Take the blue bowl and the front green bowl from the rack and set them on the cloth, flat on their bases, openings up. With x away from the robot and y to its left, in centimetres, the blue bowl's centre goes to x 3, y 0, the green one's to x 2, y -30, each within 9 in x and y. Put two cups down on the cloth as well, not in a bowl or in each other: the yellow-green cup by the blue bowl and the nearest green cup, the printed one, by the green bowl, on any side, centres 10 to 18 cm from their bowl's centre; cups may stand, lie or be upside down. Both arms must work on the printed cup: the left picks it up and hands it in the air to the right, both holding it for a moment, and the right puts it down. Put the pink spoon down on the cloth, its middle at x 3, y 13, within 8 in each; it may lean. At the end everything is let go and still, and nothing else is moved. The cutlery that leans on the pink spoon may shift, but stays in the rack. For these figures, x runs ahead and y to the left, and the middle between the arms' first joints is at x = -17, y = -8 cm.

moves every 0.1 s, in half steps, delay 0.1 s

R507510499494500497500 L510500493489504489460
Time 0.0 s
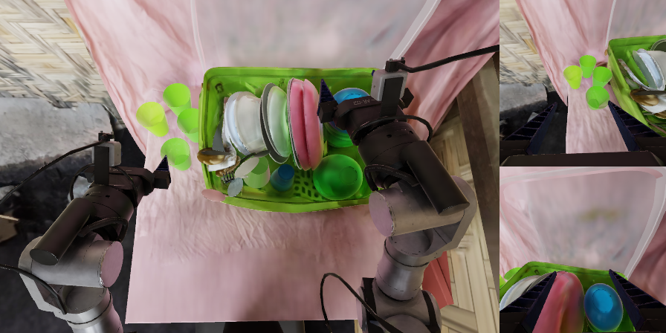C574 R550619334482524595598497520103e573643223 L441654302507557582600498493103e435650197

R514520497487498493500 L520500486479506478460
R518522499486498491500e542482515 L514496489476506476460e447482546
R520520500489500491500e544480513 L517498489476508473461e436476540
R516524499487498490500 L513500487476506476474
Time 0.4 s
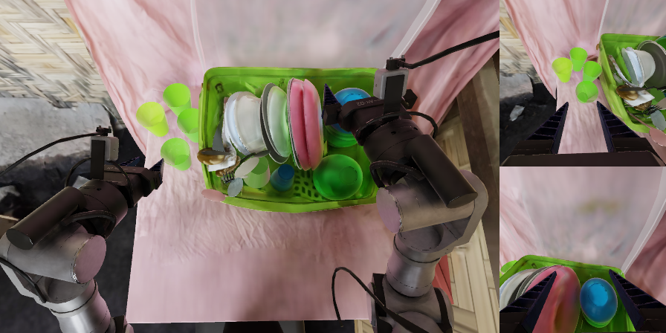C574 R554623334483534593598494520103e578641225 L447654299524567570597478488042e430648203

R514522497486498491500 L516502488476506476489
R516518499486498491500 L517500489476508476500e458476532
R514516500486498491500 L516500488475506474500e450472526
R514514500486498491500 L514502486474506476500
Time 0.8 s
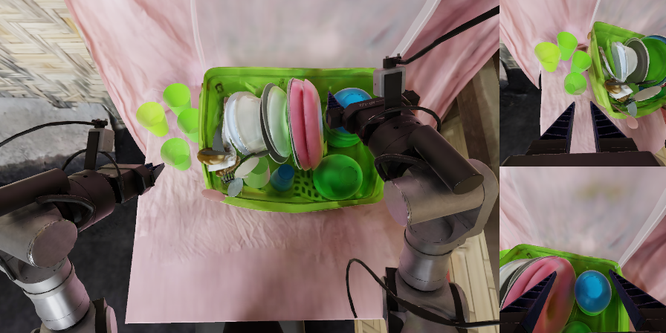C574 R557628333484545588597490523103e582638228 L451654295541572556590458489032e422643210

R513514499487498493500 L517500486475506474500
R510512499487500493500 L517498489475506474500e469476519
R510510499486500491500 L519500488475506474500e460474514
R506508500486498491500 L517504486475508474500
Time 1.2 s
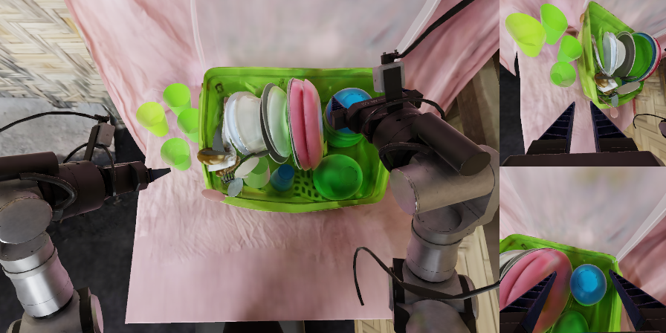C574 R559631333486554583596487525103e584634233 L456653292557572540580440493032e417639215

R506510500486498491500 L520502486475508474500
R506508500486498491500 L519498488475506474500e479480515
R503506500489496491500 L520498486475506474500e472478511
R503506500489496491500e524468522 L517504486474508476500
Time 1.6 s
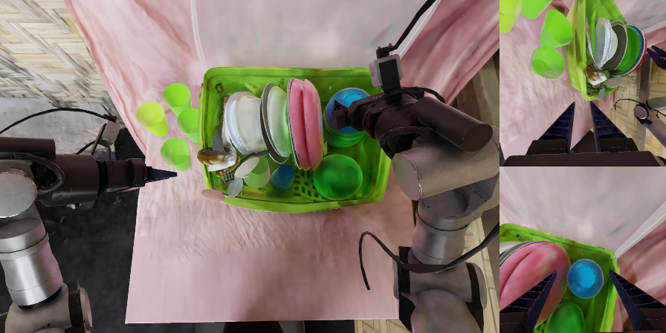C574 R561633333489562577595483527103e586629238 L460653288572565524567425501032e414636218

R504508499486498491500e527462522 L520502486474508473500
R506506500485500490500 L521500485474508473500e488484514
R503506500486498491500 L523500486474506473500e484482512
R500502500493498496500 L517504486474506476500
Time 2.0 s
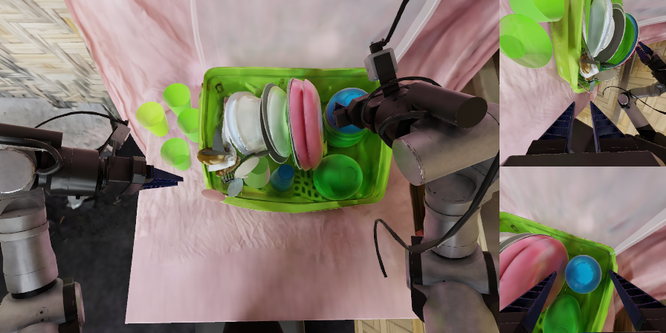C574 R562634332492571570593480530103e589623242 L465652285585552508551415512032e413633222

Re524480502 L519502488478506477500
Re530478499 L513500493485504484500
L511500495487504487500e486482508
L511498492486506486500e480480508
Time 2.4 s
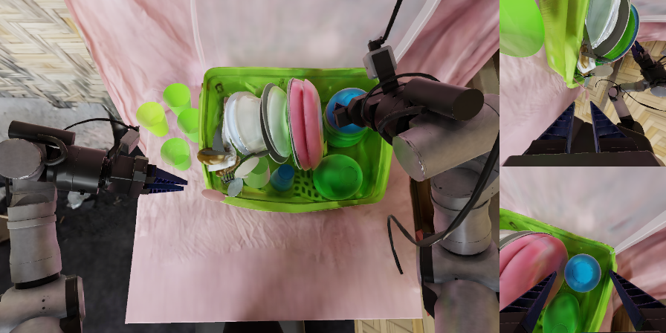C574 R562634332492571570593480531103e592620243 L469651283592539499539410521032e413631224

L507506490483504488500
Re521480499 L509502494487502490500
Re527476499 L509500494486504486500
L510498493483506480500e502482525
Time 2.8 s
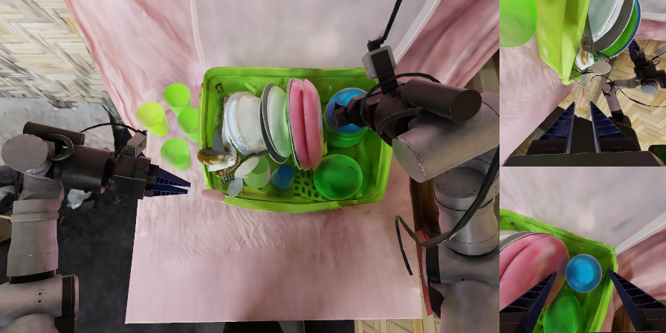C574 R562634332492571570593480531103e594618242 L470652281595531492532410529032e412629227

L510500496483504483500e497480523
L501508499490502496500
Re508490500
Re508490500
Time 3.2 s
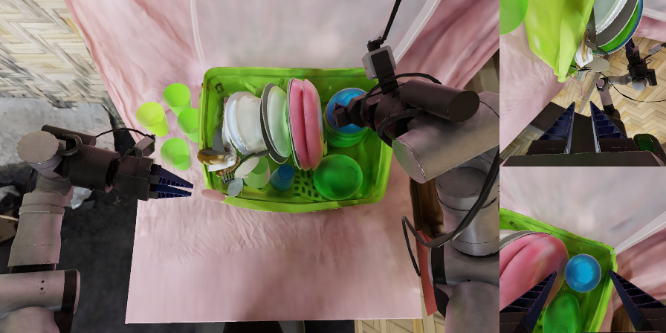C574 R561634332492571570593480531103e596617242 L472651281597523488526410534032e412627229

hold
hold
hold
R504528504 L521506499500500503500
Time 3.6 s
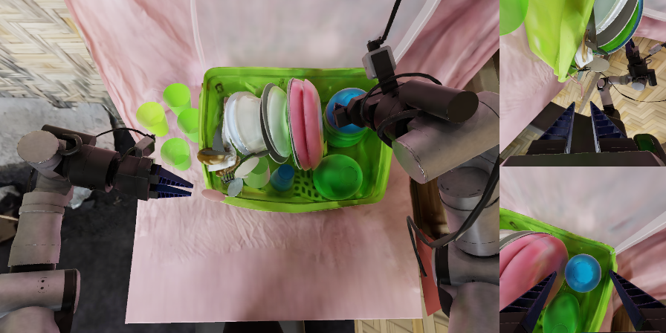C574 R562634332492571570593480531103e597617242 L471652281597523488526410535032e412627229

R508550509 L540510495
R510550504 L538508491503502503500
R507538504 L530508493e490502490
R507534504497502500500 L528506495e489498491
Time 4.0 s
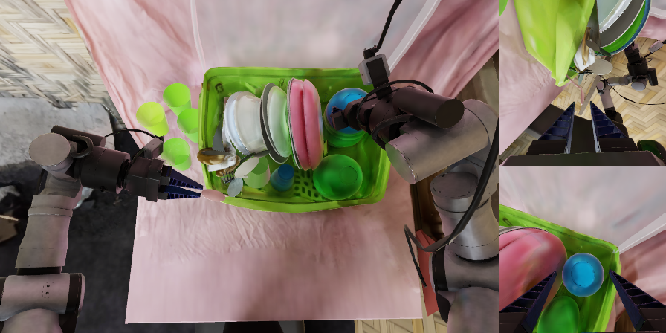C574 R563642334492571570593480531103e597619239 L478653281596524489527410534032e413629228

R507534502 L523510492
R504520501 L514504495
R503520500 L516502496
R503518500 L517504495
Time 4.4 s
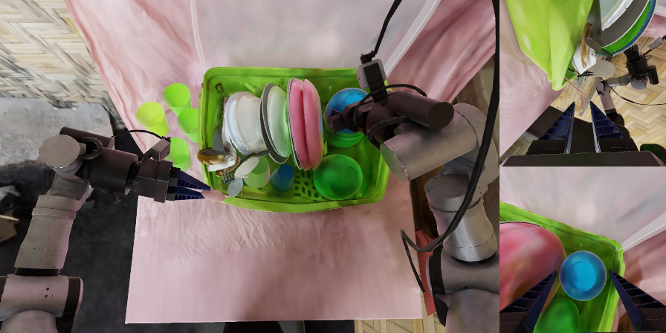C574 R563647335492572569593481530103e596621238 L481654280596525489528410534032e412628228

R504518499 L517504495e493498496
R504516501 L513502496e492496497
R503512500 L506502497
R503512500 L509500497
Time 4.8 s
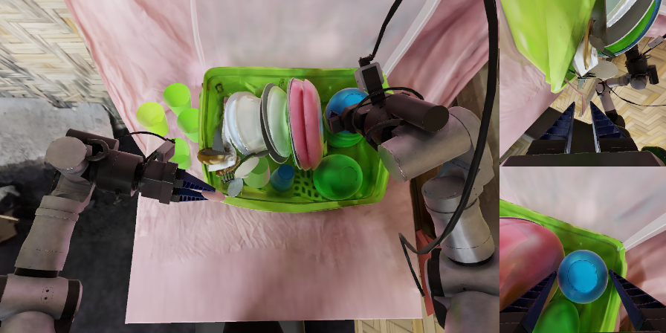C574 R564649335492572569593481530103e596622237 L483655279596525489528410534032e412628227

R503512500 L511500497
R503514500 L514500497
R503510500 L510502496
R501506499 L507500496
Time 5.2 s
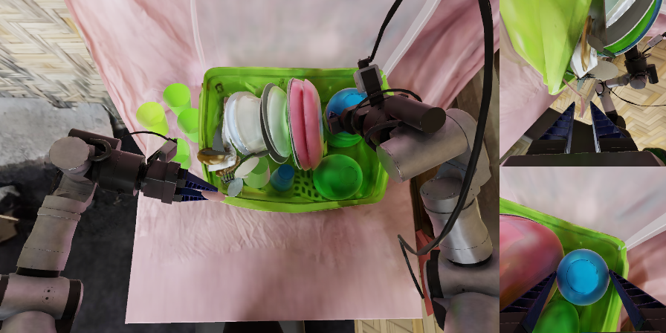C574 R564651335492572569593481530103e596623237 L485655280596525489528410534032e412629227

R501504499 L504500496
R501504499 L503500497
R501504499
R501504499
R501504499
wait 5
R501502499500500500460 L500500500499500501469
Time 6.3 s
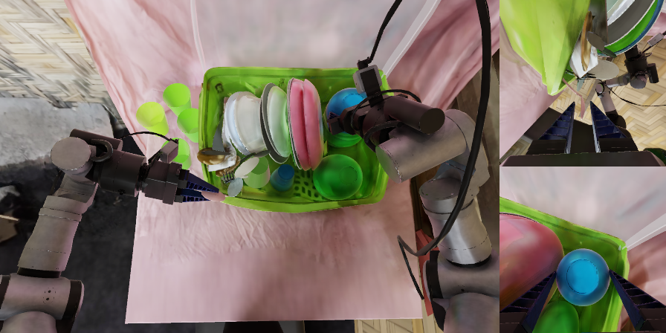C574 R564651335492572569593481530103e596623237 L485655279596525488528410534032e412629227

R501502499500500500460 L500500500499500501469
R501500499500500500460 L500500500501500501483
R501500499500500500460
R501500499500500500460
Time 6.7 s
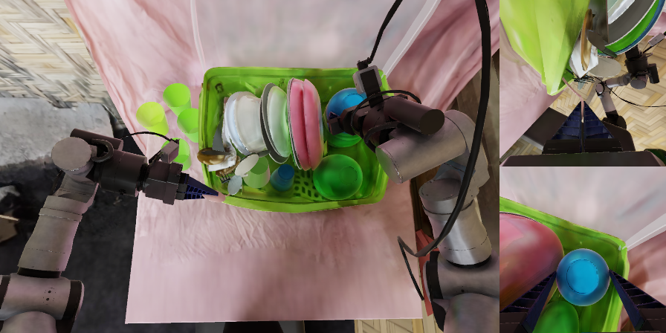C574 R564651335492571570593480531103e596623236 L485655279596526488528410534005e412629227

hold
hold
hold
hold
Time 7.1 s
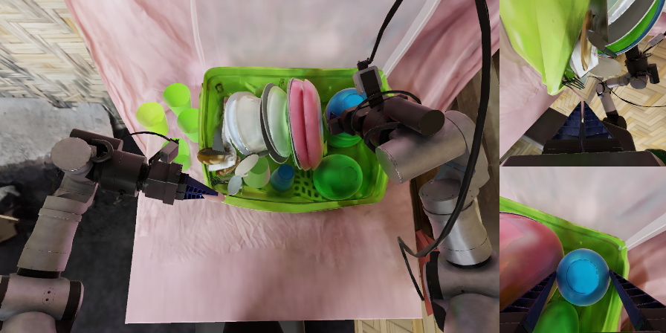C574 R564651335492571570593480531103e596623236 L485655279596526488529410534005e412629227

hold
hold
hold
R496480499 L498484510484500504496
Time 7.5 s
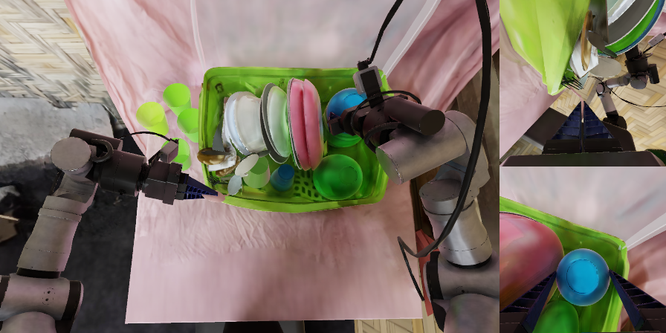C574 R564651335492571570593480531103e596622237 L485655279596526488529410534005e412628228

R492460497 L500468520469500511496
R487444496500502503490 L498458527466498514496
R483436497501502507490 L497458525466500514496
R485436493497504514490 L495454521470500512496
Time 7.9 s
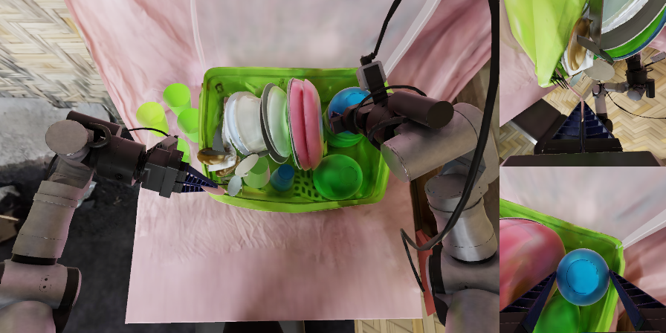C574 R563644333492574567594482530103e596620240 L485648283593531481536424555005e413622234

R485438487494508520490 L495448521474500511496
R486444488493510521490 L493444515480500508496
R485452487491510525490e515462516 L494438517486498505496e490452524
R486458486490512527490e522460509 L494434511491498506496e483454517
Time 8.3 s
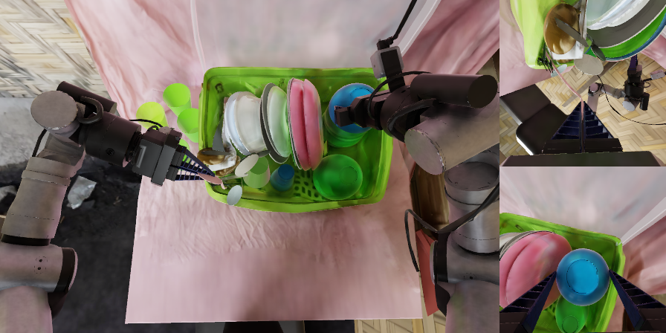C574 R560635328485577562597500524103e596615243 L484635286592532477539436566005e413614241

R492460486490512524490 L494438506494500506496
R486460486488512525490 L499432499
R487460487490512527490e515468504 L496430499504500501496
R486460486490512527490e524464499 L482444487513500504496
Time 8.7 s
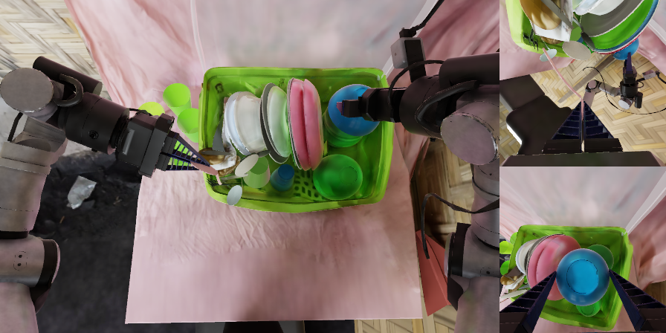C574 R558628324475580555597520514103e599609245 L483622286591534476541439568005e409607241

R490462484490514524490 L468458475517500506496
R485464484488512525490 L457494467521500510496e437476452
R482464484490512527490e517474497 L454520464527498513496e433480440
R479466484490512527490e524472490 L453538460527498516496
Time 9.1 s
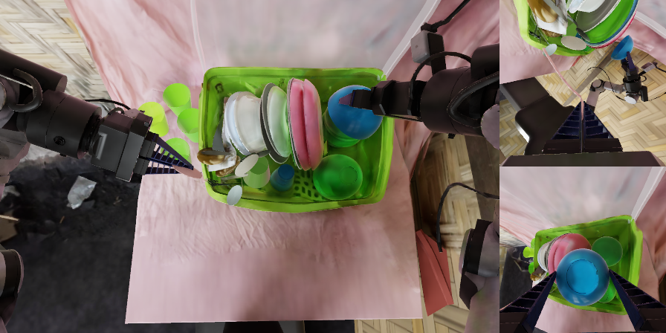C574 R556622320466579550592539502103e602605245 L475619281588544484545432558005e399603233

R480470483490512524490 L454538461529498516496
R476474481488512525490 L455536463531498515496
R476472481488512525490e517486489 L457536458528498515496
R473474481487512527490e523482483 L458538457527498513496
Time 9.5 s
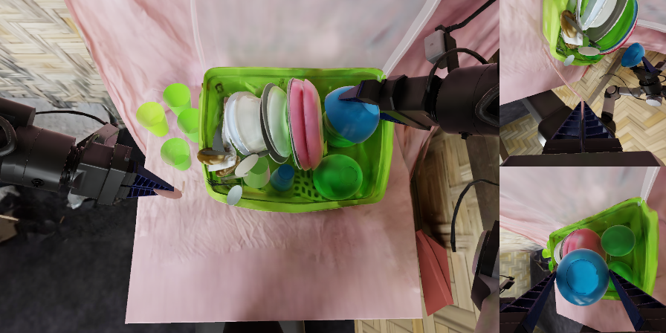C574 R552617315456577546583554489103e605603243 L465627273583555496551426544005e388601218

R475480483488512525490 L461538457527498513496
R471484481488512525490 L463540456525498515496
R468480481488512525490e513500485 L463538456524498513496
R466480483490512527490e516498482 L464540454524498513496
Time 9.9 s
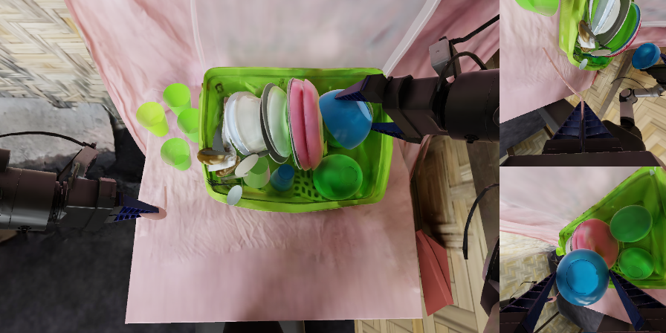C574 R547614311448574543573565477103e607602241 L458634266578562507557424531005e382598203

R469486483488512525490 L465542456522498514496
R466488480488510525490 L468542456521498513496
R465486481488510525490 L471542456522498512496
R463488482487512527490 L474544456522498512496
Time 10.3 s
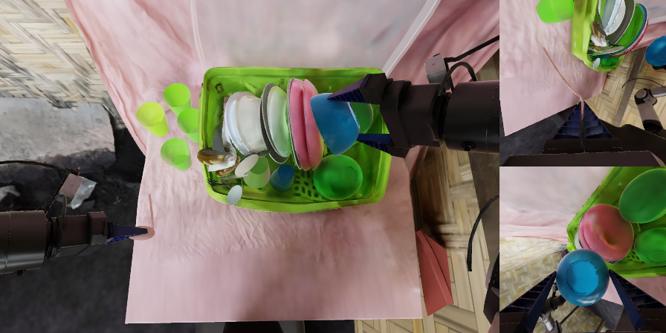C574 R540612306437567540555574463103e609605237 L451644256571567521565426517005e382599182

R465488484488512528490 L478546457522496512496
R463488482490512527490 L484550457525496512496
R465488481488512525490 L488550459525498512496
R465486481488510525490 L494552462522498512496
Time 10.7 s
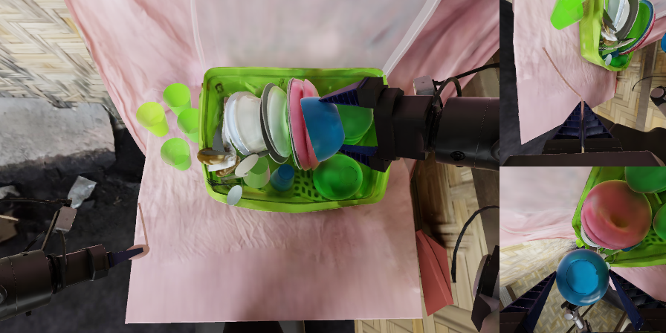C574 R534611302429558540537579450103e608612233 L447655247564568535572430505005e390605162

R465486481488512528490 L498554463522496512496
R463488482488512528490 L508556462522496512496e581530414
R465488481488512525490 L513558465522496512496e590526418
R466488483488512525490 L517556466524498510496
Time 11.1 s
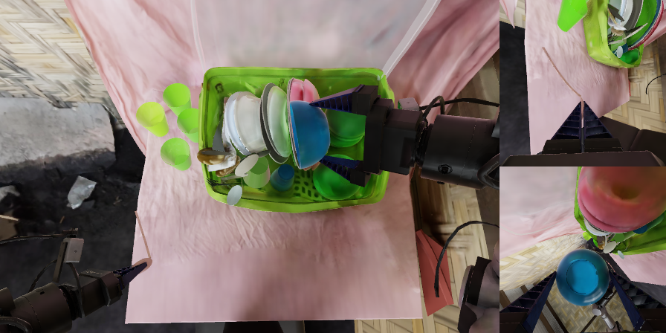C574 R528610299424550541519578441103e606618229 L447665241557568547578437496005e403610146

R466488483490512527490 L517558466524496510496
R466488483488512525490 L517558469520496509496
R471488484491510522490 L513554471514496506496
R480488488496506515490 L506540477508496506496
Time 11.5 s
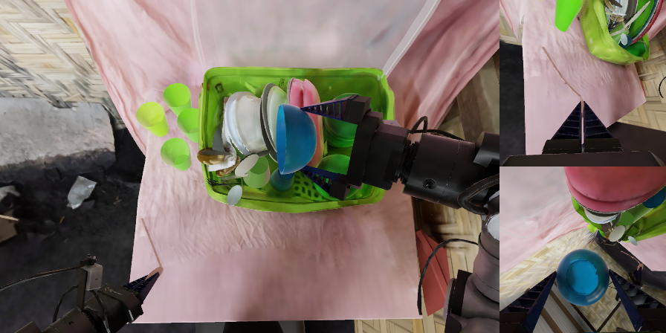C574 R521609295419540543500574433103e603625224 L451676236552562559583446485005e420612134

R483490491493508515490 L505536482506496503496
R482488493493508518490 L502534484506498503496
R482490490494506517490 L499534484503496503496
R489492494497504511490 L499522490
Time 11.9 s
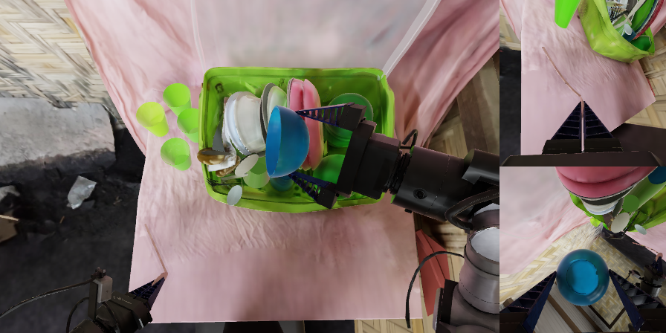C574 R517608293417533546487568428103e601630220 L452683232549560564585450483005e428612131

R490492496497506511490 L500520492500498500496
R489492497494508514490 L497520494
R489492494494506514490 L497520494500498500496
R490492496496504513490 L499516496
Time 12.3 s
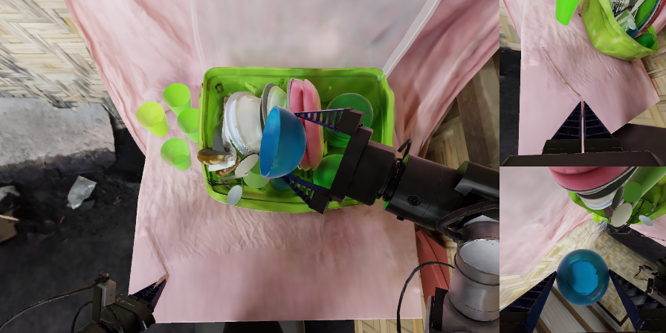C574 R516607292417528548479564426103e598634216 L452685231548560564585450483005e430612130

R490490496494506514490 L499518496
R489490497491508520490 L497518494
R490492496493508518490 L499516496
R494494497496504510490 L497510497
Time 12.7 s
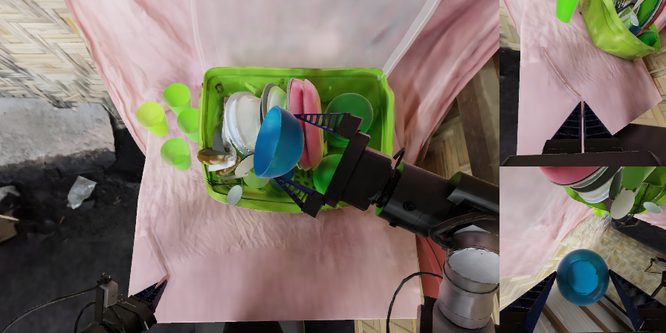C574 R515607291417522551468556424103e595637213 L452688231548559565585450483005e431613131

R496494499 L499506499
R496492501 L497506500
R497492500 L497506500
R497492500 L497506497
R497492500 L497506497
R497492500 L497506497
R497492500 L497506497
R499492501 L497506497
R499494501 L497506497
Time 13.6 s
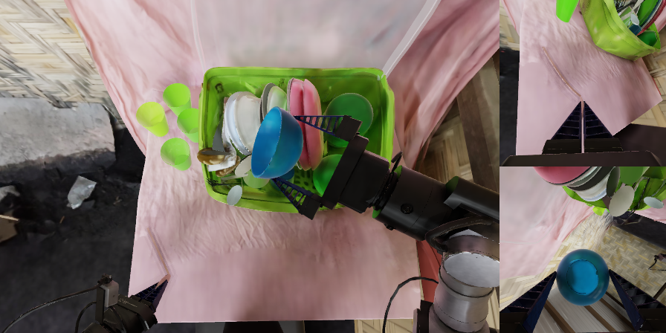C574 R514607291417521551468556424103e595638211 L452688231548559565585450483005e431613131

R499496501
R499496501
R499496501
R499496501
R499496501
hold
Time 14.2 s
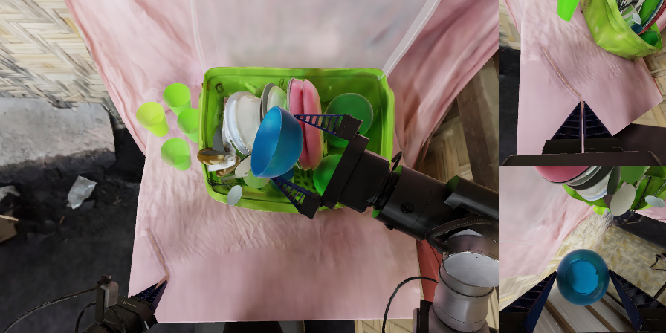C574 R514606291417521551467556424103e594638211 L452689230548560565585450483005e431613131

hold
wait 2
L500500500501500501535
L500500500501500501535
L500500500500500500526
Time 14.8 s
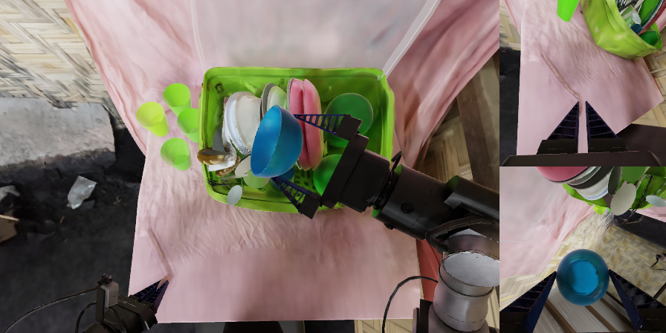C574 R514606291417521551467556424103e594638212 L452688231547559565585451483033e431613131

L499500499500500500506
hold
hold
hold
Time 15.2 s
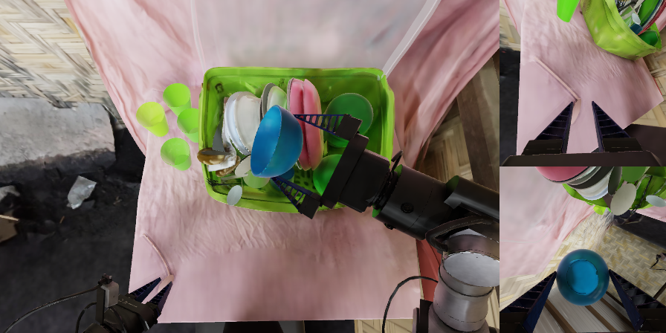C574 R514606291417521551467556424103e594638212 L452688231548559565585451483039e431612130

L493456490499502499500
L485414481499502496500
L501406513504506493500
L522424543503508489500
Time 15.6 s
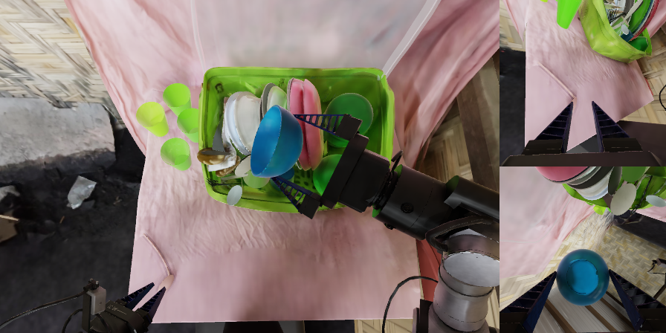C574 R514606291417521551467556424103e594638212 L450678229550558564584448483039e429608129

L534434559506512486500
L534442559507514485500
L536444560506514483500
L534444561506512483500
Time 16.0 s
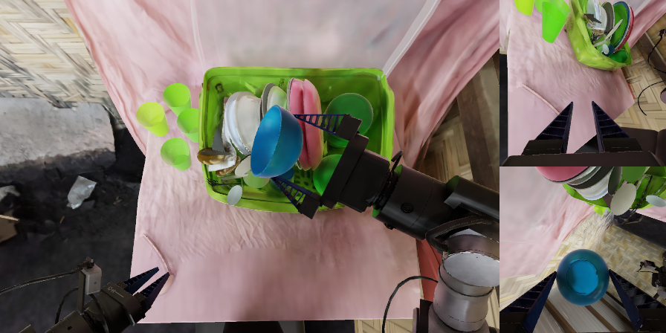C574 R514606291417521551467556424103e594638212 L457665241562550561574437476039e418613137

L536440560505512482500e455550563
L536438560505512482500
L536438563506512483500
L537438561503512483500
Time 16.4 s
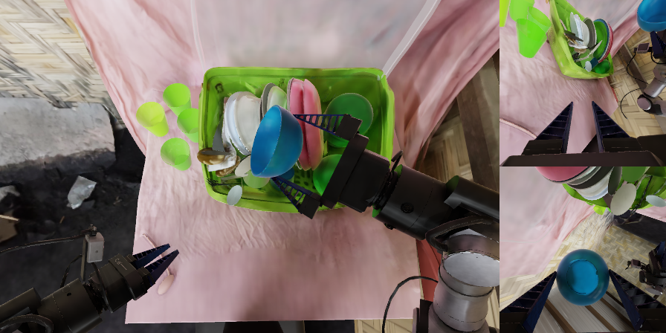C574 R514606291417521551467556424103e594638212 L465652254573539557563429468039e408622151

L539440560503512483500
L540440559503512483500
L540444556502510484500
L537446556502510484500
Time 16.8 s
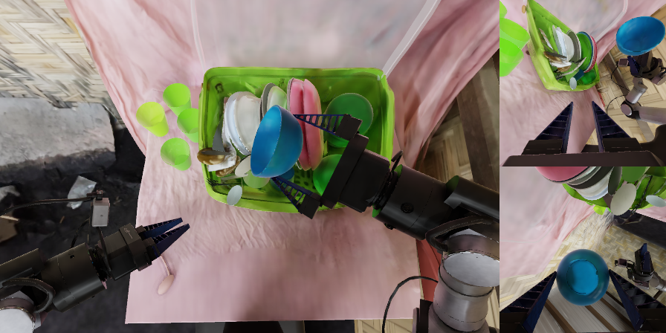C574 R514606291417521551467556424103e594638212 L473640266581528551551422464039e402628168

L536448554502510484500
L535452553503510486500
L535456547503510486500e512522578
L535458547500508486500e517522575
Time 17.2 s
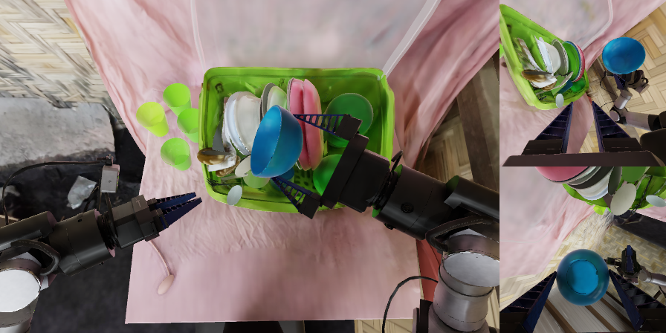C574 R514606291417521551467556424103e594638212 L480630276587518546539417459039e401632185

L533458549500508486500
L532458547503508486500
L533462546503508486500
L536464543502510484500
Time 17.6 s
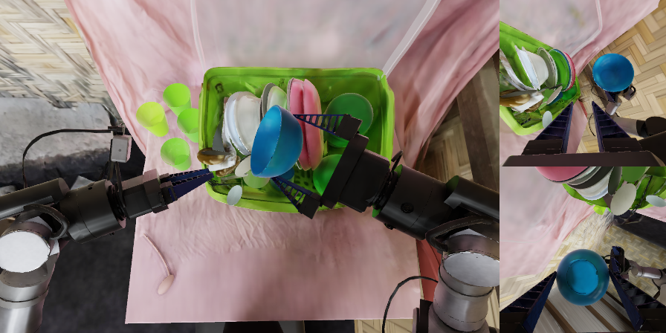C574 R514606291417521551467556424102e594638212 L486622286591508541528414456039e405635200

L545468540502510484500
L549472539502508484500
L556482529500508486500
L552492522500506489500
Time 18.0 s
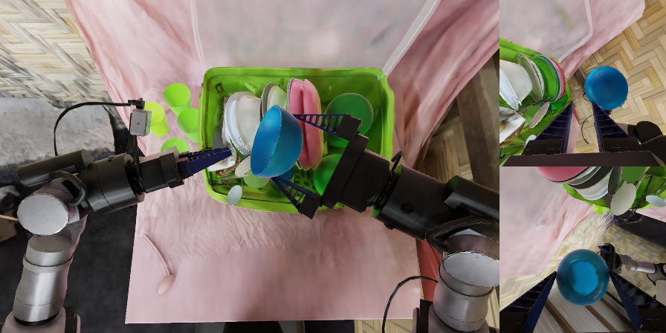C574 R514606291417521551467556424102e594638212 L496616294593498536515412454039e412637211

L538496513502506493500
L530498510
L528496509500502497500
L528498506
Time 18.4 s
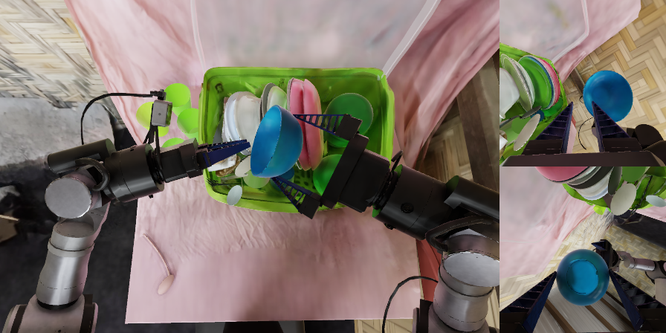C574 R514606291417521551467556424102e594638212 L503615296594494533511412453039e417639216

L517500506
L513498504
L514498506
L515498504e518506507
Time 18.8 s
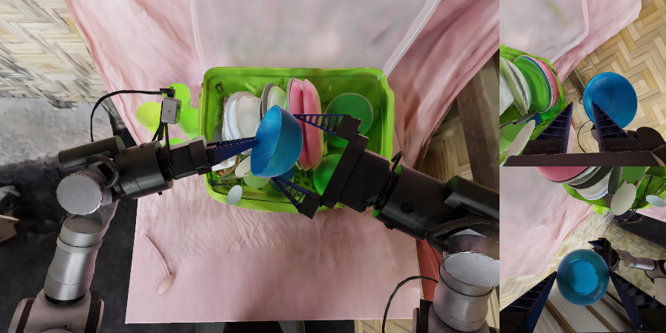C574 R514606291417521551467556424102e594638212 L506615297594494533510412453039e419639218

L514498503500502497500e517506506
L510496504
L510498504
L511498503
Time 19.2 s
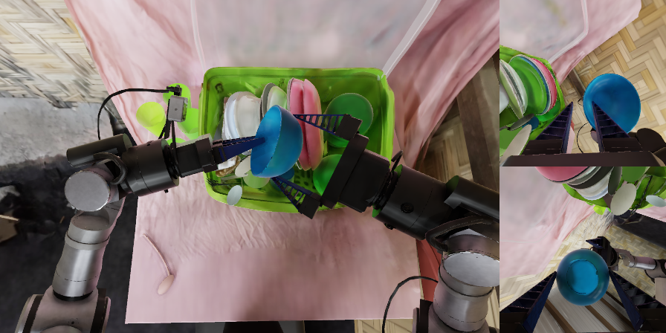C574 R514606291417521551467556424102e594638212 L509615298594492532509412453039e421639219

L507498502
hold
hold
hold
L503500500499500501461
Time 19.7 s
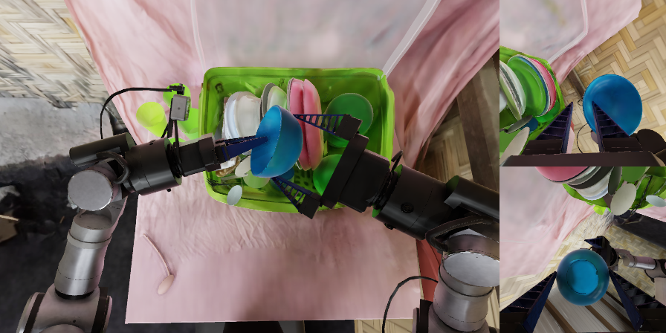C574 R514606291417521551467556424102e594638212 L509615298594492532509412453039e422639219

L501500499500500500461
L499498499501500501476
L499502501501500501495
L500502500501500501495
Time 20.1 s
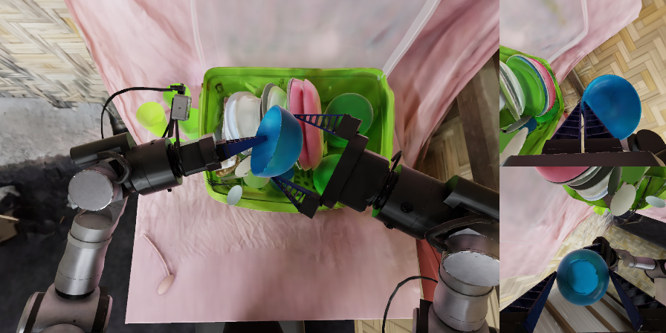C574 R514606291417521551467556424102e594638212 L510615298594492532509412454006e422639219

L500502500501500501495
hold
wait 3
R499498499500500500514 L497504500
R497498497 L496504501
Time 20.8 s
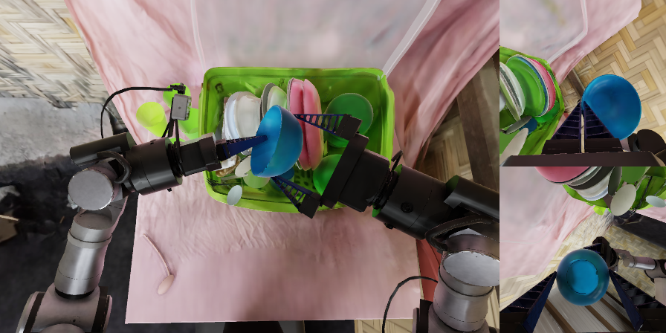C574 R514606291417521551467556424102e595638211 L510614298594492532509412453006e421639219

R526502489503498497500 L472498502
R553504482506496494500 L446492505499500504495
R565516495510494482500 L438500493501498510495
R559520504516490473500 L447510474505502511495
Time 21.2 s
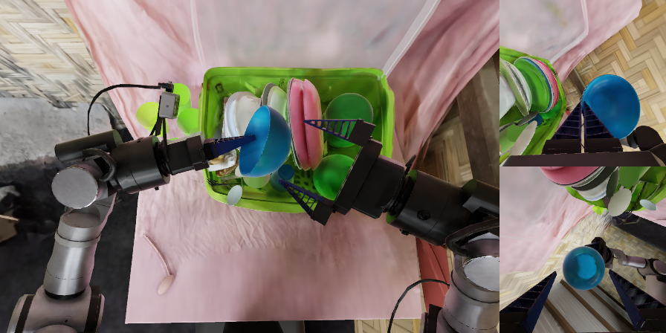C574 R521607288415523548474561425103e598636210 L501615298595497532513413453006e417637218

R552516508519488471500 L457518455507506516495
R547516508519488471500 L460520456507504518496
R544514508519488473500 L461520451508506520496
R544514508519488473500 L461522451508506520496
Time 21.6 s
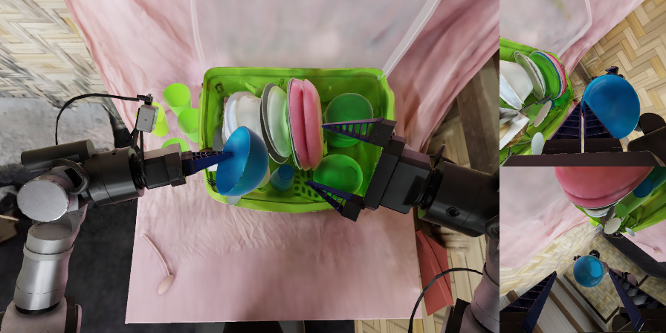C574 R530609288416533543496575434103e605629212 L492621289596508528523418448006e409635212

R544518508519488471500 L463520453510506519496
R542518506519486471500 L463520450508506520496
R540520506519486473500 L463520450508506520496
R540522506519486473500 L464520451508506520496e478490466
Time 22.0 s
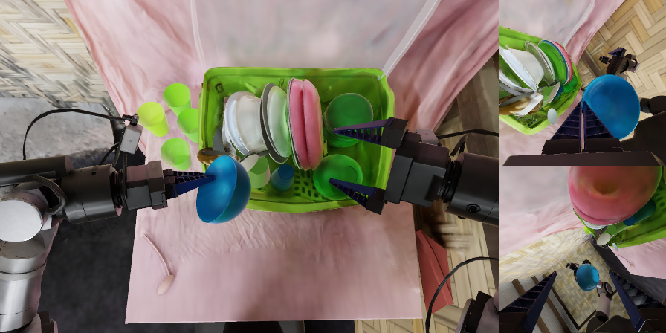C574 R538612289420544540518583447103e609624215 L484626280594521525533425442006e402632205

R540526503519486471500 L465524450508506520496e482492464
R538526502519488471500 L467526451510506521496
R537528503519488471500 L472532451510508521496
R537530503519486471500 L475534454508508520496
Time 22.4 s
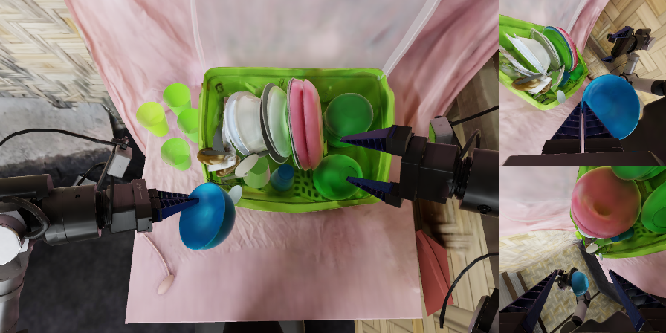C574 R545617288425554539541584463103e611620216 L477633270591535523541435436006e398629198

R535532502520486472500 L478540454507506521495
R533534502519488471500 L481544457508506523496
R533534499519488471500 L488548459508508523496
R531534498519486471500e519480482 L492550463510508521496
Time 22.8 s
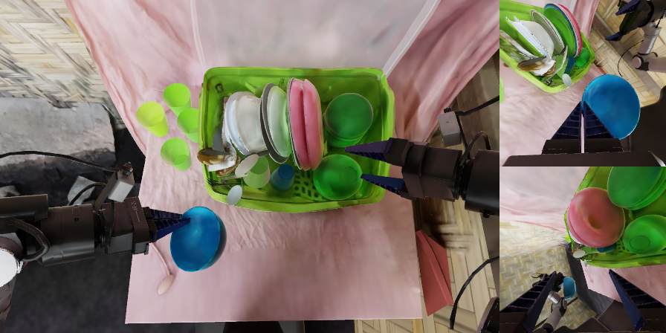C574 R551623289433562541561578482103e614618215 L472643263585548522548446431006e395627191

R533538499517486472500e520480478 L496554467510508521496
R533540499517486472500 L500556472508508523496
R530540499519488471500 L505556476507508521496
R528538498519488471500 L506558477507508521496e512510486
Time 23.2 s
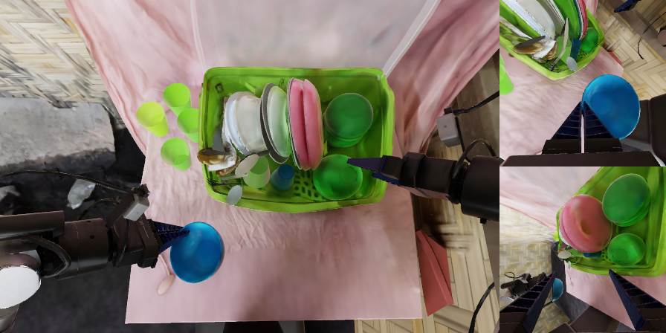C574 R557630289442569544576565500103e616616212 L471656258576561522553460426006e395627186

R524538499519486471500 L506560480507506521496e513514487
R524540502519486471500 L509558480508506520496
R518544502517486472500 L512558483508508520496
R514544503517486472500 L513558485507508518496
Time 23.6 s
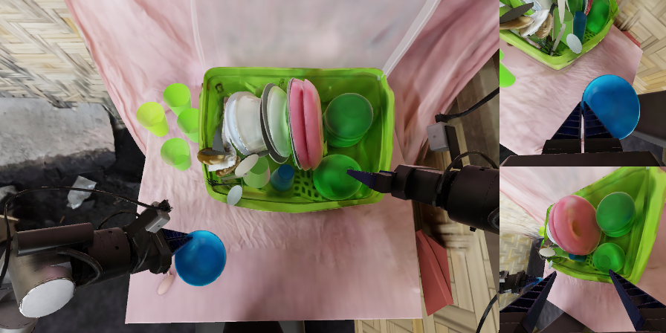C574 R561637289451573549587546518103e616617208 L470670255565572523557474422006e397629184

R510544504517486472500 L514554489505506517496
R508540503515488475500 L516546493505506514496
R506530500510492482500 L517528495504506507496
R504528501512492483500 L513522496503504506496
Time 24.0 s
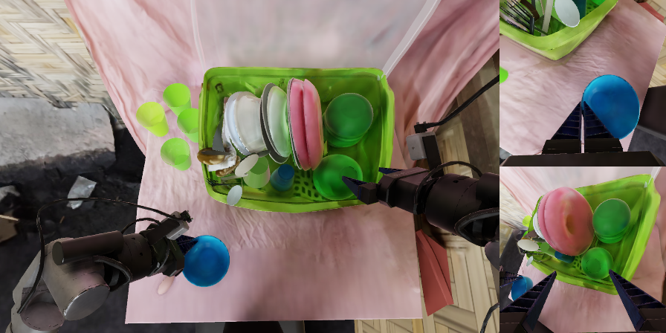C574 R562643290459574553591530529103e616618205 L471679254558578523556483419006e400631184

R504530504512490480500 L507524499503502506496
R503530503510492482500 L509524497501502504496
R503518500504496490500 L506514497
R503518500506494489500 L506510497
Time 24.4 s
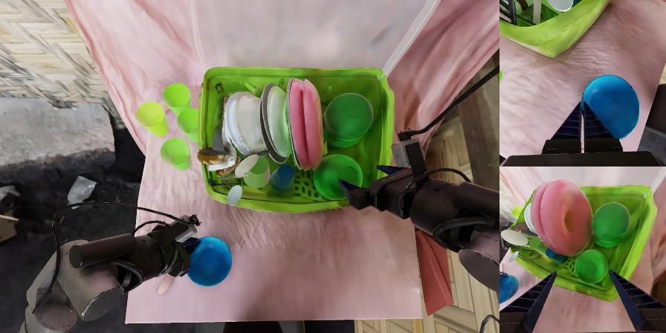C574 R562648291464574557592516537103e615620203 L472684254554581524556487418006e401633184

R506518503510492485500 L506510500
R503520500509494486500 L504512499
R503518500507494487500 L503510497500500500496
R503516500509492483500 L503512497
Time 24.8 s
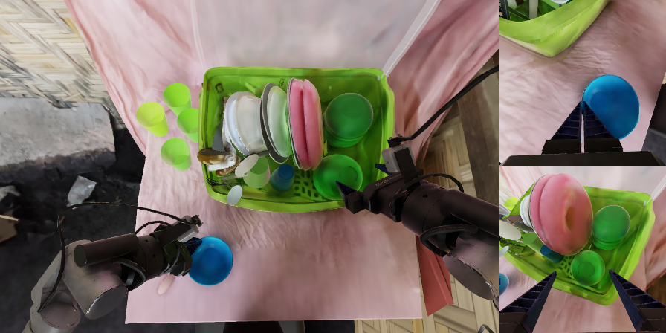C574 R562650292468573561590504543103e615620201 L473686254554581525556488418006e402634184

R506516500513490479500 L504512496
R504516499512490480500 L503510497
R503512497504496490500 L503506497
R504506499 L501504496
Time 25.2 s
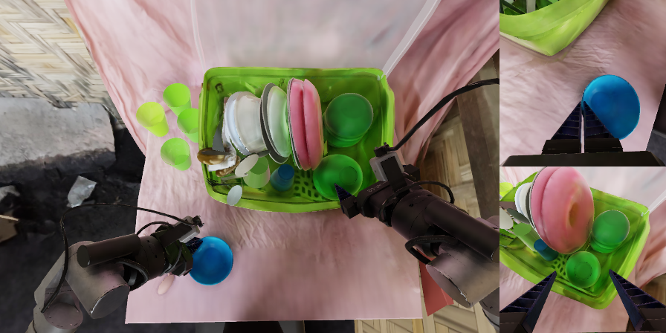C574 R562652292472571564587491548103e615621199 L473688255554580525555488418006e402634183

R506506500 L501504496
R506506500 L501504496
R506504500 L501504496
R507504502 L501504496
R507504502 L501504496
R506504500 L501504496
R506504500 L501504496
R506504500 L501504496
R506504500 L501504496
R506504500 L501504496
R506504500 L501504496
R506504500 L501504496
R504504499 L501504496
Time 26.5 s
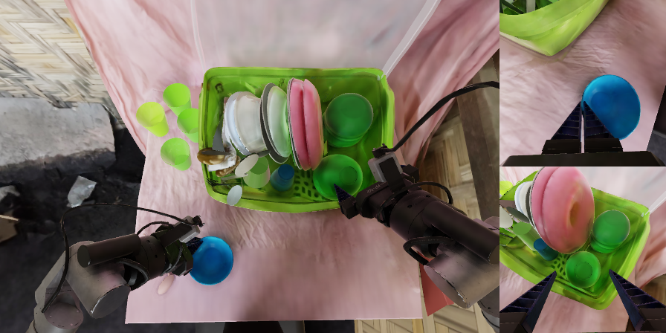C574 R562652292472571564587491548103e615621199 L473688255554580525555488418006e403634183

L501504496
L501504496
L501504496
L501504496
R500524508 L501504496497500500535
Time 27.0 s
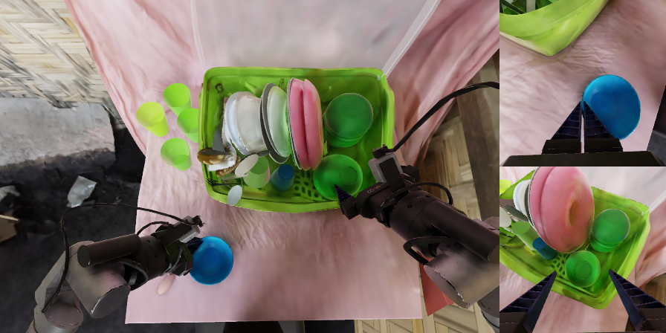C574 R562653292473571564587491548103e614622198 L473688255554580525555488418006e402634184

R501546516500502503500 L501504496497500500535
R498556513497502506500 L499480496499500499525
R498554510 L496458496499500499506
R499532504 L497464500
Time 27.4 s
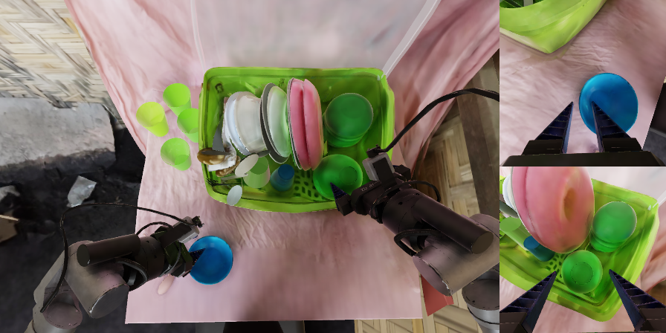C574 R562662295472571565588492547103e612624197 L472685253553581523556486418039e402633184

R499524501 L499468501
R500522506 L497464497
R499524504 L497464500
R500516503 L500470500
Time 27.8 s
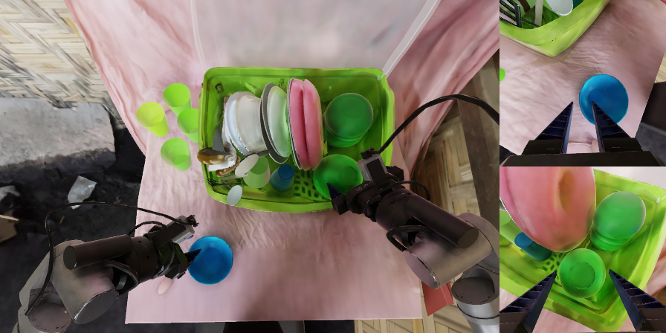C574 R562667296472571564588492547103e610626196 L471680253554581523556487418039e399631185

R499512501 L501474499
R499510501 L501476499
R499510501 L501480499
R501508501 L501482499
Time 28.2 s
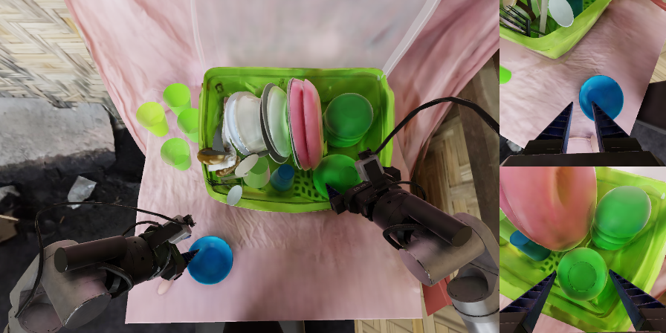C574 R562669296472571564588493547103e610627196 L470676253554581523556487418039e398630186

R500504500 L501484499
R499508501 L503488500
R500512503 L504492499
R500510503 L504494499
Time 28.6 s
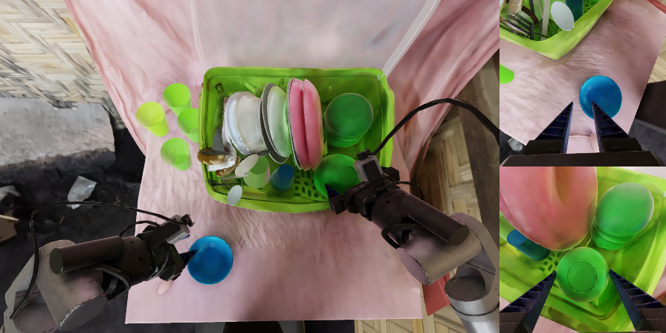C574 R562670296472571564588493547103e609627196 L470675253554581523556487418039e398630186

R500506500 L504496499
R501506499 L504496499
R501504499 L504496499
R500504497 L504496499
R500504497 L504496499
R500504497 L503496497
R501504499 L501496499
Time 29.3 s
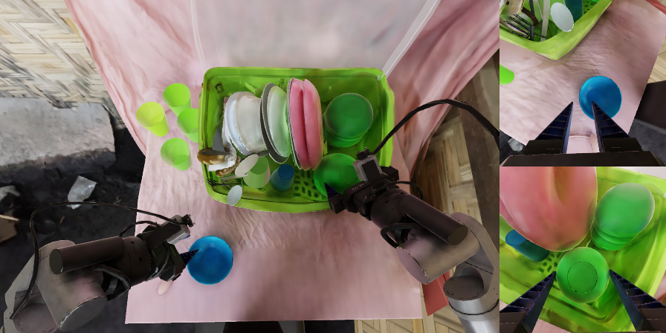C574 R562670297471571565588492547104e609628196 L470675253554581524555487418039e398630186

R501504499
R500504497
R500504497
R501504499499500501460
R501504499499500501460
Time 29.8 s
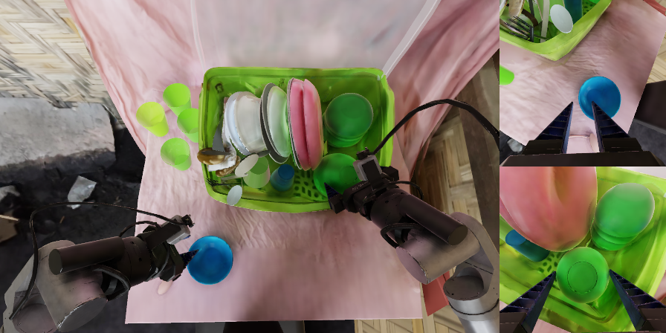C574 R562670297471571565588492547104e609628196 L470674253554581523555487418039e398630186

R501504499500500500460
R500504497499500499460
R500504497499500499460
R501504499
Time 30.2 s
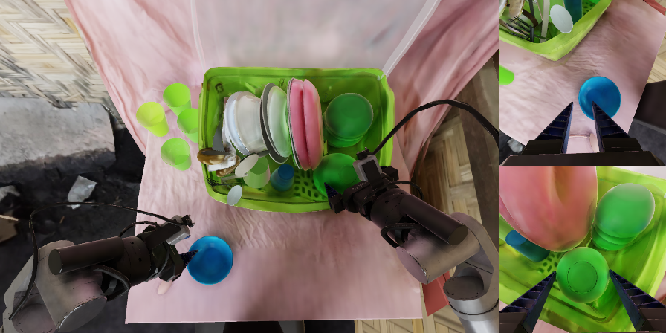C574 R562670297471571565588492547103e609628196 L470674253554581524555487418039e398630186

R503504497
R503504497
R501504499
R501504499
R503504497
R503504497
R501504499
R501504499
R503504497
R504488493 L500484500499498493500
R509470489499502501490 L499466499496496487500
R509456494 L494460500496496487500
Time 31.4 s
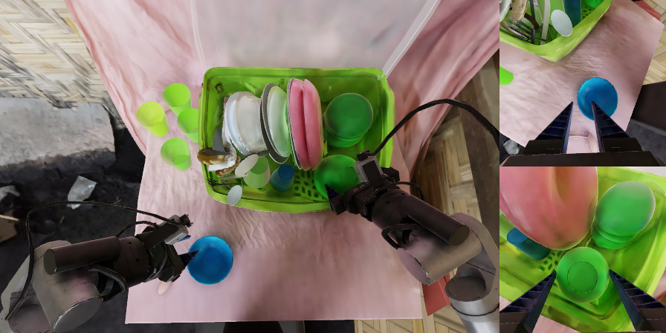C574 R562668296471571564588493547103e610626196 L471671252558578523555483419039e397629185

R507456499 L494460500496496487500
R507450502 L493460501496496487500
R507440504 L493460504495496486500
R506432500 L494462508495496486500
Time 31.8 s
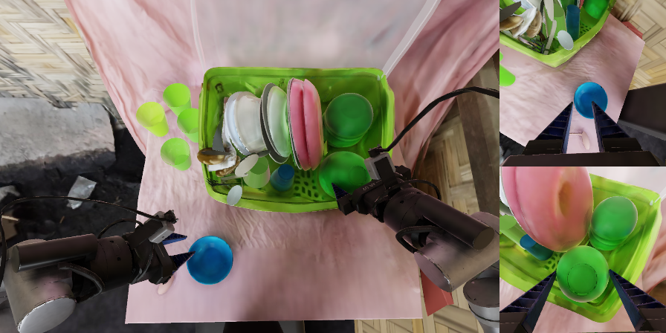C574 R564660295471572564588494547103e613623197 L470663252565573521555475420039e395627185

R503428494500502503490 L494464514495494489500
R500428492496504507490 L497464520496494487500
R499428493493506513490 L500464523495496486500
R496436496488512520490 L501466527495496486500
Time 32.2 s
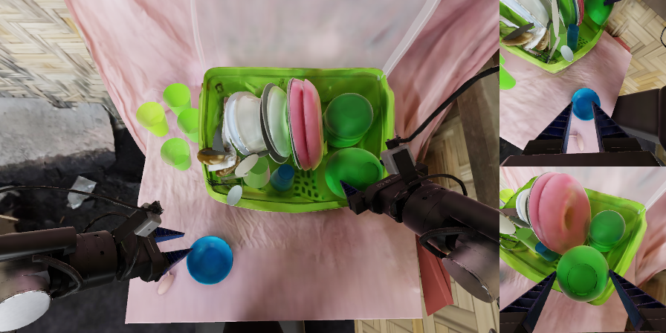C574 R564645292469573561589501545103e617617202 L471654254572566520553465423039e394626187

R496442501484516527490 L504468530495494486500
R494448503483516528490 L505470531495494486500
R497450503483516528490 L507470533493494484500
R490454501483516528490e500490531 L507470533493494484500
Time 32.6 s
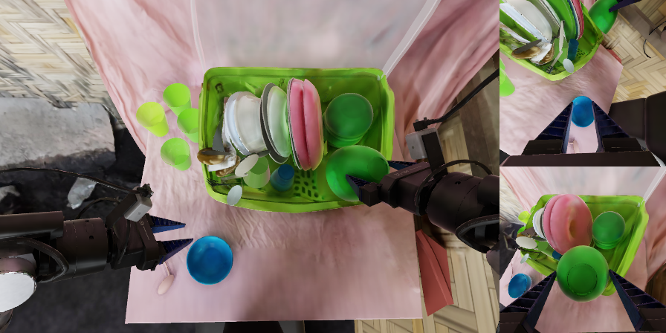C574 R562636291461574554591525532103e618613209 L472647259578559520552456426039e395626192

R487454501481516529490 L509472533493496484500
R482456501481516529490 L509472533495496486500
R480458503481516527490 L509472533493496484500
R475460500480514528490 L511472531495496483500e518514527
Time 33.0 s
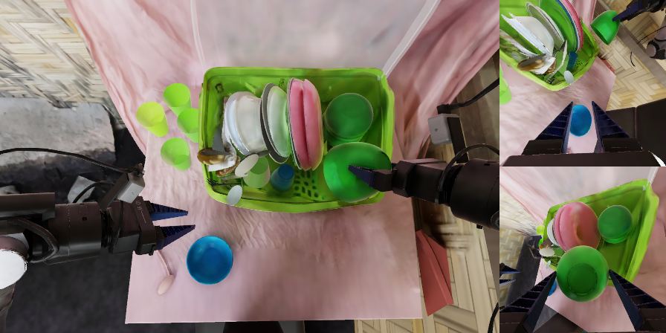C574 R558627290451573548587547516103e618611214 L474640265584551520548448430039e396628197

R473464501481516529490 L512474533493494484500e519516526
R470468501481516529490e503488511 L512474533493494484500
R466468499481514529490e503488509 L511474534495496483500
R469470500480516528490 L514476534493496484500
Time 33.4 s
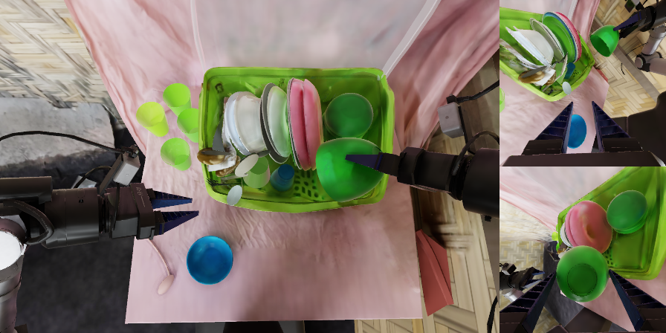C574 R552621290441568543575566498103e618609217 L477635271589542520544440433039e399630202

R466470499480516528490 L516476534493496484500
R463472499480514528490 L518476533493496484500
R462474501481514529490 L516478534492496483500
R462474501481516529490 L516478534492496483500
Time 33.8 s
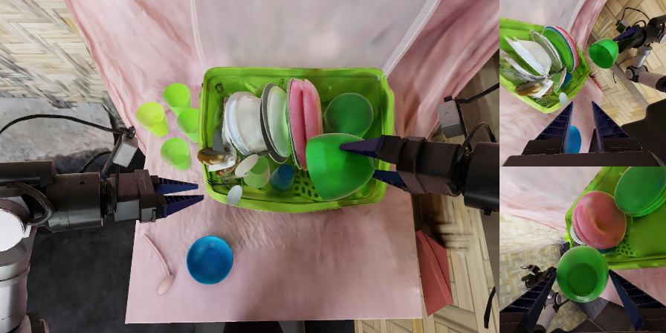C574 R546616289434563541561577481103e617610219 L480630277592534521539433437039e402631207

R460476499481516529490 L516480534493496484500
R459478501481514529490 L518478533493496484500
R458480499478514529490 L518478533493496484500
R459482498478514529490 L516480534493496484500
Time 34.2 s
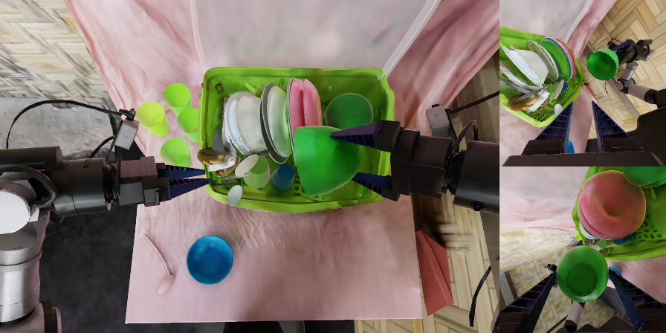C574 R537612290425553540538583460103e614614219 L484624284595523523532426441039e406632212

R458484499481514529490 L518482536492496483500
R458488499481514529490 L516484531492496483500
R458490499480514528490 L517484529493496484500
R459492501480514528490 L515488524493496484500
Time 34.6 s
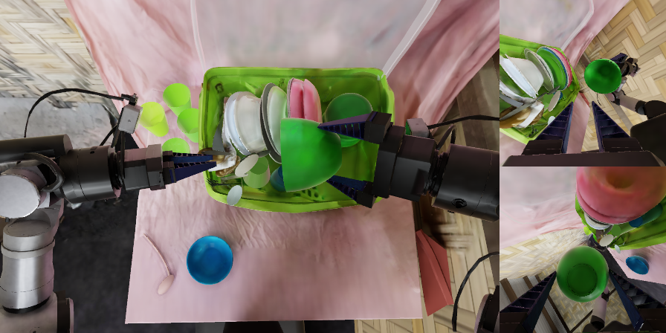C574 R528609290419542541514582444103e611620218 L487620290596513525525420446039e410634216

R456492501480516528490 L514490520493498484500
R459494501481514527490 L511494517493498484500
R465494498486510522490e473534490 L508496514495496486500
R475496500487510518490e476528493 L505498511496498490500
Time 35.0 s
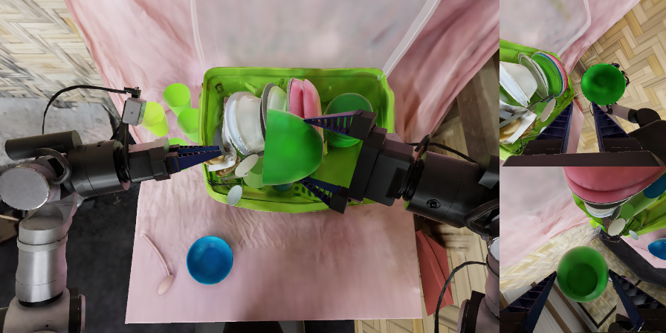C574 R520608290417533545493574433103e607626216 L489617293596503527517416449039e413636217

R479494498488508517490 L503500509494498491500
R483496500488508517490 L503500509494498491500
R484496501490508515490 L503500509494498491500
R486496500491506514490 L501502510496498493500
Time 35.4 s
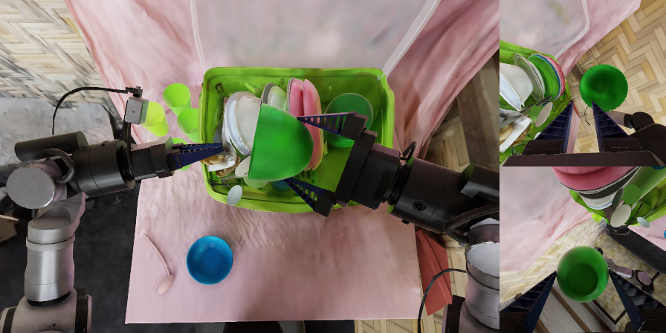C574 R517607290416527548481566428103e603631213 L490617294596499527513413452039e415638216

R487496498488508517490 L501502507496496490500
R489498500486512520490 L501500507495496489500
R489498500487510518490 L501500507496498490500
R493496498494504511490 L501502507497498494500
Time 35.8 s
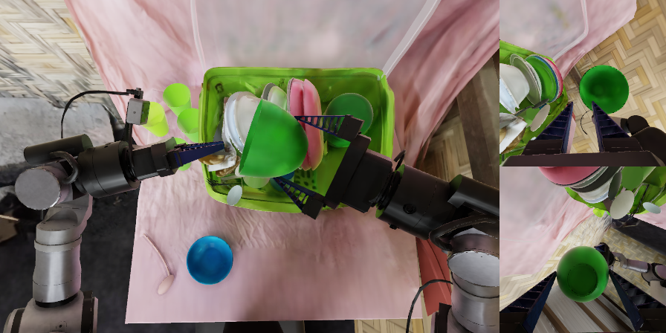C574 R515607291417522551469558424103e601634211 L491616295596494529508412453039e417639216

R497496500 L500504506
L500504503
L500504503
L500504503
L500504503
L500504503
L500504503
hold
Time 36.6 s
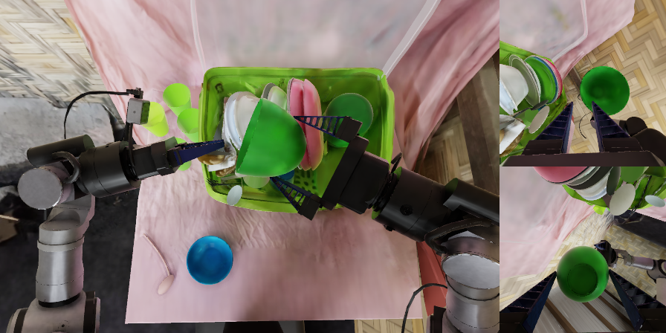C574 R514607291417520551467555424103e599635209 L491616296595492530507411454039e418639216

hold
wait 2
L524502507499502496500
L544504513496504493500
L539504509496506493500
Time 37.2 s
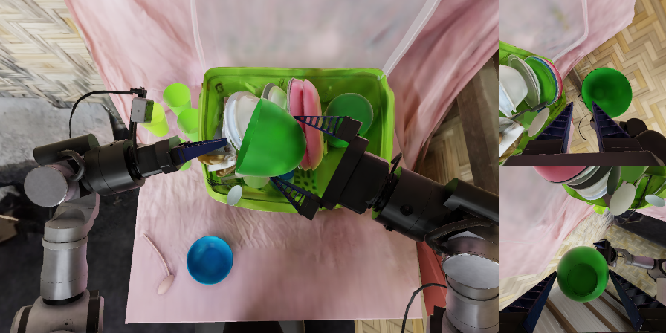C574 R514607291417520551467555424103e599635209 L495617297595490529504410456039e420640217

L531500509
L528496509
L528496506499502499500
L517498503
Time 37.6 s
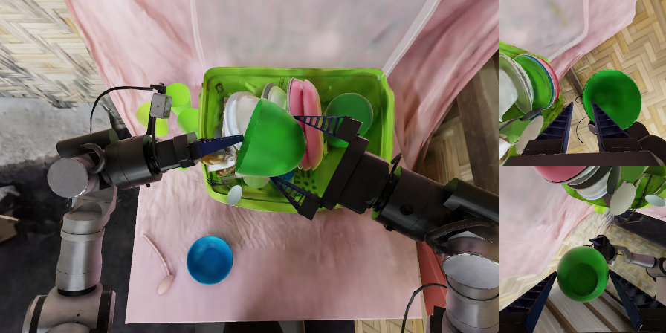C574 R514607291417520551467555424103e599635209 L500617299595488527502410456039e424640220

L513500502
L513498504
L514498503
L513498502
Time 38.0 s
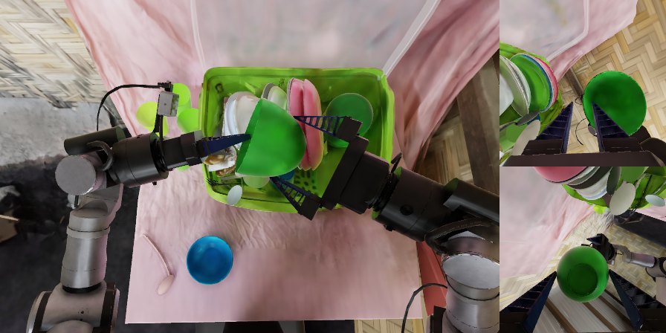C574 R514607291417520551467555424103e599635209 L503616300596488527501410456039e426640221

L513498502
L514498503
L511498503
L507498502
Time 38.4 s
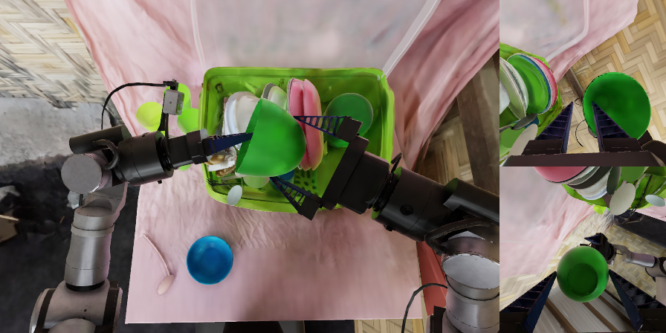C574 R514607291417520551467555424103e599635209 L505616300596488527501410456039e426640222

hold
hold
hold
L501500499500500500461
L501500499500500500461
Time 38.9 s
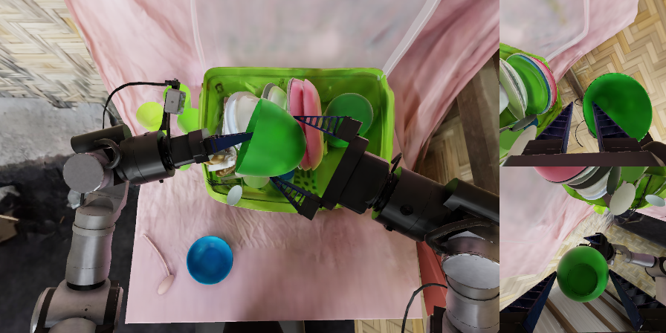C574 R514607291417520551467555424103e599635209 L505616301596488527501410457032e427640222

L501500499500500500476
hold
hold
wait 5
R500500500500500500514 L499502499
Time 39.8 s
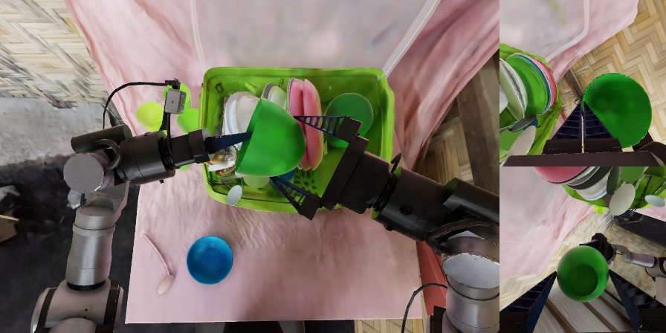C574 R514607291417520551467555424102e600635209 L506616301595488527501410457005e427640222

R499500499 L497502500
R527500488503498497500 L470494507
R554500478504498496500 L445488515501502501496
R557504495513498490500 L441494505506502506496
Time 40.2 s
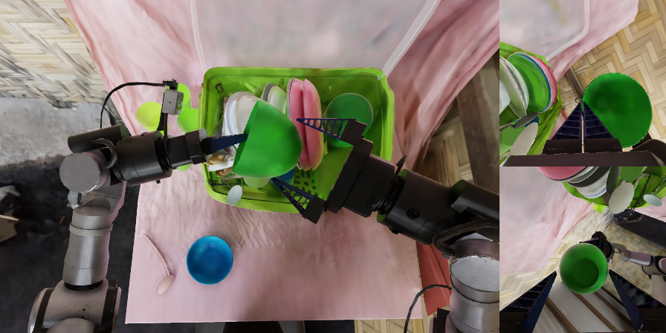C574 R517606288416519550468557424103e601634208 L502616301596489526502410457005e425639222

R542504509521494485500 L451504484507504510496
R528504515526490481500 L472518460511506517496
R517502514529490481500 L490522446515508521496
R511500514529490481500 L500524436515512524496
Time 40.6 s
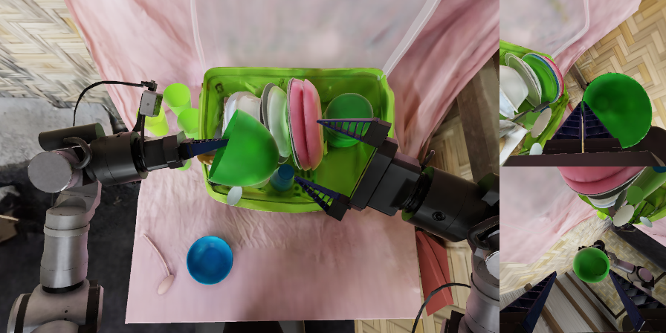C574 R524605289415520548482575436103e603632208 L494620294598499522511414450005e418637220

R511500514529488478500 L501524435517512526496
R512500516530488479500 L505522436517512526496
R512500516529488481500 L508524436517512526496
R511502514529488481500 L515528441517512526496
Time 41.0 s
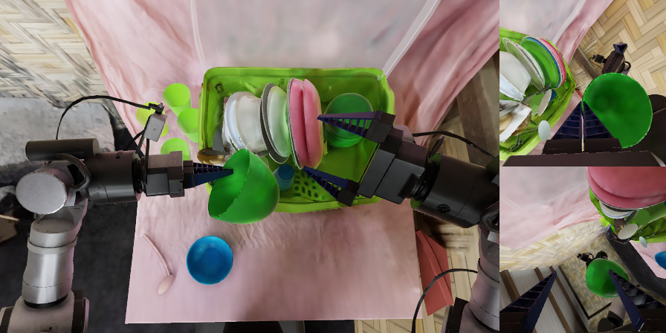C574 R526605292414522546497588452103e604630213 L495625283598514516521422441005e413636216

R511500514530488479500 L522530442517512526496
R511502514529490481500 L529532447515512524496
R510500513529490481500 L536532451514512523496
R510502513529488478500 L543532458515510521496e511506506
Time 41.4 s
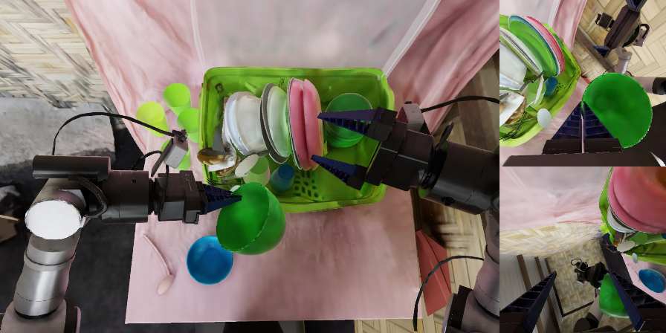C574 R528604295413524543515596477103e604627219 L501634272594534511531436430005e411636214

R510500516530488479500 L547532465515510521496e515506513
R508502514529488481500 L554528470514512520496
R510502513527488479500 L556528474514512520496
R510502513527488479500 L557528475514512520496
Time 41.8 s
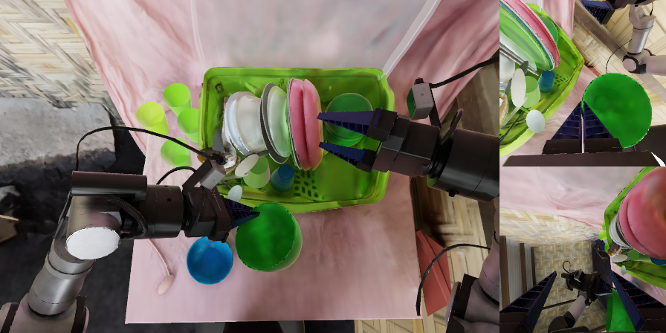C574 R530603297413527541531595501103e605624224 L511642266587548510536449422005e414636217

R508502514530488479500 L557528478514512520496
R510504516530488479500 L557530478512512519496
R510502516527488479500 L556532477512510519496
R510502516527490479500 L554532478511510520496
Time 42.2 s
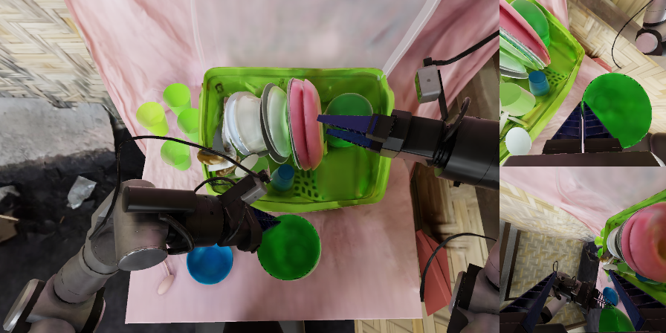C574 R531603300413531540543587526103e605621228 L521650263580560509538462416005e421636224

R507502516530490479500 L556532477510512519496
R505504514530488479500 L554536481511510517496
R507504516529488478500 L550542482510508519496
R503504517529488478500 L547544482510510519496
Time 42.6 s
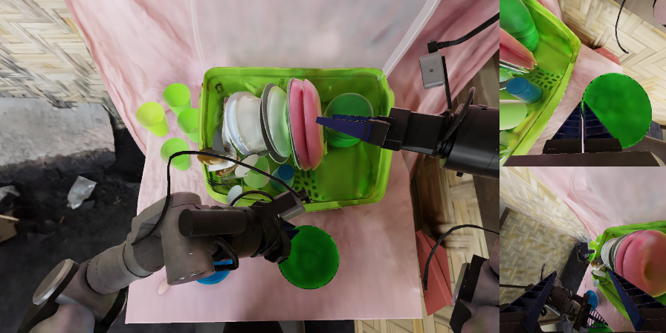C574 R532602303415534540551571549103e605618231 L533658259572569510537475410005e431636230

R498504516529488481500e490494518 L546546484511510520496
R494504511529488481500e490498515 L536552488510508521496
R493504507524490482500 L524550490508508517496
R493504504516494488500 L513540496504504513496
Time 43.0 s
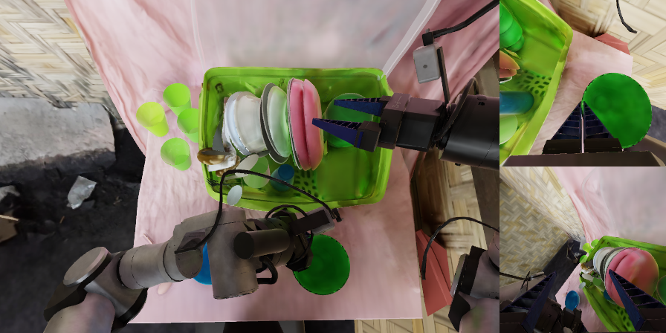C574 R531602305416537540554551567103e604617234 L540668256563577512534487407005e440636234

R493506504516494488500 L509532497504504510496e507484518
R493506504520492486500 L507530499503504509496e502482523
R493504504517492486500 L501530501503502509496
R497504503509496492500 L500518503
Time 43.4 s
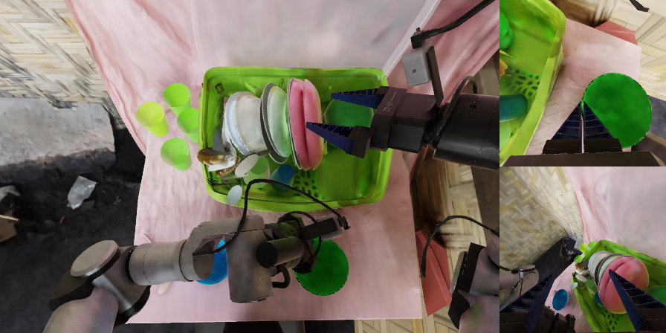C574 R529602306417538541554539574103e603616236 L542673256559580512532491406005e442634236

R500506500 L503512500503500503496
R503508500 L501514501e497488514
R503506500 L501516499e496484515
R504506501 L497514506500502503496
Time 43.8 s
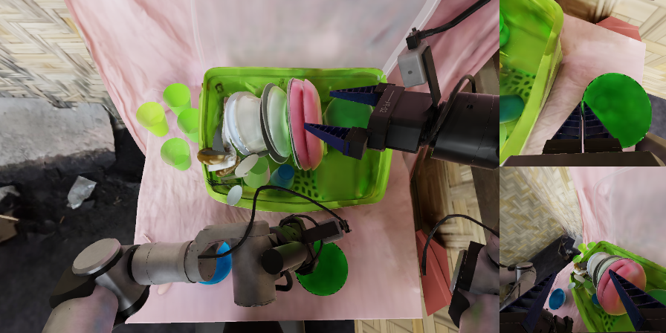C574 R529602306417538541554536576103e603616236 L542676255558581514532493405005e442633237

R504506501 L497514503
R504506501 L496514504
R504506501 L496514504
R504506501 L496508504e498492510
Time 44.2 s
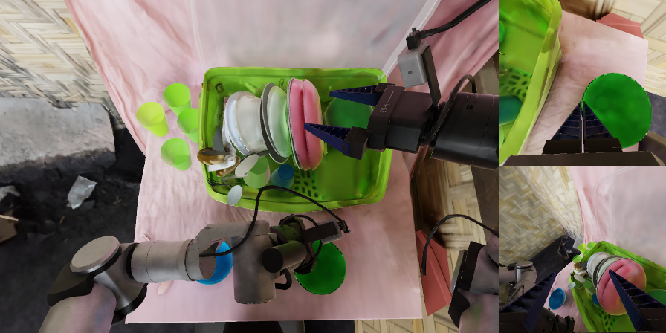C574 R529602306417539541554536576103e603616236 L542678255558581513531493405005e441633237

R501506501 L497504503e498490510
R501504501 L497502506
L499502504
L497502503
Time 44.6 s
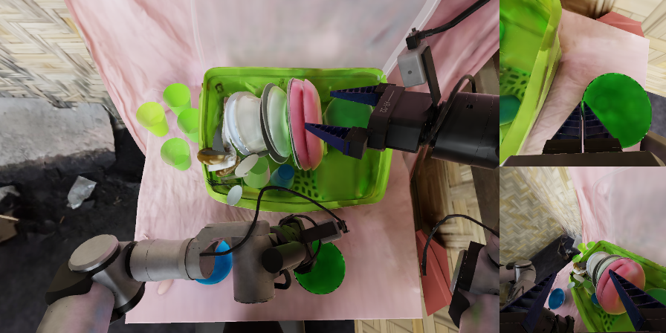C574 R529602306417539541554536576103e603616236 L542679255557581513531493405005e441632238

L497502503
L497500503
L497500503
L499500504
L499500504
L497500503
L497500503
L497500503
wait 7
R500500500500500500460 L500502503499500501540
R500500500500500500460 L501502501500500500540
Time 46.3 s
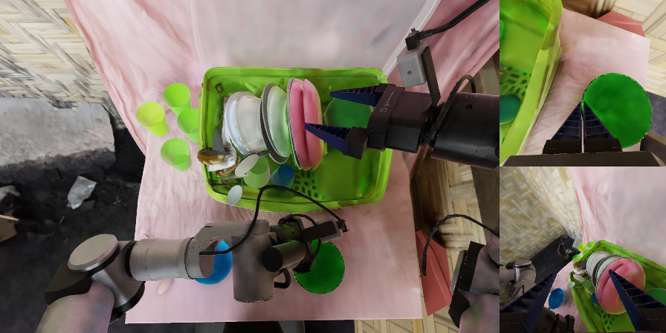C574 R529603306418539541554536576096e603616236 L542679256557581513531493405010e441632238

R500500500500500500460 L503500500501500501540
R500500500500500500463 L501500496500500500540
R500500500500500500476 L503498494500500500540
R500500500500500500490 L501500496500500500525
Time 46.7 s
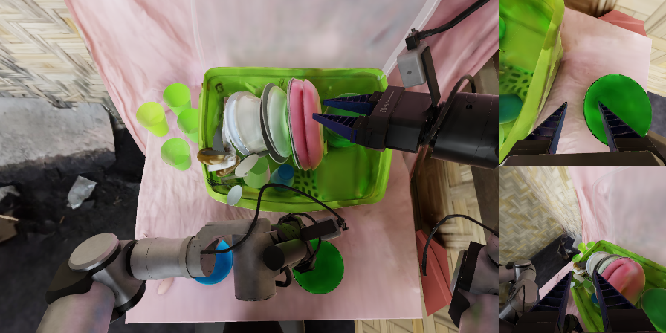C574 R529603306418539541554536576039e603616236 L542679256556582513532493406071e441632239

L503500494500502500509
hold
hold
hold
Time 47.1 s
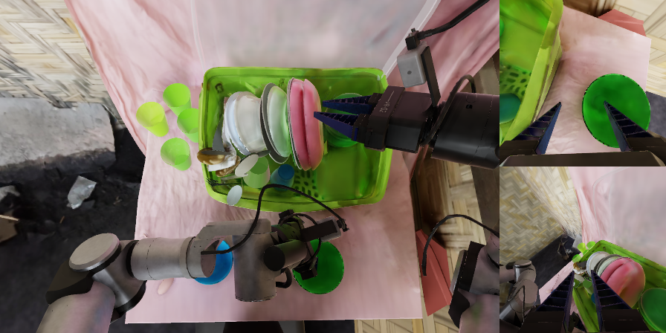C574 R529603306418539541554536576034e603616236 L542679255556582513532493406087e441631239

L497470500
L492444500
L487428498503502497500
L479432495
R486500494 L468438495503504494500
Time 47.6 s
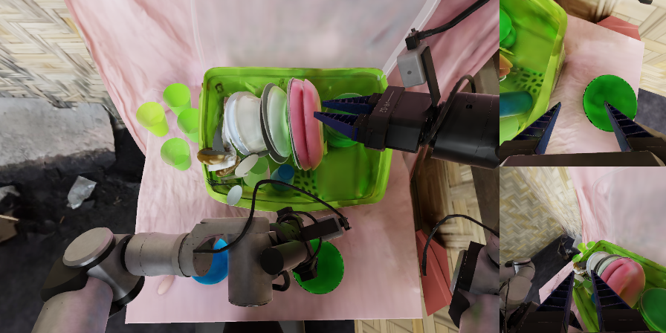C574 R529603306418539541554536576034e603616236 L538668256556582513532493405088e439628242

R473500490 L458446497503506494500
R466500485501498499500 L449454496504508496500
R466500485 L449454496504508496500
R468500484 L448456495503508494500
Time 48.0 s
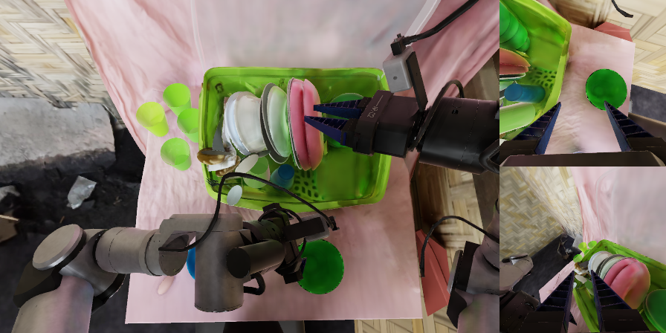C574 R524604304418540541555535576034e602617236 L528658256559580512527495404088e430624242

R468502484 L448456495503508494500
R468506484 L446460496503508494500
R469508483500498497500 L445464498503508494500
R469508483 L441472499502508493500
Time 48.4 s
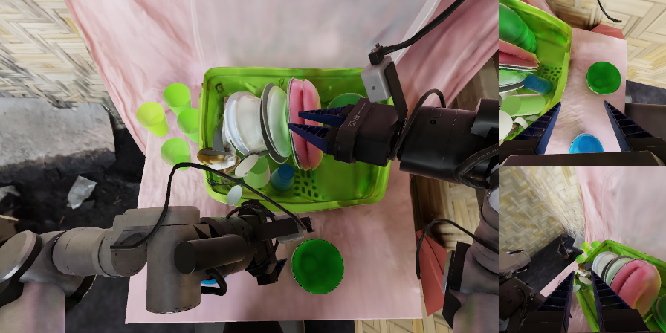C574 R518605301418541540555535576034e600618237 L517650256562578510521496402088e417620239

R469506483 L438476499502508493500
R468508481 L435484502502502493500
R469508483 L435488505502500493500
R469508483 L435496505502496493500
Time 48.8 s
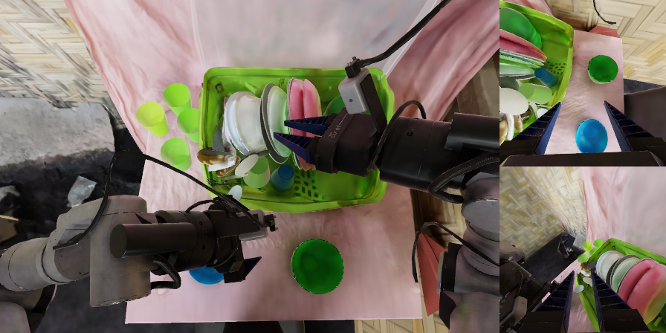C574 R512607298418541540555534576034e599620237 L503646257566575509518496402088e403617230

R471508481500498500500 L435498507503492494500
R471510481 L435504505500488494500
R469510483501498499500 L435506507502486493500e457500416
R469510483 L435512507502486493500e465502412
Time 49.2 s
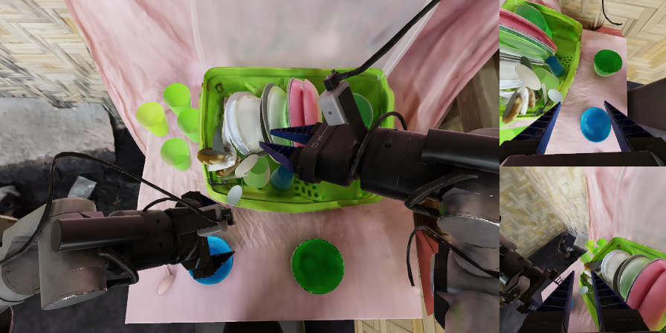C574 R507609295418542540555534577034e597621237 L491646259568572515524497403088e393614217

R471508481 L436512509502484493500
R469506480500498500500 L436514512502482493500
R468506481 L436516512503482494500
R469506483 L435520516503482494500
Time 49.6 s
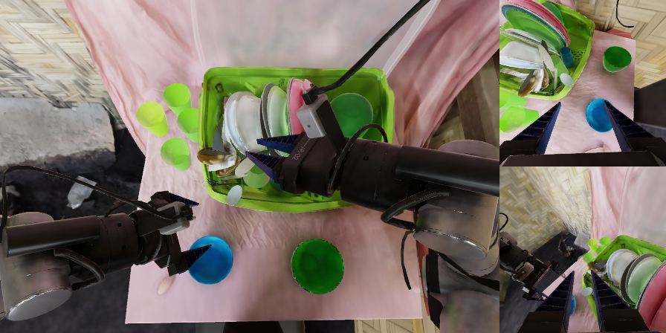C574 R500612291419543539555533577034e594623238 L476649262569567526536499407088e387613199

R469508483500498500500 L436520520503482494500
R468508481 L437522527503480494500
R468506481501498499500 L442522532502478493500
R471506481 L447522537502478493500
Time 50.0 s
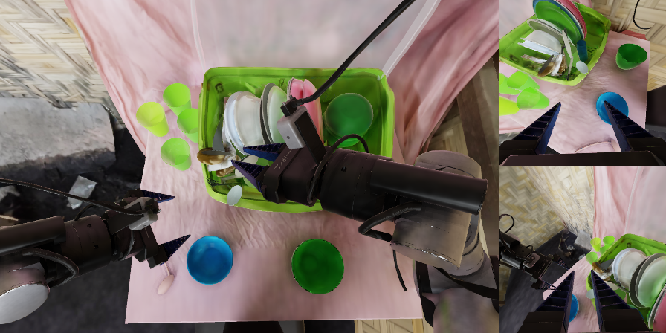C574 R494614288419543539554533577034e591624239 L464653268568563537548500412088e387614187

R471506481 L450522540504478493500
R472506483499498499500 L457522547506478494500e520532481
R476506484 L461524552506478494500e523536492
R479504487 L472522558507480493500
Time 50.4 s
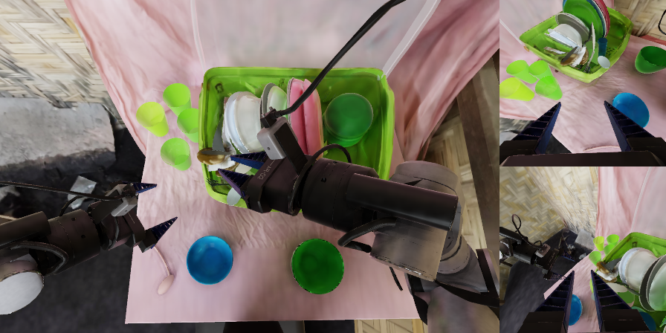C574 R489616285419544538554532578034e588625240 L455657278563559550561502421088e390619183

R480504488 L478524560506480492500
R482502490 L484524558504482493500
R486502491501498499500 L486522552504482493500
R490500493 L494516534503488494500
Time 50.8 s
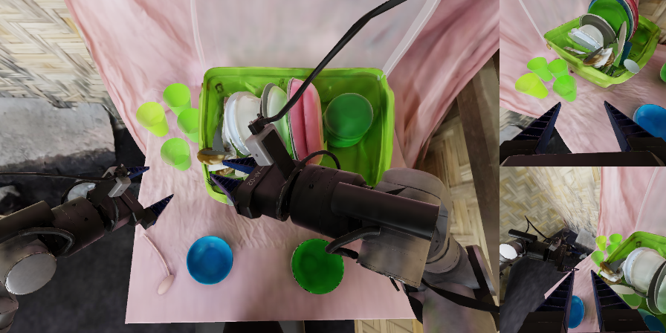C574 R486617283419545538554532578034e586626241 L450661291558553562572502430088e394625184

R492498494 L495514527501488496500
R492500494 L494512528503488494500
R492500494 L497512523503490494500
R494498497 L497510511503492497500
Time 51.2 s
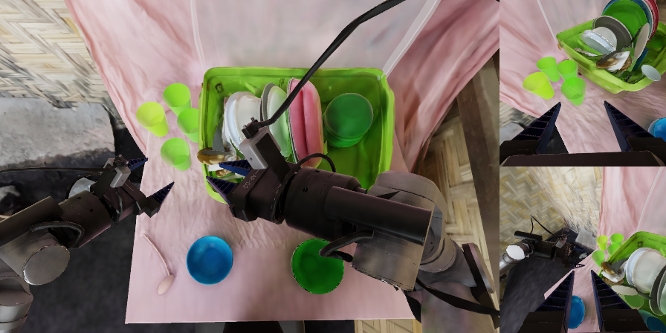C574 R485618283419545538554531578034e585626241 L449664296554550567577502436088e397629185

R494498497 L498506510501492496500
R494498497499498499500 L498508510501492496500
R494498494 L498510510501492496500
R494498497e490504501 L498510507501492496500
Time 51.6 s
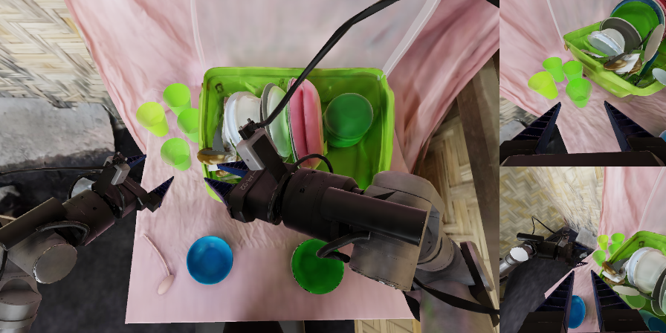C574 R484618282419546537554531578034e585626242 L448664299551548571581502441088e399631185

R494500497 L498510507501490496500
R494498497 L498510507502488493500
R496500499 L500508506503488494500
R497500497 L500506500500494497500
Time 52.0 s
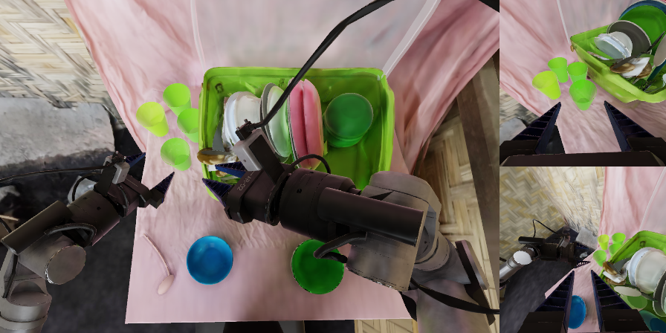C574 R483618282419546537554531578034e583627242 L447665301547545576585501447088e402634184

L506502497
L506498497
L504500499
L504500499
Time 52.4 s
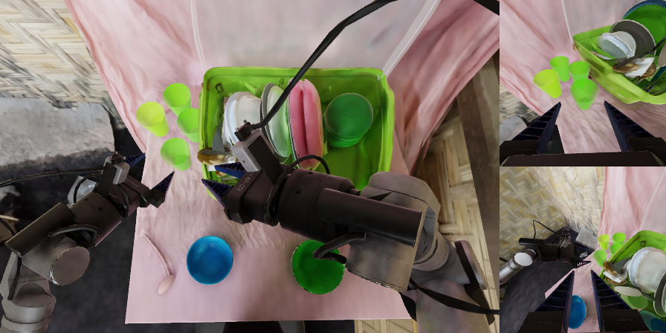C574 R483618282419546537553531578034e583627242 L447666301547545576585500448088e404635183

L504498499
L504500499
L504500499
L504500499
L504500499
L504500499
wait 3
L507522507
L512544516
L515562519
L514562520
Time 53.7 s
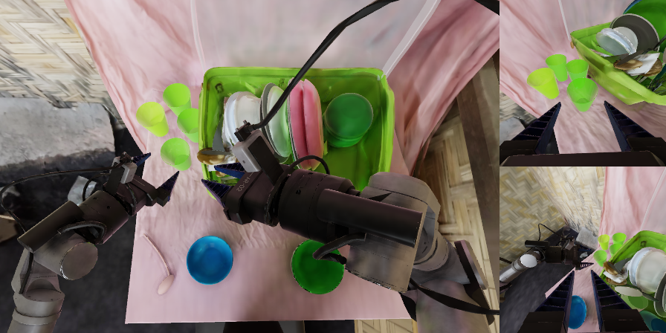C574 R483618282419546537553531578034e583627242 L449671303547544576585500448088e405637185

L515556521500500500500
L512546521
L510532516
L510524516
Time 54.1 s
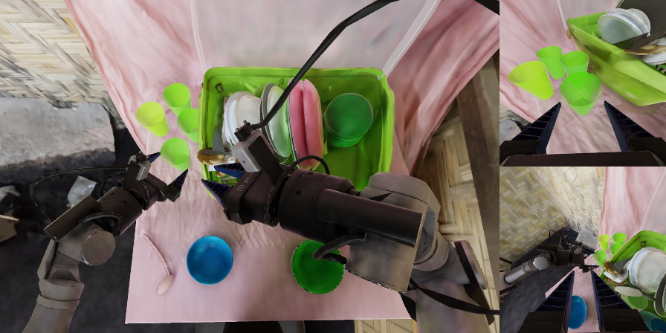C574 R483618282419546537553531578034e583627242 L453681307547544577585501447088e409640189

L508518517
L507516516
L503512509
L504510507
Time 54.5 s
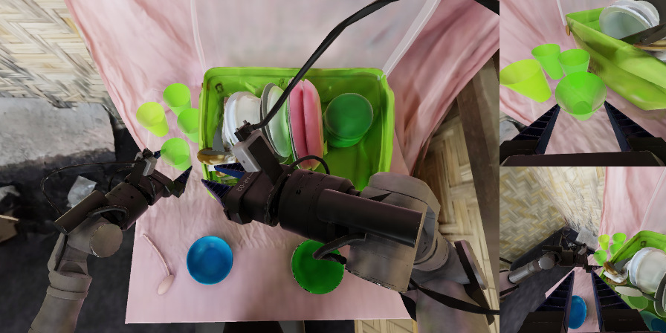C574 R483618282419546537553531578034e583627242 L455684310547544577585500447088e411641193

L506508509
L507508510
L503508509
L501508507
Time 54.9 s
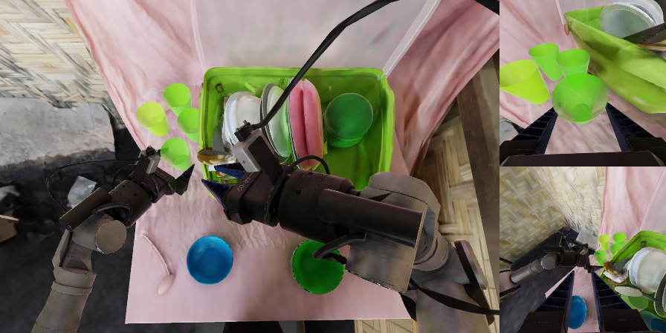C574 R483618282419546537553531578034e583627242 L456685312547544576585500447088e412642194

L503508509
L504508507
L503506503
L500506500
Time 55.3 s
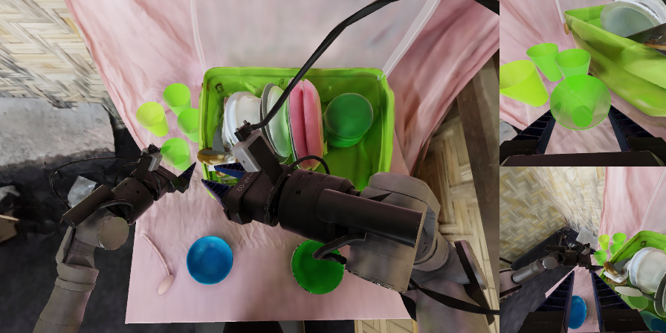C574 R483618282419546537553531578034e583627242 L457686313547544577585500447088e413642196

L497504500
L497504500
hold
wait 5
L500500500501500499464
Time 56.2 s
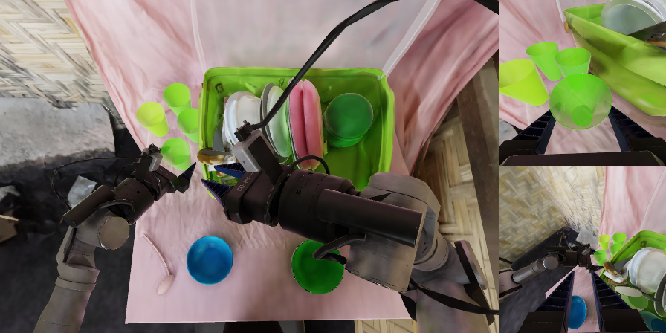C574 R483618282419546537553531578034e583627242 L456686313547544576585500447088e413642196

L500500500501500499464
L500502497500500500477
L500502497499500501487
L500502497499500501487
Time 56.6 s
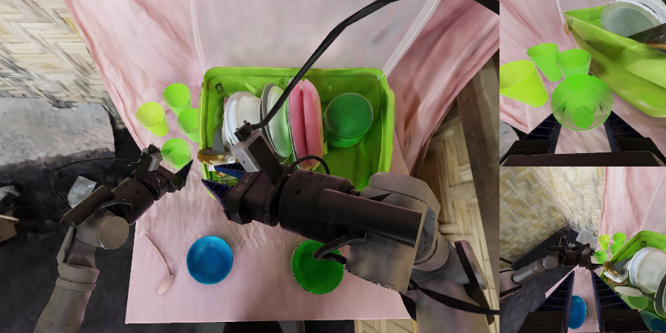C574 R483618282419546537553531578034e583627242 L456686314547543577585500448066e413642196

L500502497500502500487
hold
L497504497
hold
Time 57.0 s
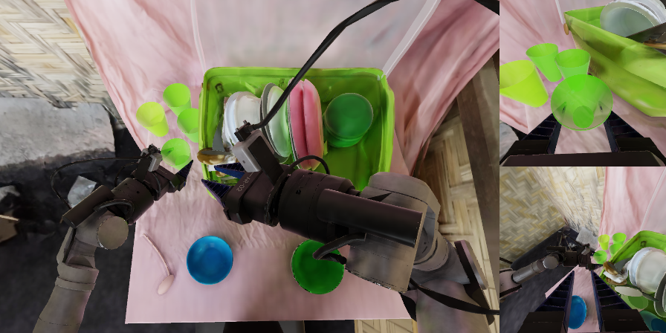C574 R483618282419546537553531578034e583627242 L457686313548543577585500447066e412641195

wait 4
L492476489497500503490
L486448477496502504490
L496416462500510508490
L508400451503518511490
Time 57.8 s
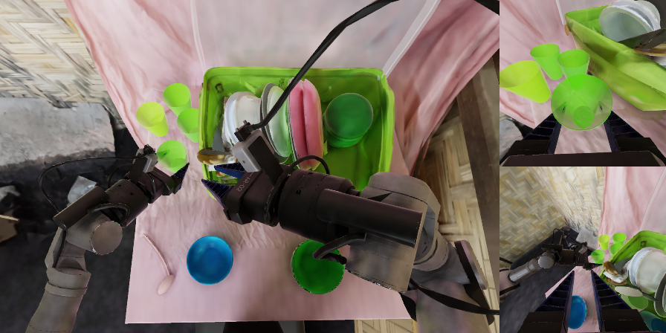C574 R483618282419546537553531578034e583627242 L454679308548548574583501445066e408638193

L519400439503524514490
L525402434500528517490
L532404433500532517490
L535402435501534518490
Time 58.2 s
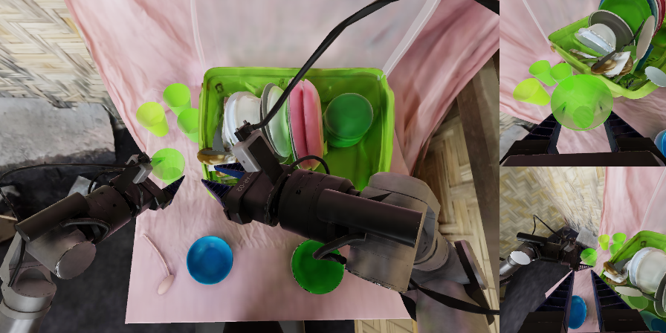C574 R483618282419546537553531578034e583627242 L458661294555555562571509430066e398629192

L535398444501532521490
L532392452503532520490
L520404466503534520490
L507420476501532521490e479442565
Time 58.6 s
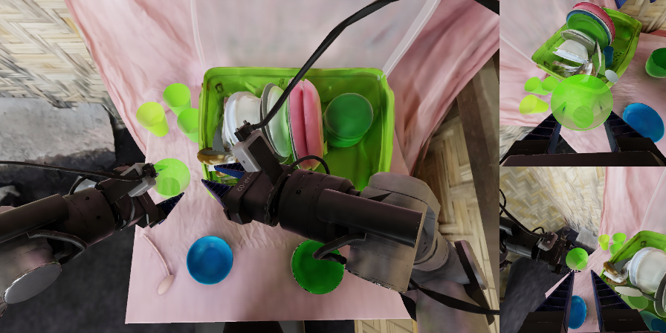C574 R483618282419546537553531578034e583627242 L464642283560565547550516415066e389618199

L502452493503518511490e494472540
L500480506
L501496501
L501496501
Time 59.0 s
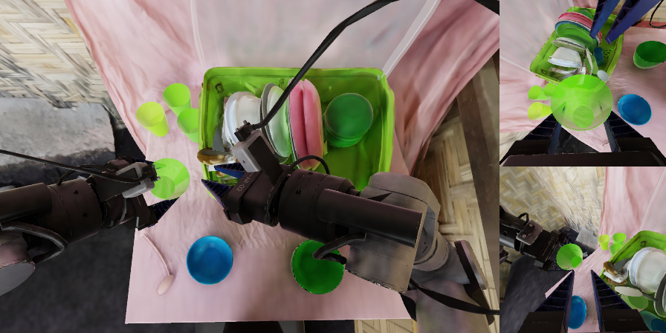C574 R483618282419546537553531578034e583627242 L464637282560568543542519411066e387612205

L501496501
L501496501
L501496501
L501496501
L501496501
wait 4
R479512510
R459524518
R453528518500496500500
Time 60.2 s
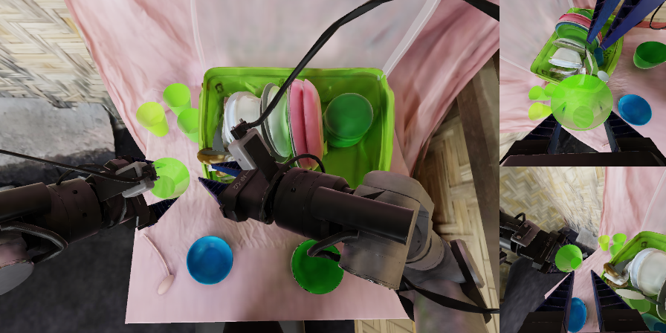C574 R480619283419545537554532578034e581628242 L464636282560567543542519411066e387612205

R459524515
R473518512
R476514510
R479512510
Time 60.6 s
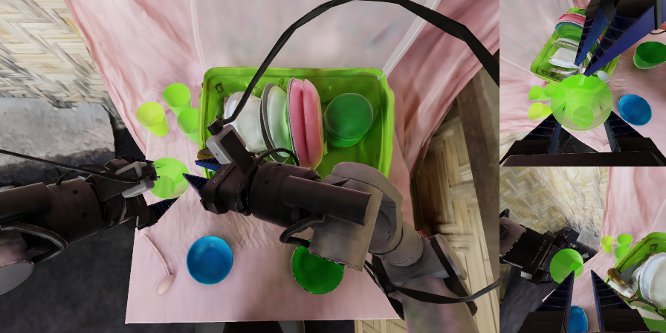C574 R473624286418545536552532579034e576629243 L464636282560567543542519411066e387612205

R480512508
R489506505
R493504504
R490506504
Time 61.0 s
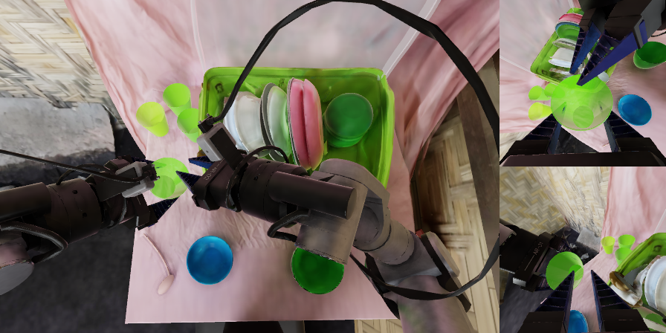C574 R470626287418545536552532579034e574630244 L464636282560567543542519411066e387612205

R486508505
R490504504
R493504504
R489506505
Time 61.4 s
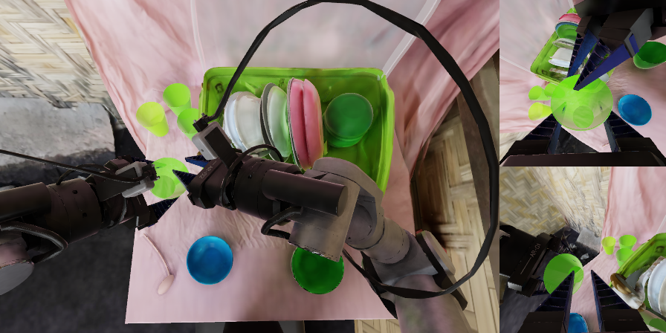C574 R468627288418545536552532579034e572630244 L464636282560567543542519411066e387612205

R493504504
hold
hold
hold
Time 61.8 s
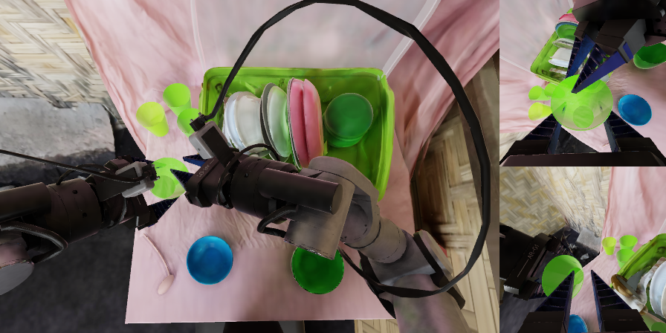C574 R467627289418545536552532579034e572630244 L464636282560567543542519411066e387612205

R500500500500500500466
R500500500500500500466
R500500500500500500481
hold
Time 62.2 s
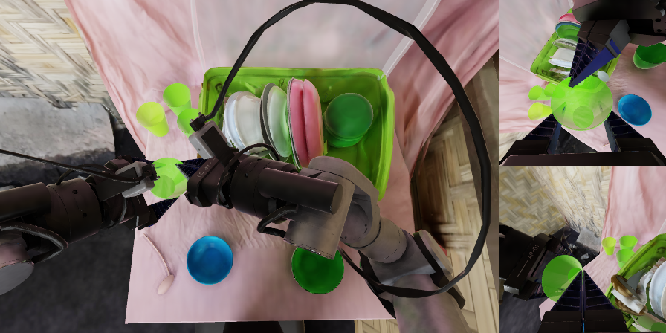C574 R467627289418545536552532579004e572630244 L464636282560567543542519411066e387612205

hold
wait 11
L500500500500500500524
R500502500 L500500500500500500524
L486484488500500500517
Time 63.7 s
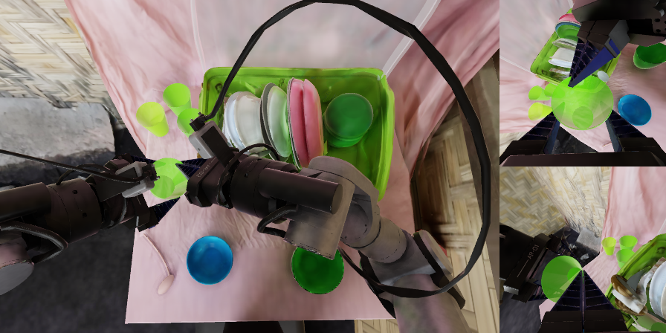C574 R467627289418545536552532579003e572630244 L464636282560567543542519411087e387612204

L471468478
R519504485499498496497 L464464474
R539504471499494493498 L464464474500498503500
R549502461497494494498 L461474485499496501500
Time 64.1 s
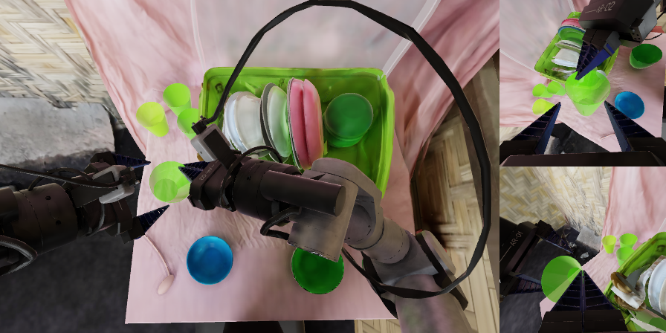C574 R470628285419548534551531580003e575630243 L458629278560567543543519412089e385609200

R549504458497494494498 L459484498500494500500
R549502455497492494498 L464510521499490499500
R549500455497492494498 L473530538497488497500
R550500457497494494498 L478540541496486496500
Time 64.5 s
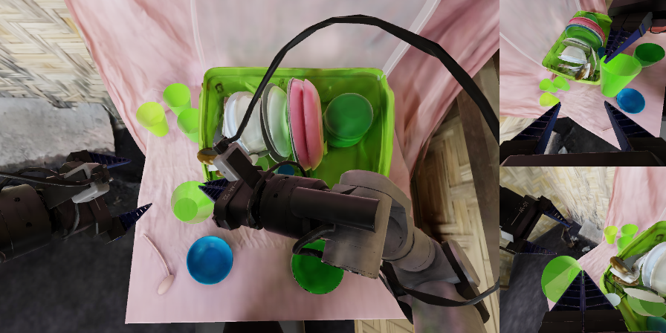C574 R481629276419552528548531582003e583629240 L451629281558567547548518414089e384609198

R550502457497494494498 L481538541496484496500
R553506460497494494498 L482538542496484496500
R554510464499492493498 L482538542497486497500
R557518473497492494498 L482538542497486497500
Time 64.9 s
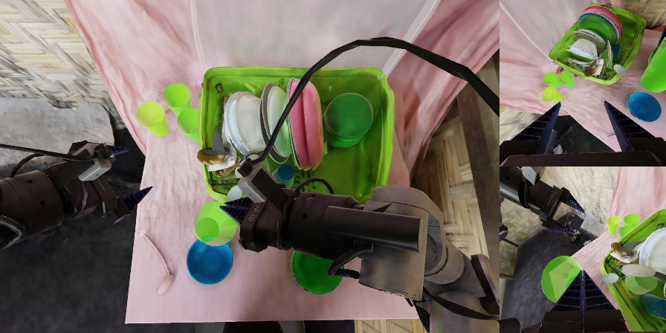C574 R491630267420556522544531584003e592627234 L447636290554566552558516420089e386613199

R557524478497492494498 L484538541496484496500e517528514
R553536485497492494498 L482538542496484496500e517528514
R548542489499492496498 L482538539496486496500
R544550494497494494498 L481538541497486494500
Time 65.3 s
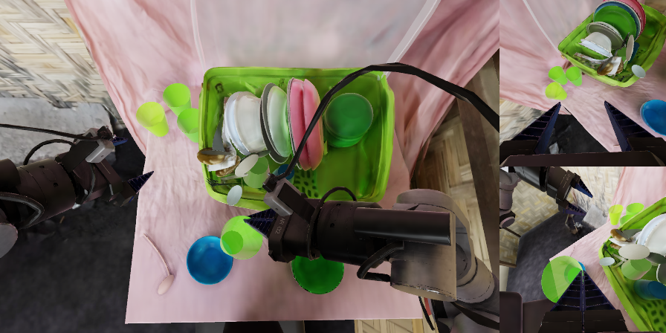C574 R501635263421559516540530587003e600627227 L444643298551565556566513426089e389617202

R541554494497496494498 L482540542496484496500
R534558489499496493498e511514451 L481540541497484497500
R530560485502498490498e508514451 L482538542497486497500
R526556478504500490498 L481540541496486496500
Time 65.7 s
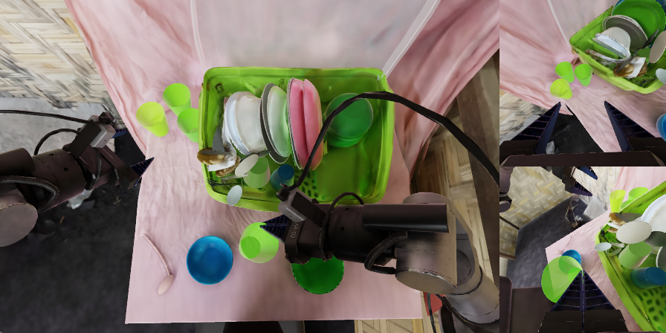C574 R509648261424564513538527588003e604629215 L439651308545565561575510434089e392621206

R525554468506500489498 L482538542496484496500
R519556462507502487498 L481540541496484496500
R515556461507502487498 L482538542497486497500
R506556469504498490498 L481538538497484497500
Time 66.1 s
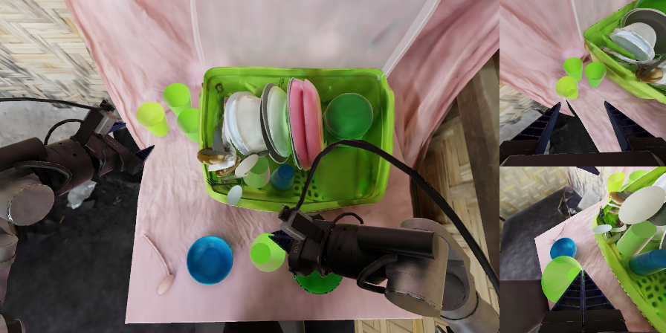C574 R514658256430569518541519589003e606630206 L436657316541564565581507442089e395623209

R497554483502498493498 L485532531497486497500
R497538491 L491524520497492497500
R497530494500498497498 L493518515497492497500
R499530499 L493518515497490497500
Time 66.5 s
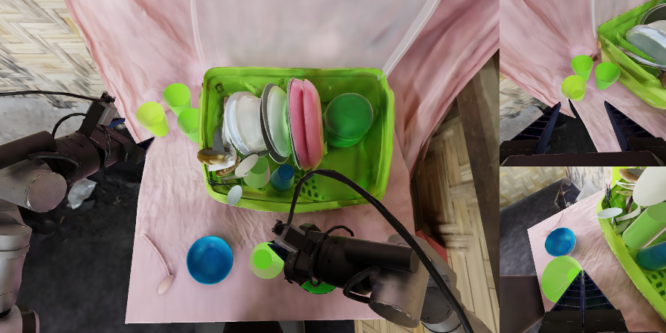C574 R514668253433572518541515590003e605632199 L433662322536564567586504449089e399626213

R497528497 L494516514499490499500
R499518499499500499498 L496510507
R499514499 L499510504499496499500
R500514500 L496510507497492497500
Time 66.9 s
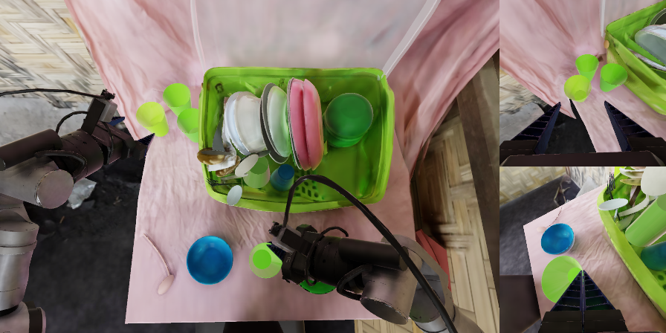C574 R513672253434573518541515590003e604633198 L432664325534564569589503454089e400627214

R500516500 L496512507497492497500
R499514499 L497510506499494499500
R499512499 L497512506499492499500
R500512500 L497510506497490497500
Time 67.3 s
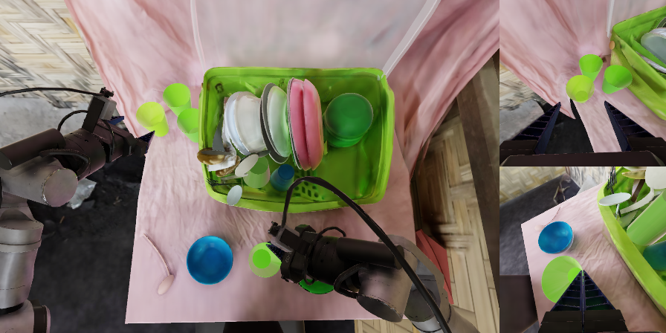C574 R513675253433572518541515590003e604633197 L432665326531564571591501459089e402628214

R500512500 L499510504497490497500
R499508499 L499506501
L501504499
L501504499
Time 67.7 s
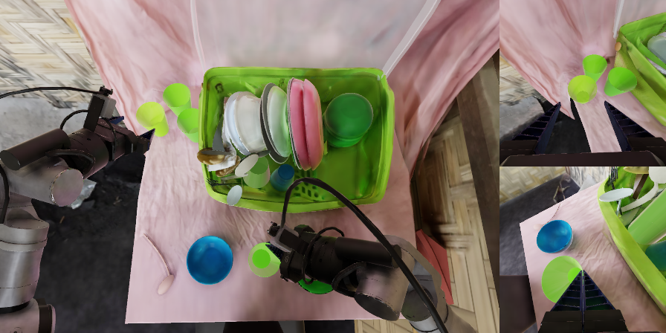C574 R513676253434573518541515590003e603633197 L431666327528564571593500463089e403629215

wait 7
R500500500499498499529 L503522509
R500500500499498499529 L507544518
R501498501500500500520 L508556520
L505556523499500501500
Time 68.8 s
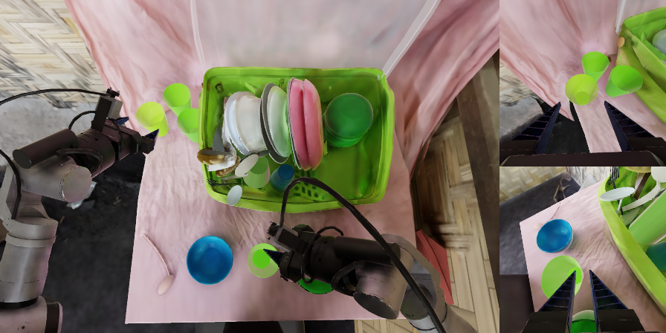C574 R513677253434573517540515590030e604633198 L433673330528564571593500463089e406630217

R506472500 L507552524
R510444499 L508546526
R511432514 L508536526
R510434524 L508528523
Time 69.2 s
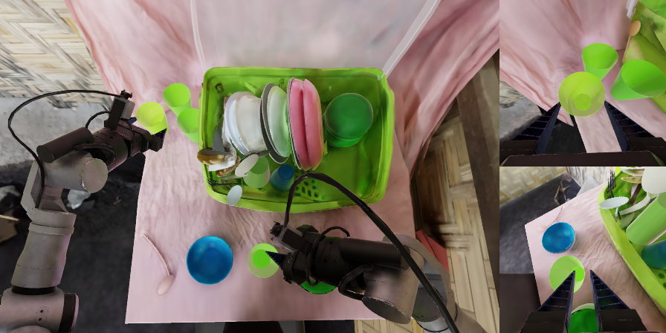C574 R515668253434573516540516590030e605632200 L434683335528565571593500463089e410632221

R505460520 L505514511
R505468520 L501508507
R507466521 L501508510
R505464528 L504508510
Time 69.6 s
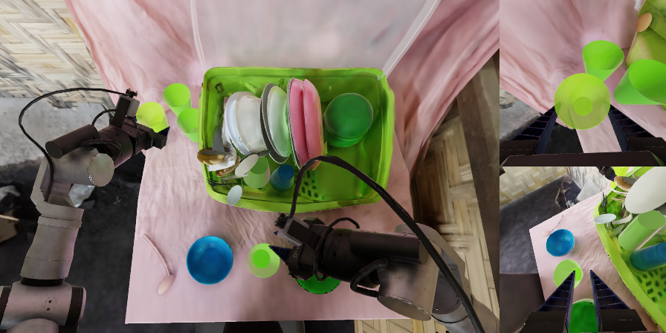C574 R516660257433573517540516590030e606629207 L435685338528565571593500463089e413632224

R504478518 L503506506
R504482516 L503504503
R504482513 L501504501
R504482513 L500504503
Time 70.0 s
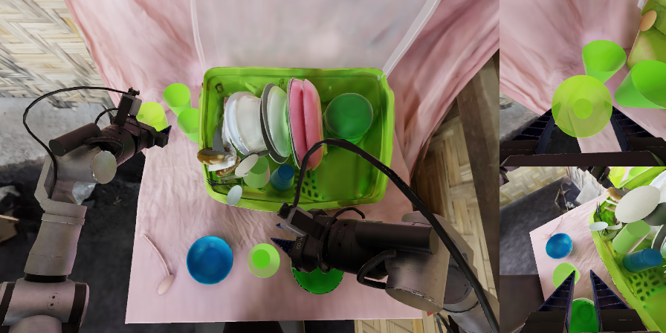C574 R516656260434573517540516590030e606628212 L436686339528565571593500463089e414632225

R504486510
R504488510 L503502503
R501488510
R501488510 L501502501
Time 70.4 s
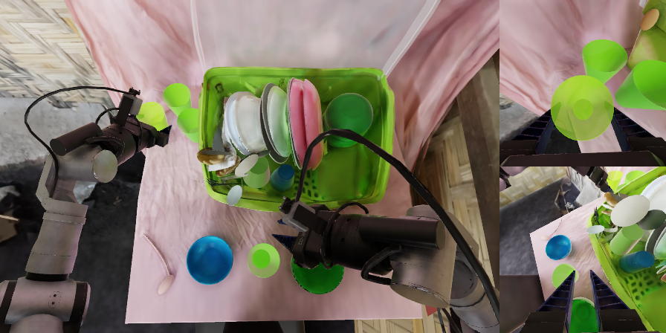C574 R516654261434573517540515590030e607627214 L436687339528565571593500463089e414632225

R503488509 L500502503
R503492506
R503496503
hold
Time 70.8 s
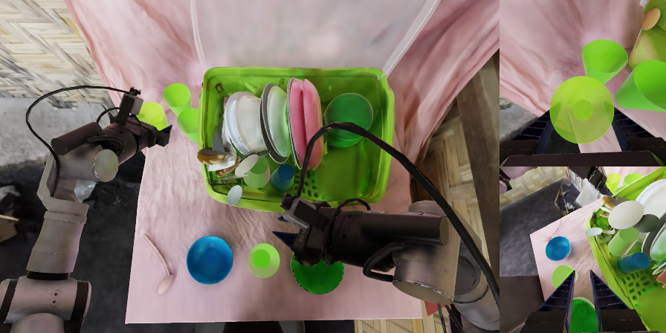C574 R516652262434573517540515590030e606626216 L436687340528565571593500463089e415631226

hold
hold
L500500500500502500463
L500500500500502500463
L497500500500500500477
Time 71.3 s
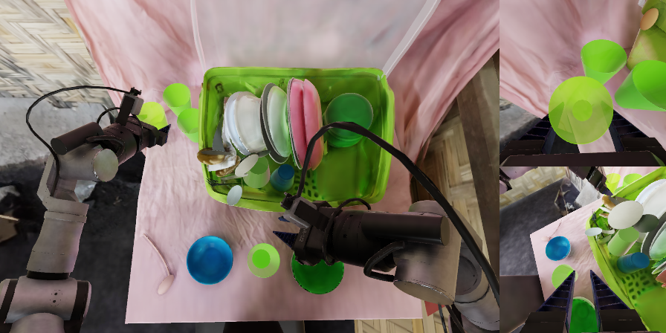C574 R517652262434573517540515590030e607626216 L437687340529565571593500462067e415631226

L496500499501498501486
L496500499501498501486
L499500499500500500486
L501500499
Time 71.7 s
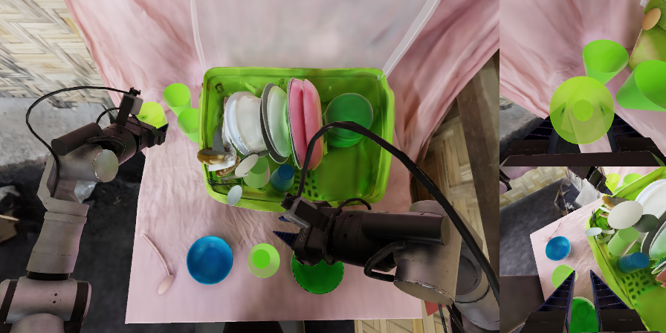C574 R517652262434573517540515590030e607626216 L436687340528564571593500463067e414631226

hold
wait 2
L499468493
L499438487
L505432470
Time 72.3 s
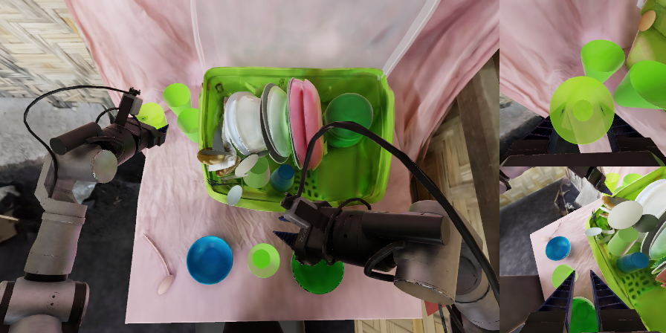C574 R517652262434573517540515590030e607626216 L436682338528565570593500463067e413632224

L511448451
L508476462
L508480462
L509480444
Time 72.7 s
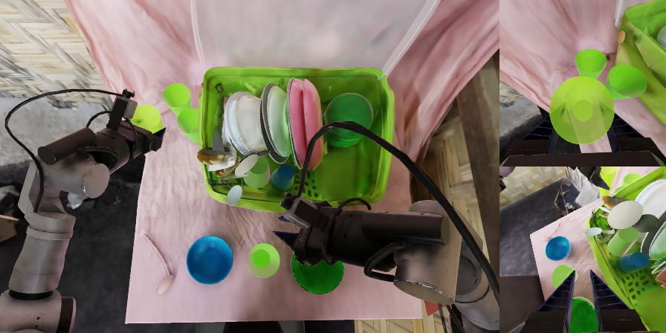C574 R517652262434573517540515590030e607626216 L438675330528565571593500463067e408632216

L512480432
L514480434
L517482434
L518484432500502500490
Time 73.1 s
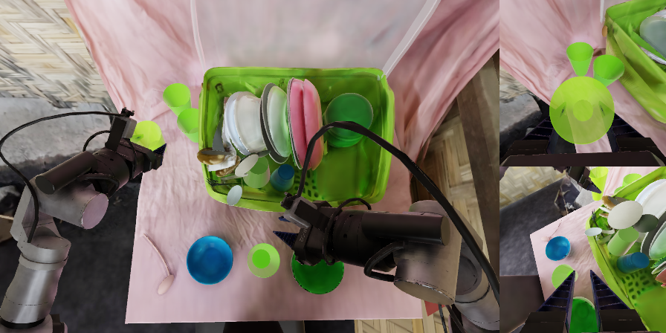C574 R517652262434573517540515590030e607626216 L440673317528565571593500463067e405634206

L522486434
L521488435
L526492435
L529494435501502499490
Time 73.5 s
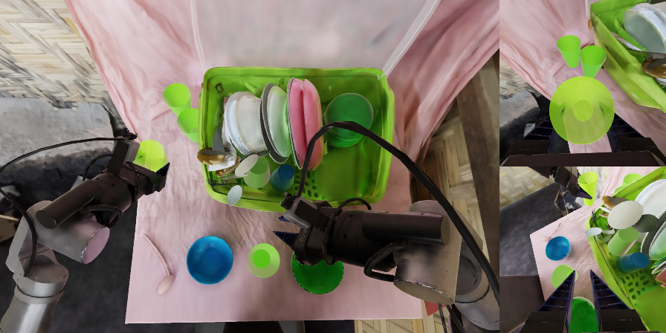C574 R517652262434573517540515590030e607626216 L445672302528565570593500463067e405636194

L532494435
L532494435e521512441
L536492434e525512440
L535490435
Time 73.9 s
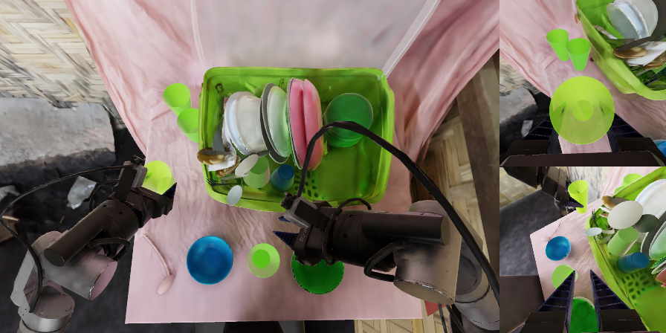C574 R517652262434573517540515590030e607626216 L451671289529565570593500463067e408638182

L535494435
L535496435
L528520448500500500490
L519538465
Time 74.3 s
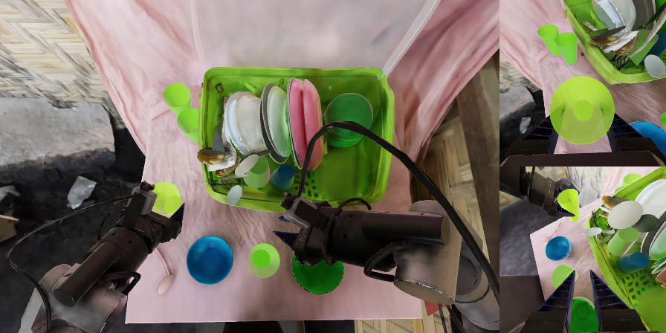C574 R517652262434573517540515590030e607626216 L456672277528565571593500463067e412638172

L512532480
L502532490
L500532497
L499534496
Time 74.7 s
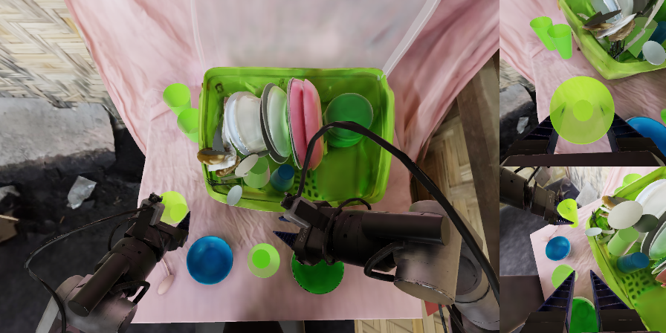C574 R517652262434573517540515590030e607626216 L458678275529565571593500462067e415638167

L499522499
L499518499
L499516499
L500518497
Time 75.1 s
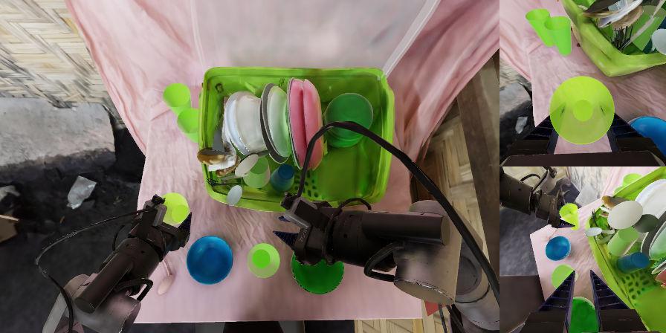C574 R517652262434573517540515590030e607626216 L458682275529565571593500463067e415638166

L499516499
L499510499
L499510499
L500512497
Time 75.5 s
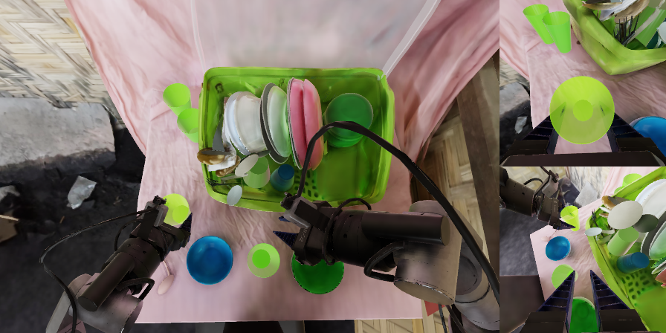C574 R517652262434573517540515590030e607626216 L458684275529565571593500463067e416638165

L500514497
L499510499
L499504499
hold
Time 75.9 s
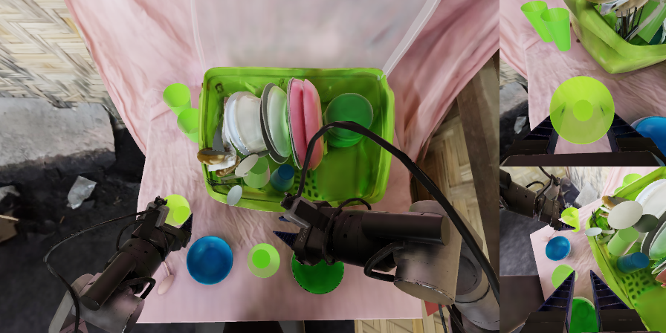C574 R517652262434573517540515590030e607626216 L458686275529565570593500463067e416638165

hold
L499502499500500500533
L499502499500500500533
L499502499500500500523
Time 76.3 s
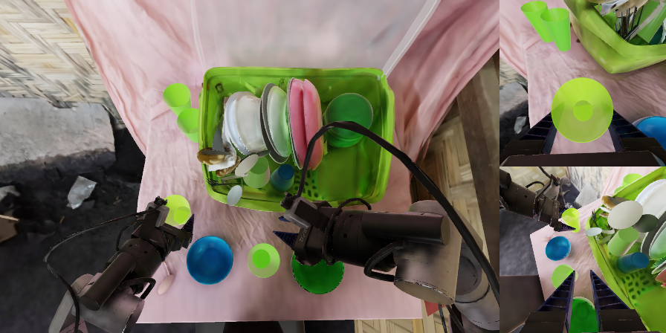C574 R517652262434573517540515590030e607626216 L458686275529565571593500463094e416638165

L499502499500500500505
hold
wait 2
L495470486509502497500
L489436474520504492500
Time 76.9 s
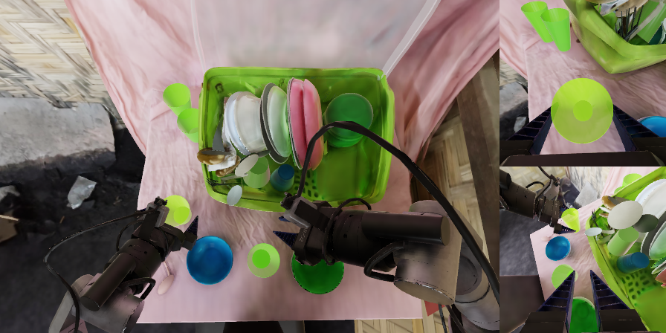C574 R517652262434573517540515590030e607626216 L458684274530563572593500462098e415635162

L488416470526506489500
L488420470524506490500
L490434476526506492500
L493448482524506490500
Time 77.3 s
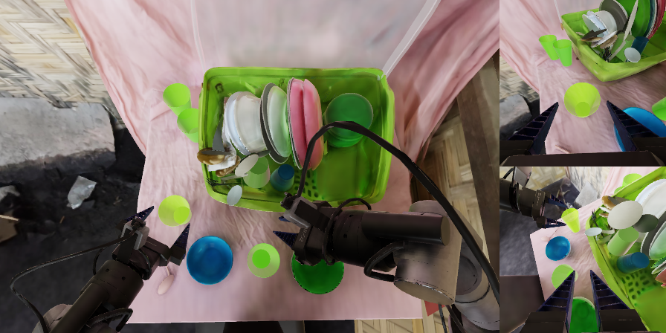C574 R517652262434573517540515590030e607626216 L456669268537546581591500458098e408624152

L495474489511504495500
L494498494
hold
hold
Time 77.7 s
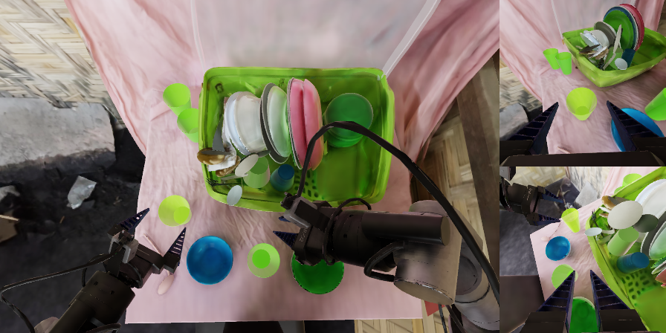C574 R517652262434573517540515590030e607626216 L455665267540541582590500456098e405618149

hold
hold
hold
hold
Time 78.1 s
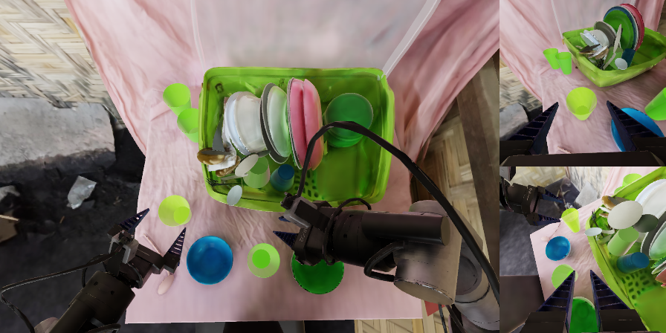C574 R517652262434573517540515590030e607626216 L455665267540541582590500456098e405618149

hold
hold
hold
hold
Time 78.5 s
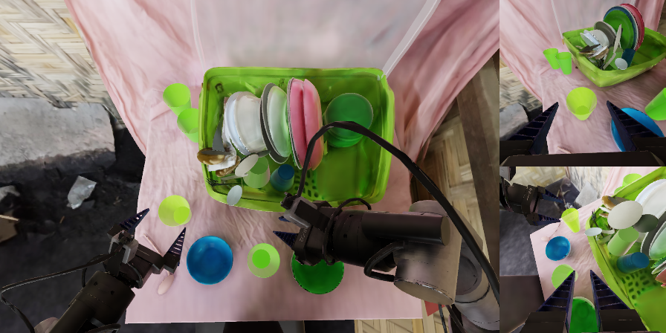C574 R517652262434573517540515590030e607626216 L455665267540541582590500456098e405618149

hold
hold
hold
hold
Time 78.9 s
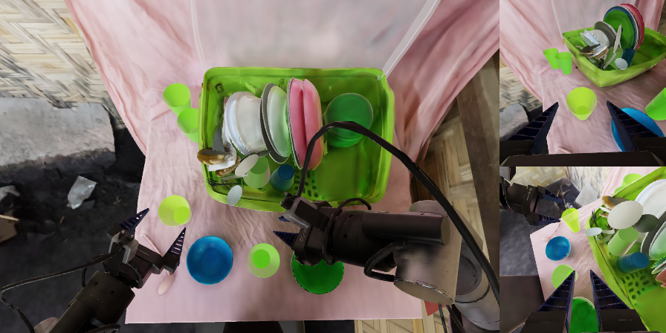C574 R517652262434573517540515590030e607626216 L455665267540541582590500456098e405618149

done
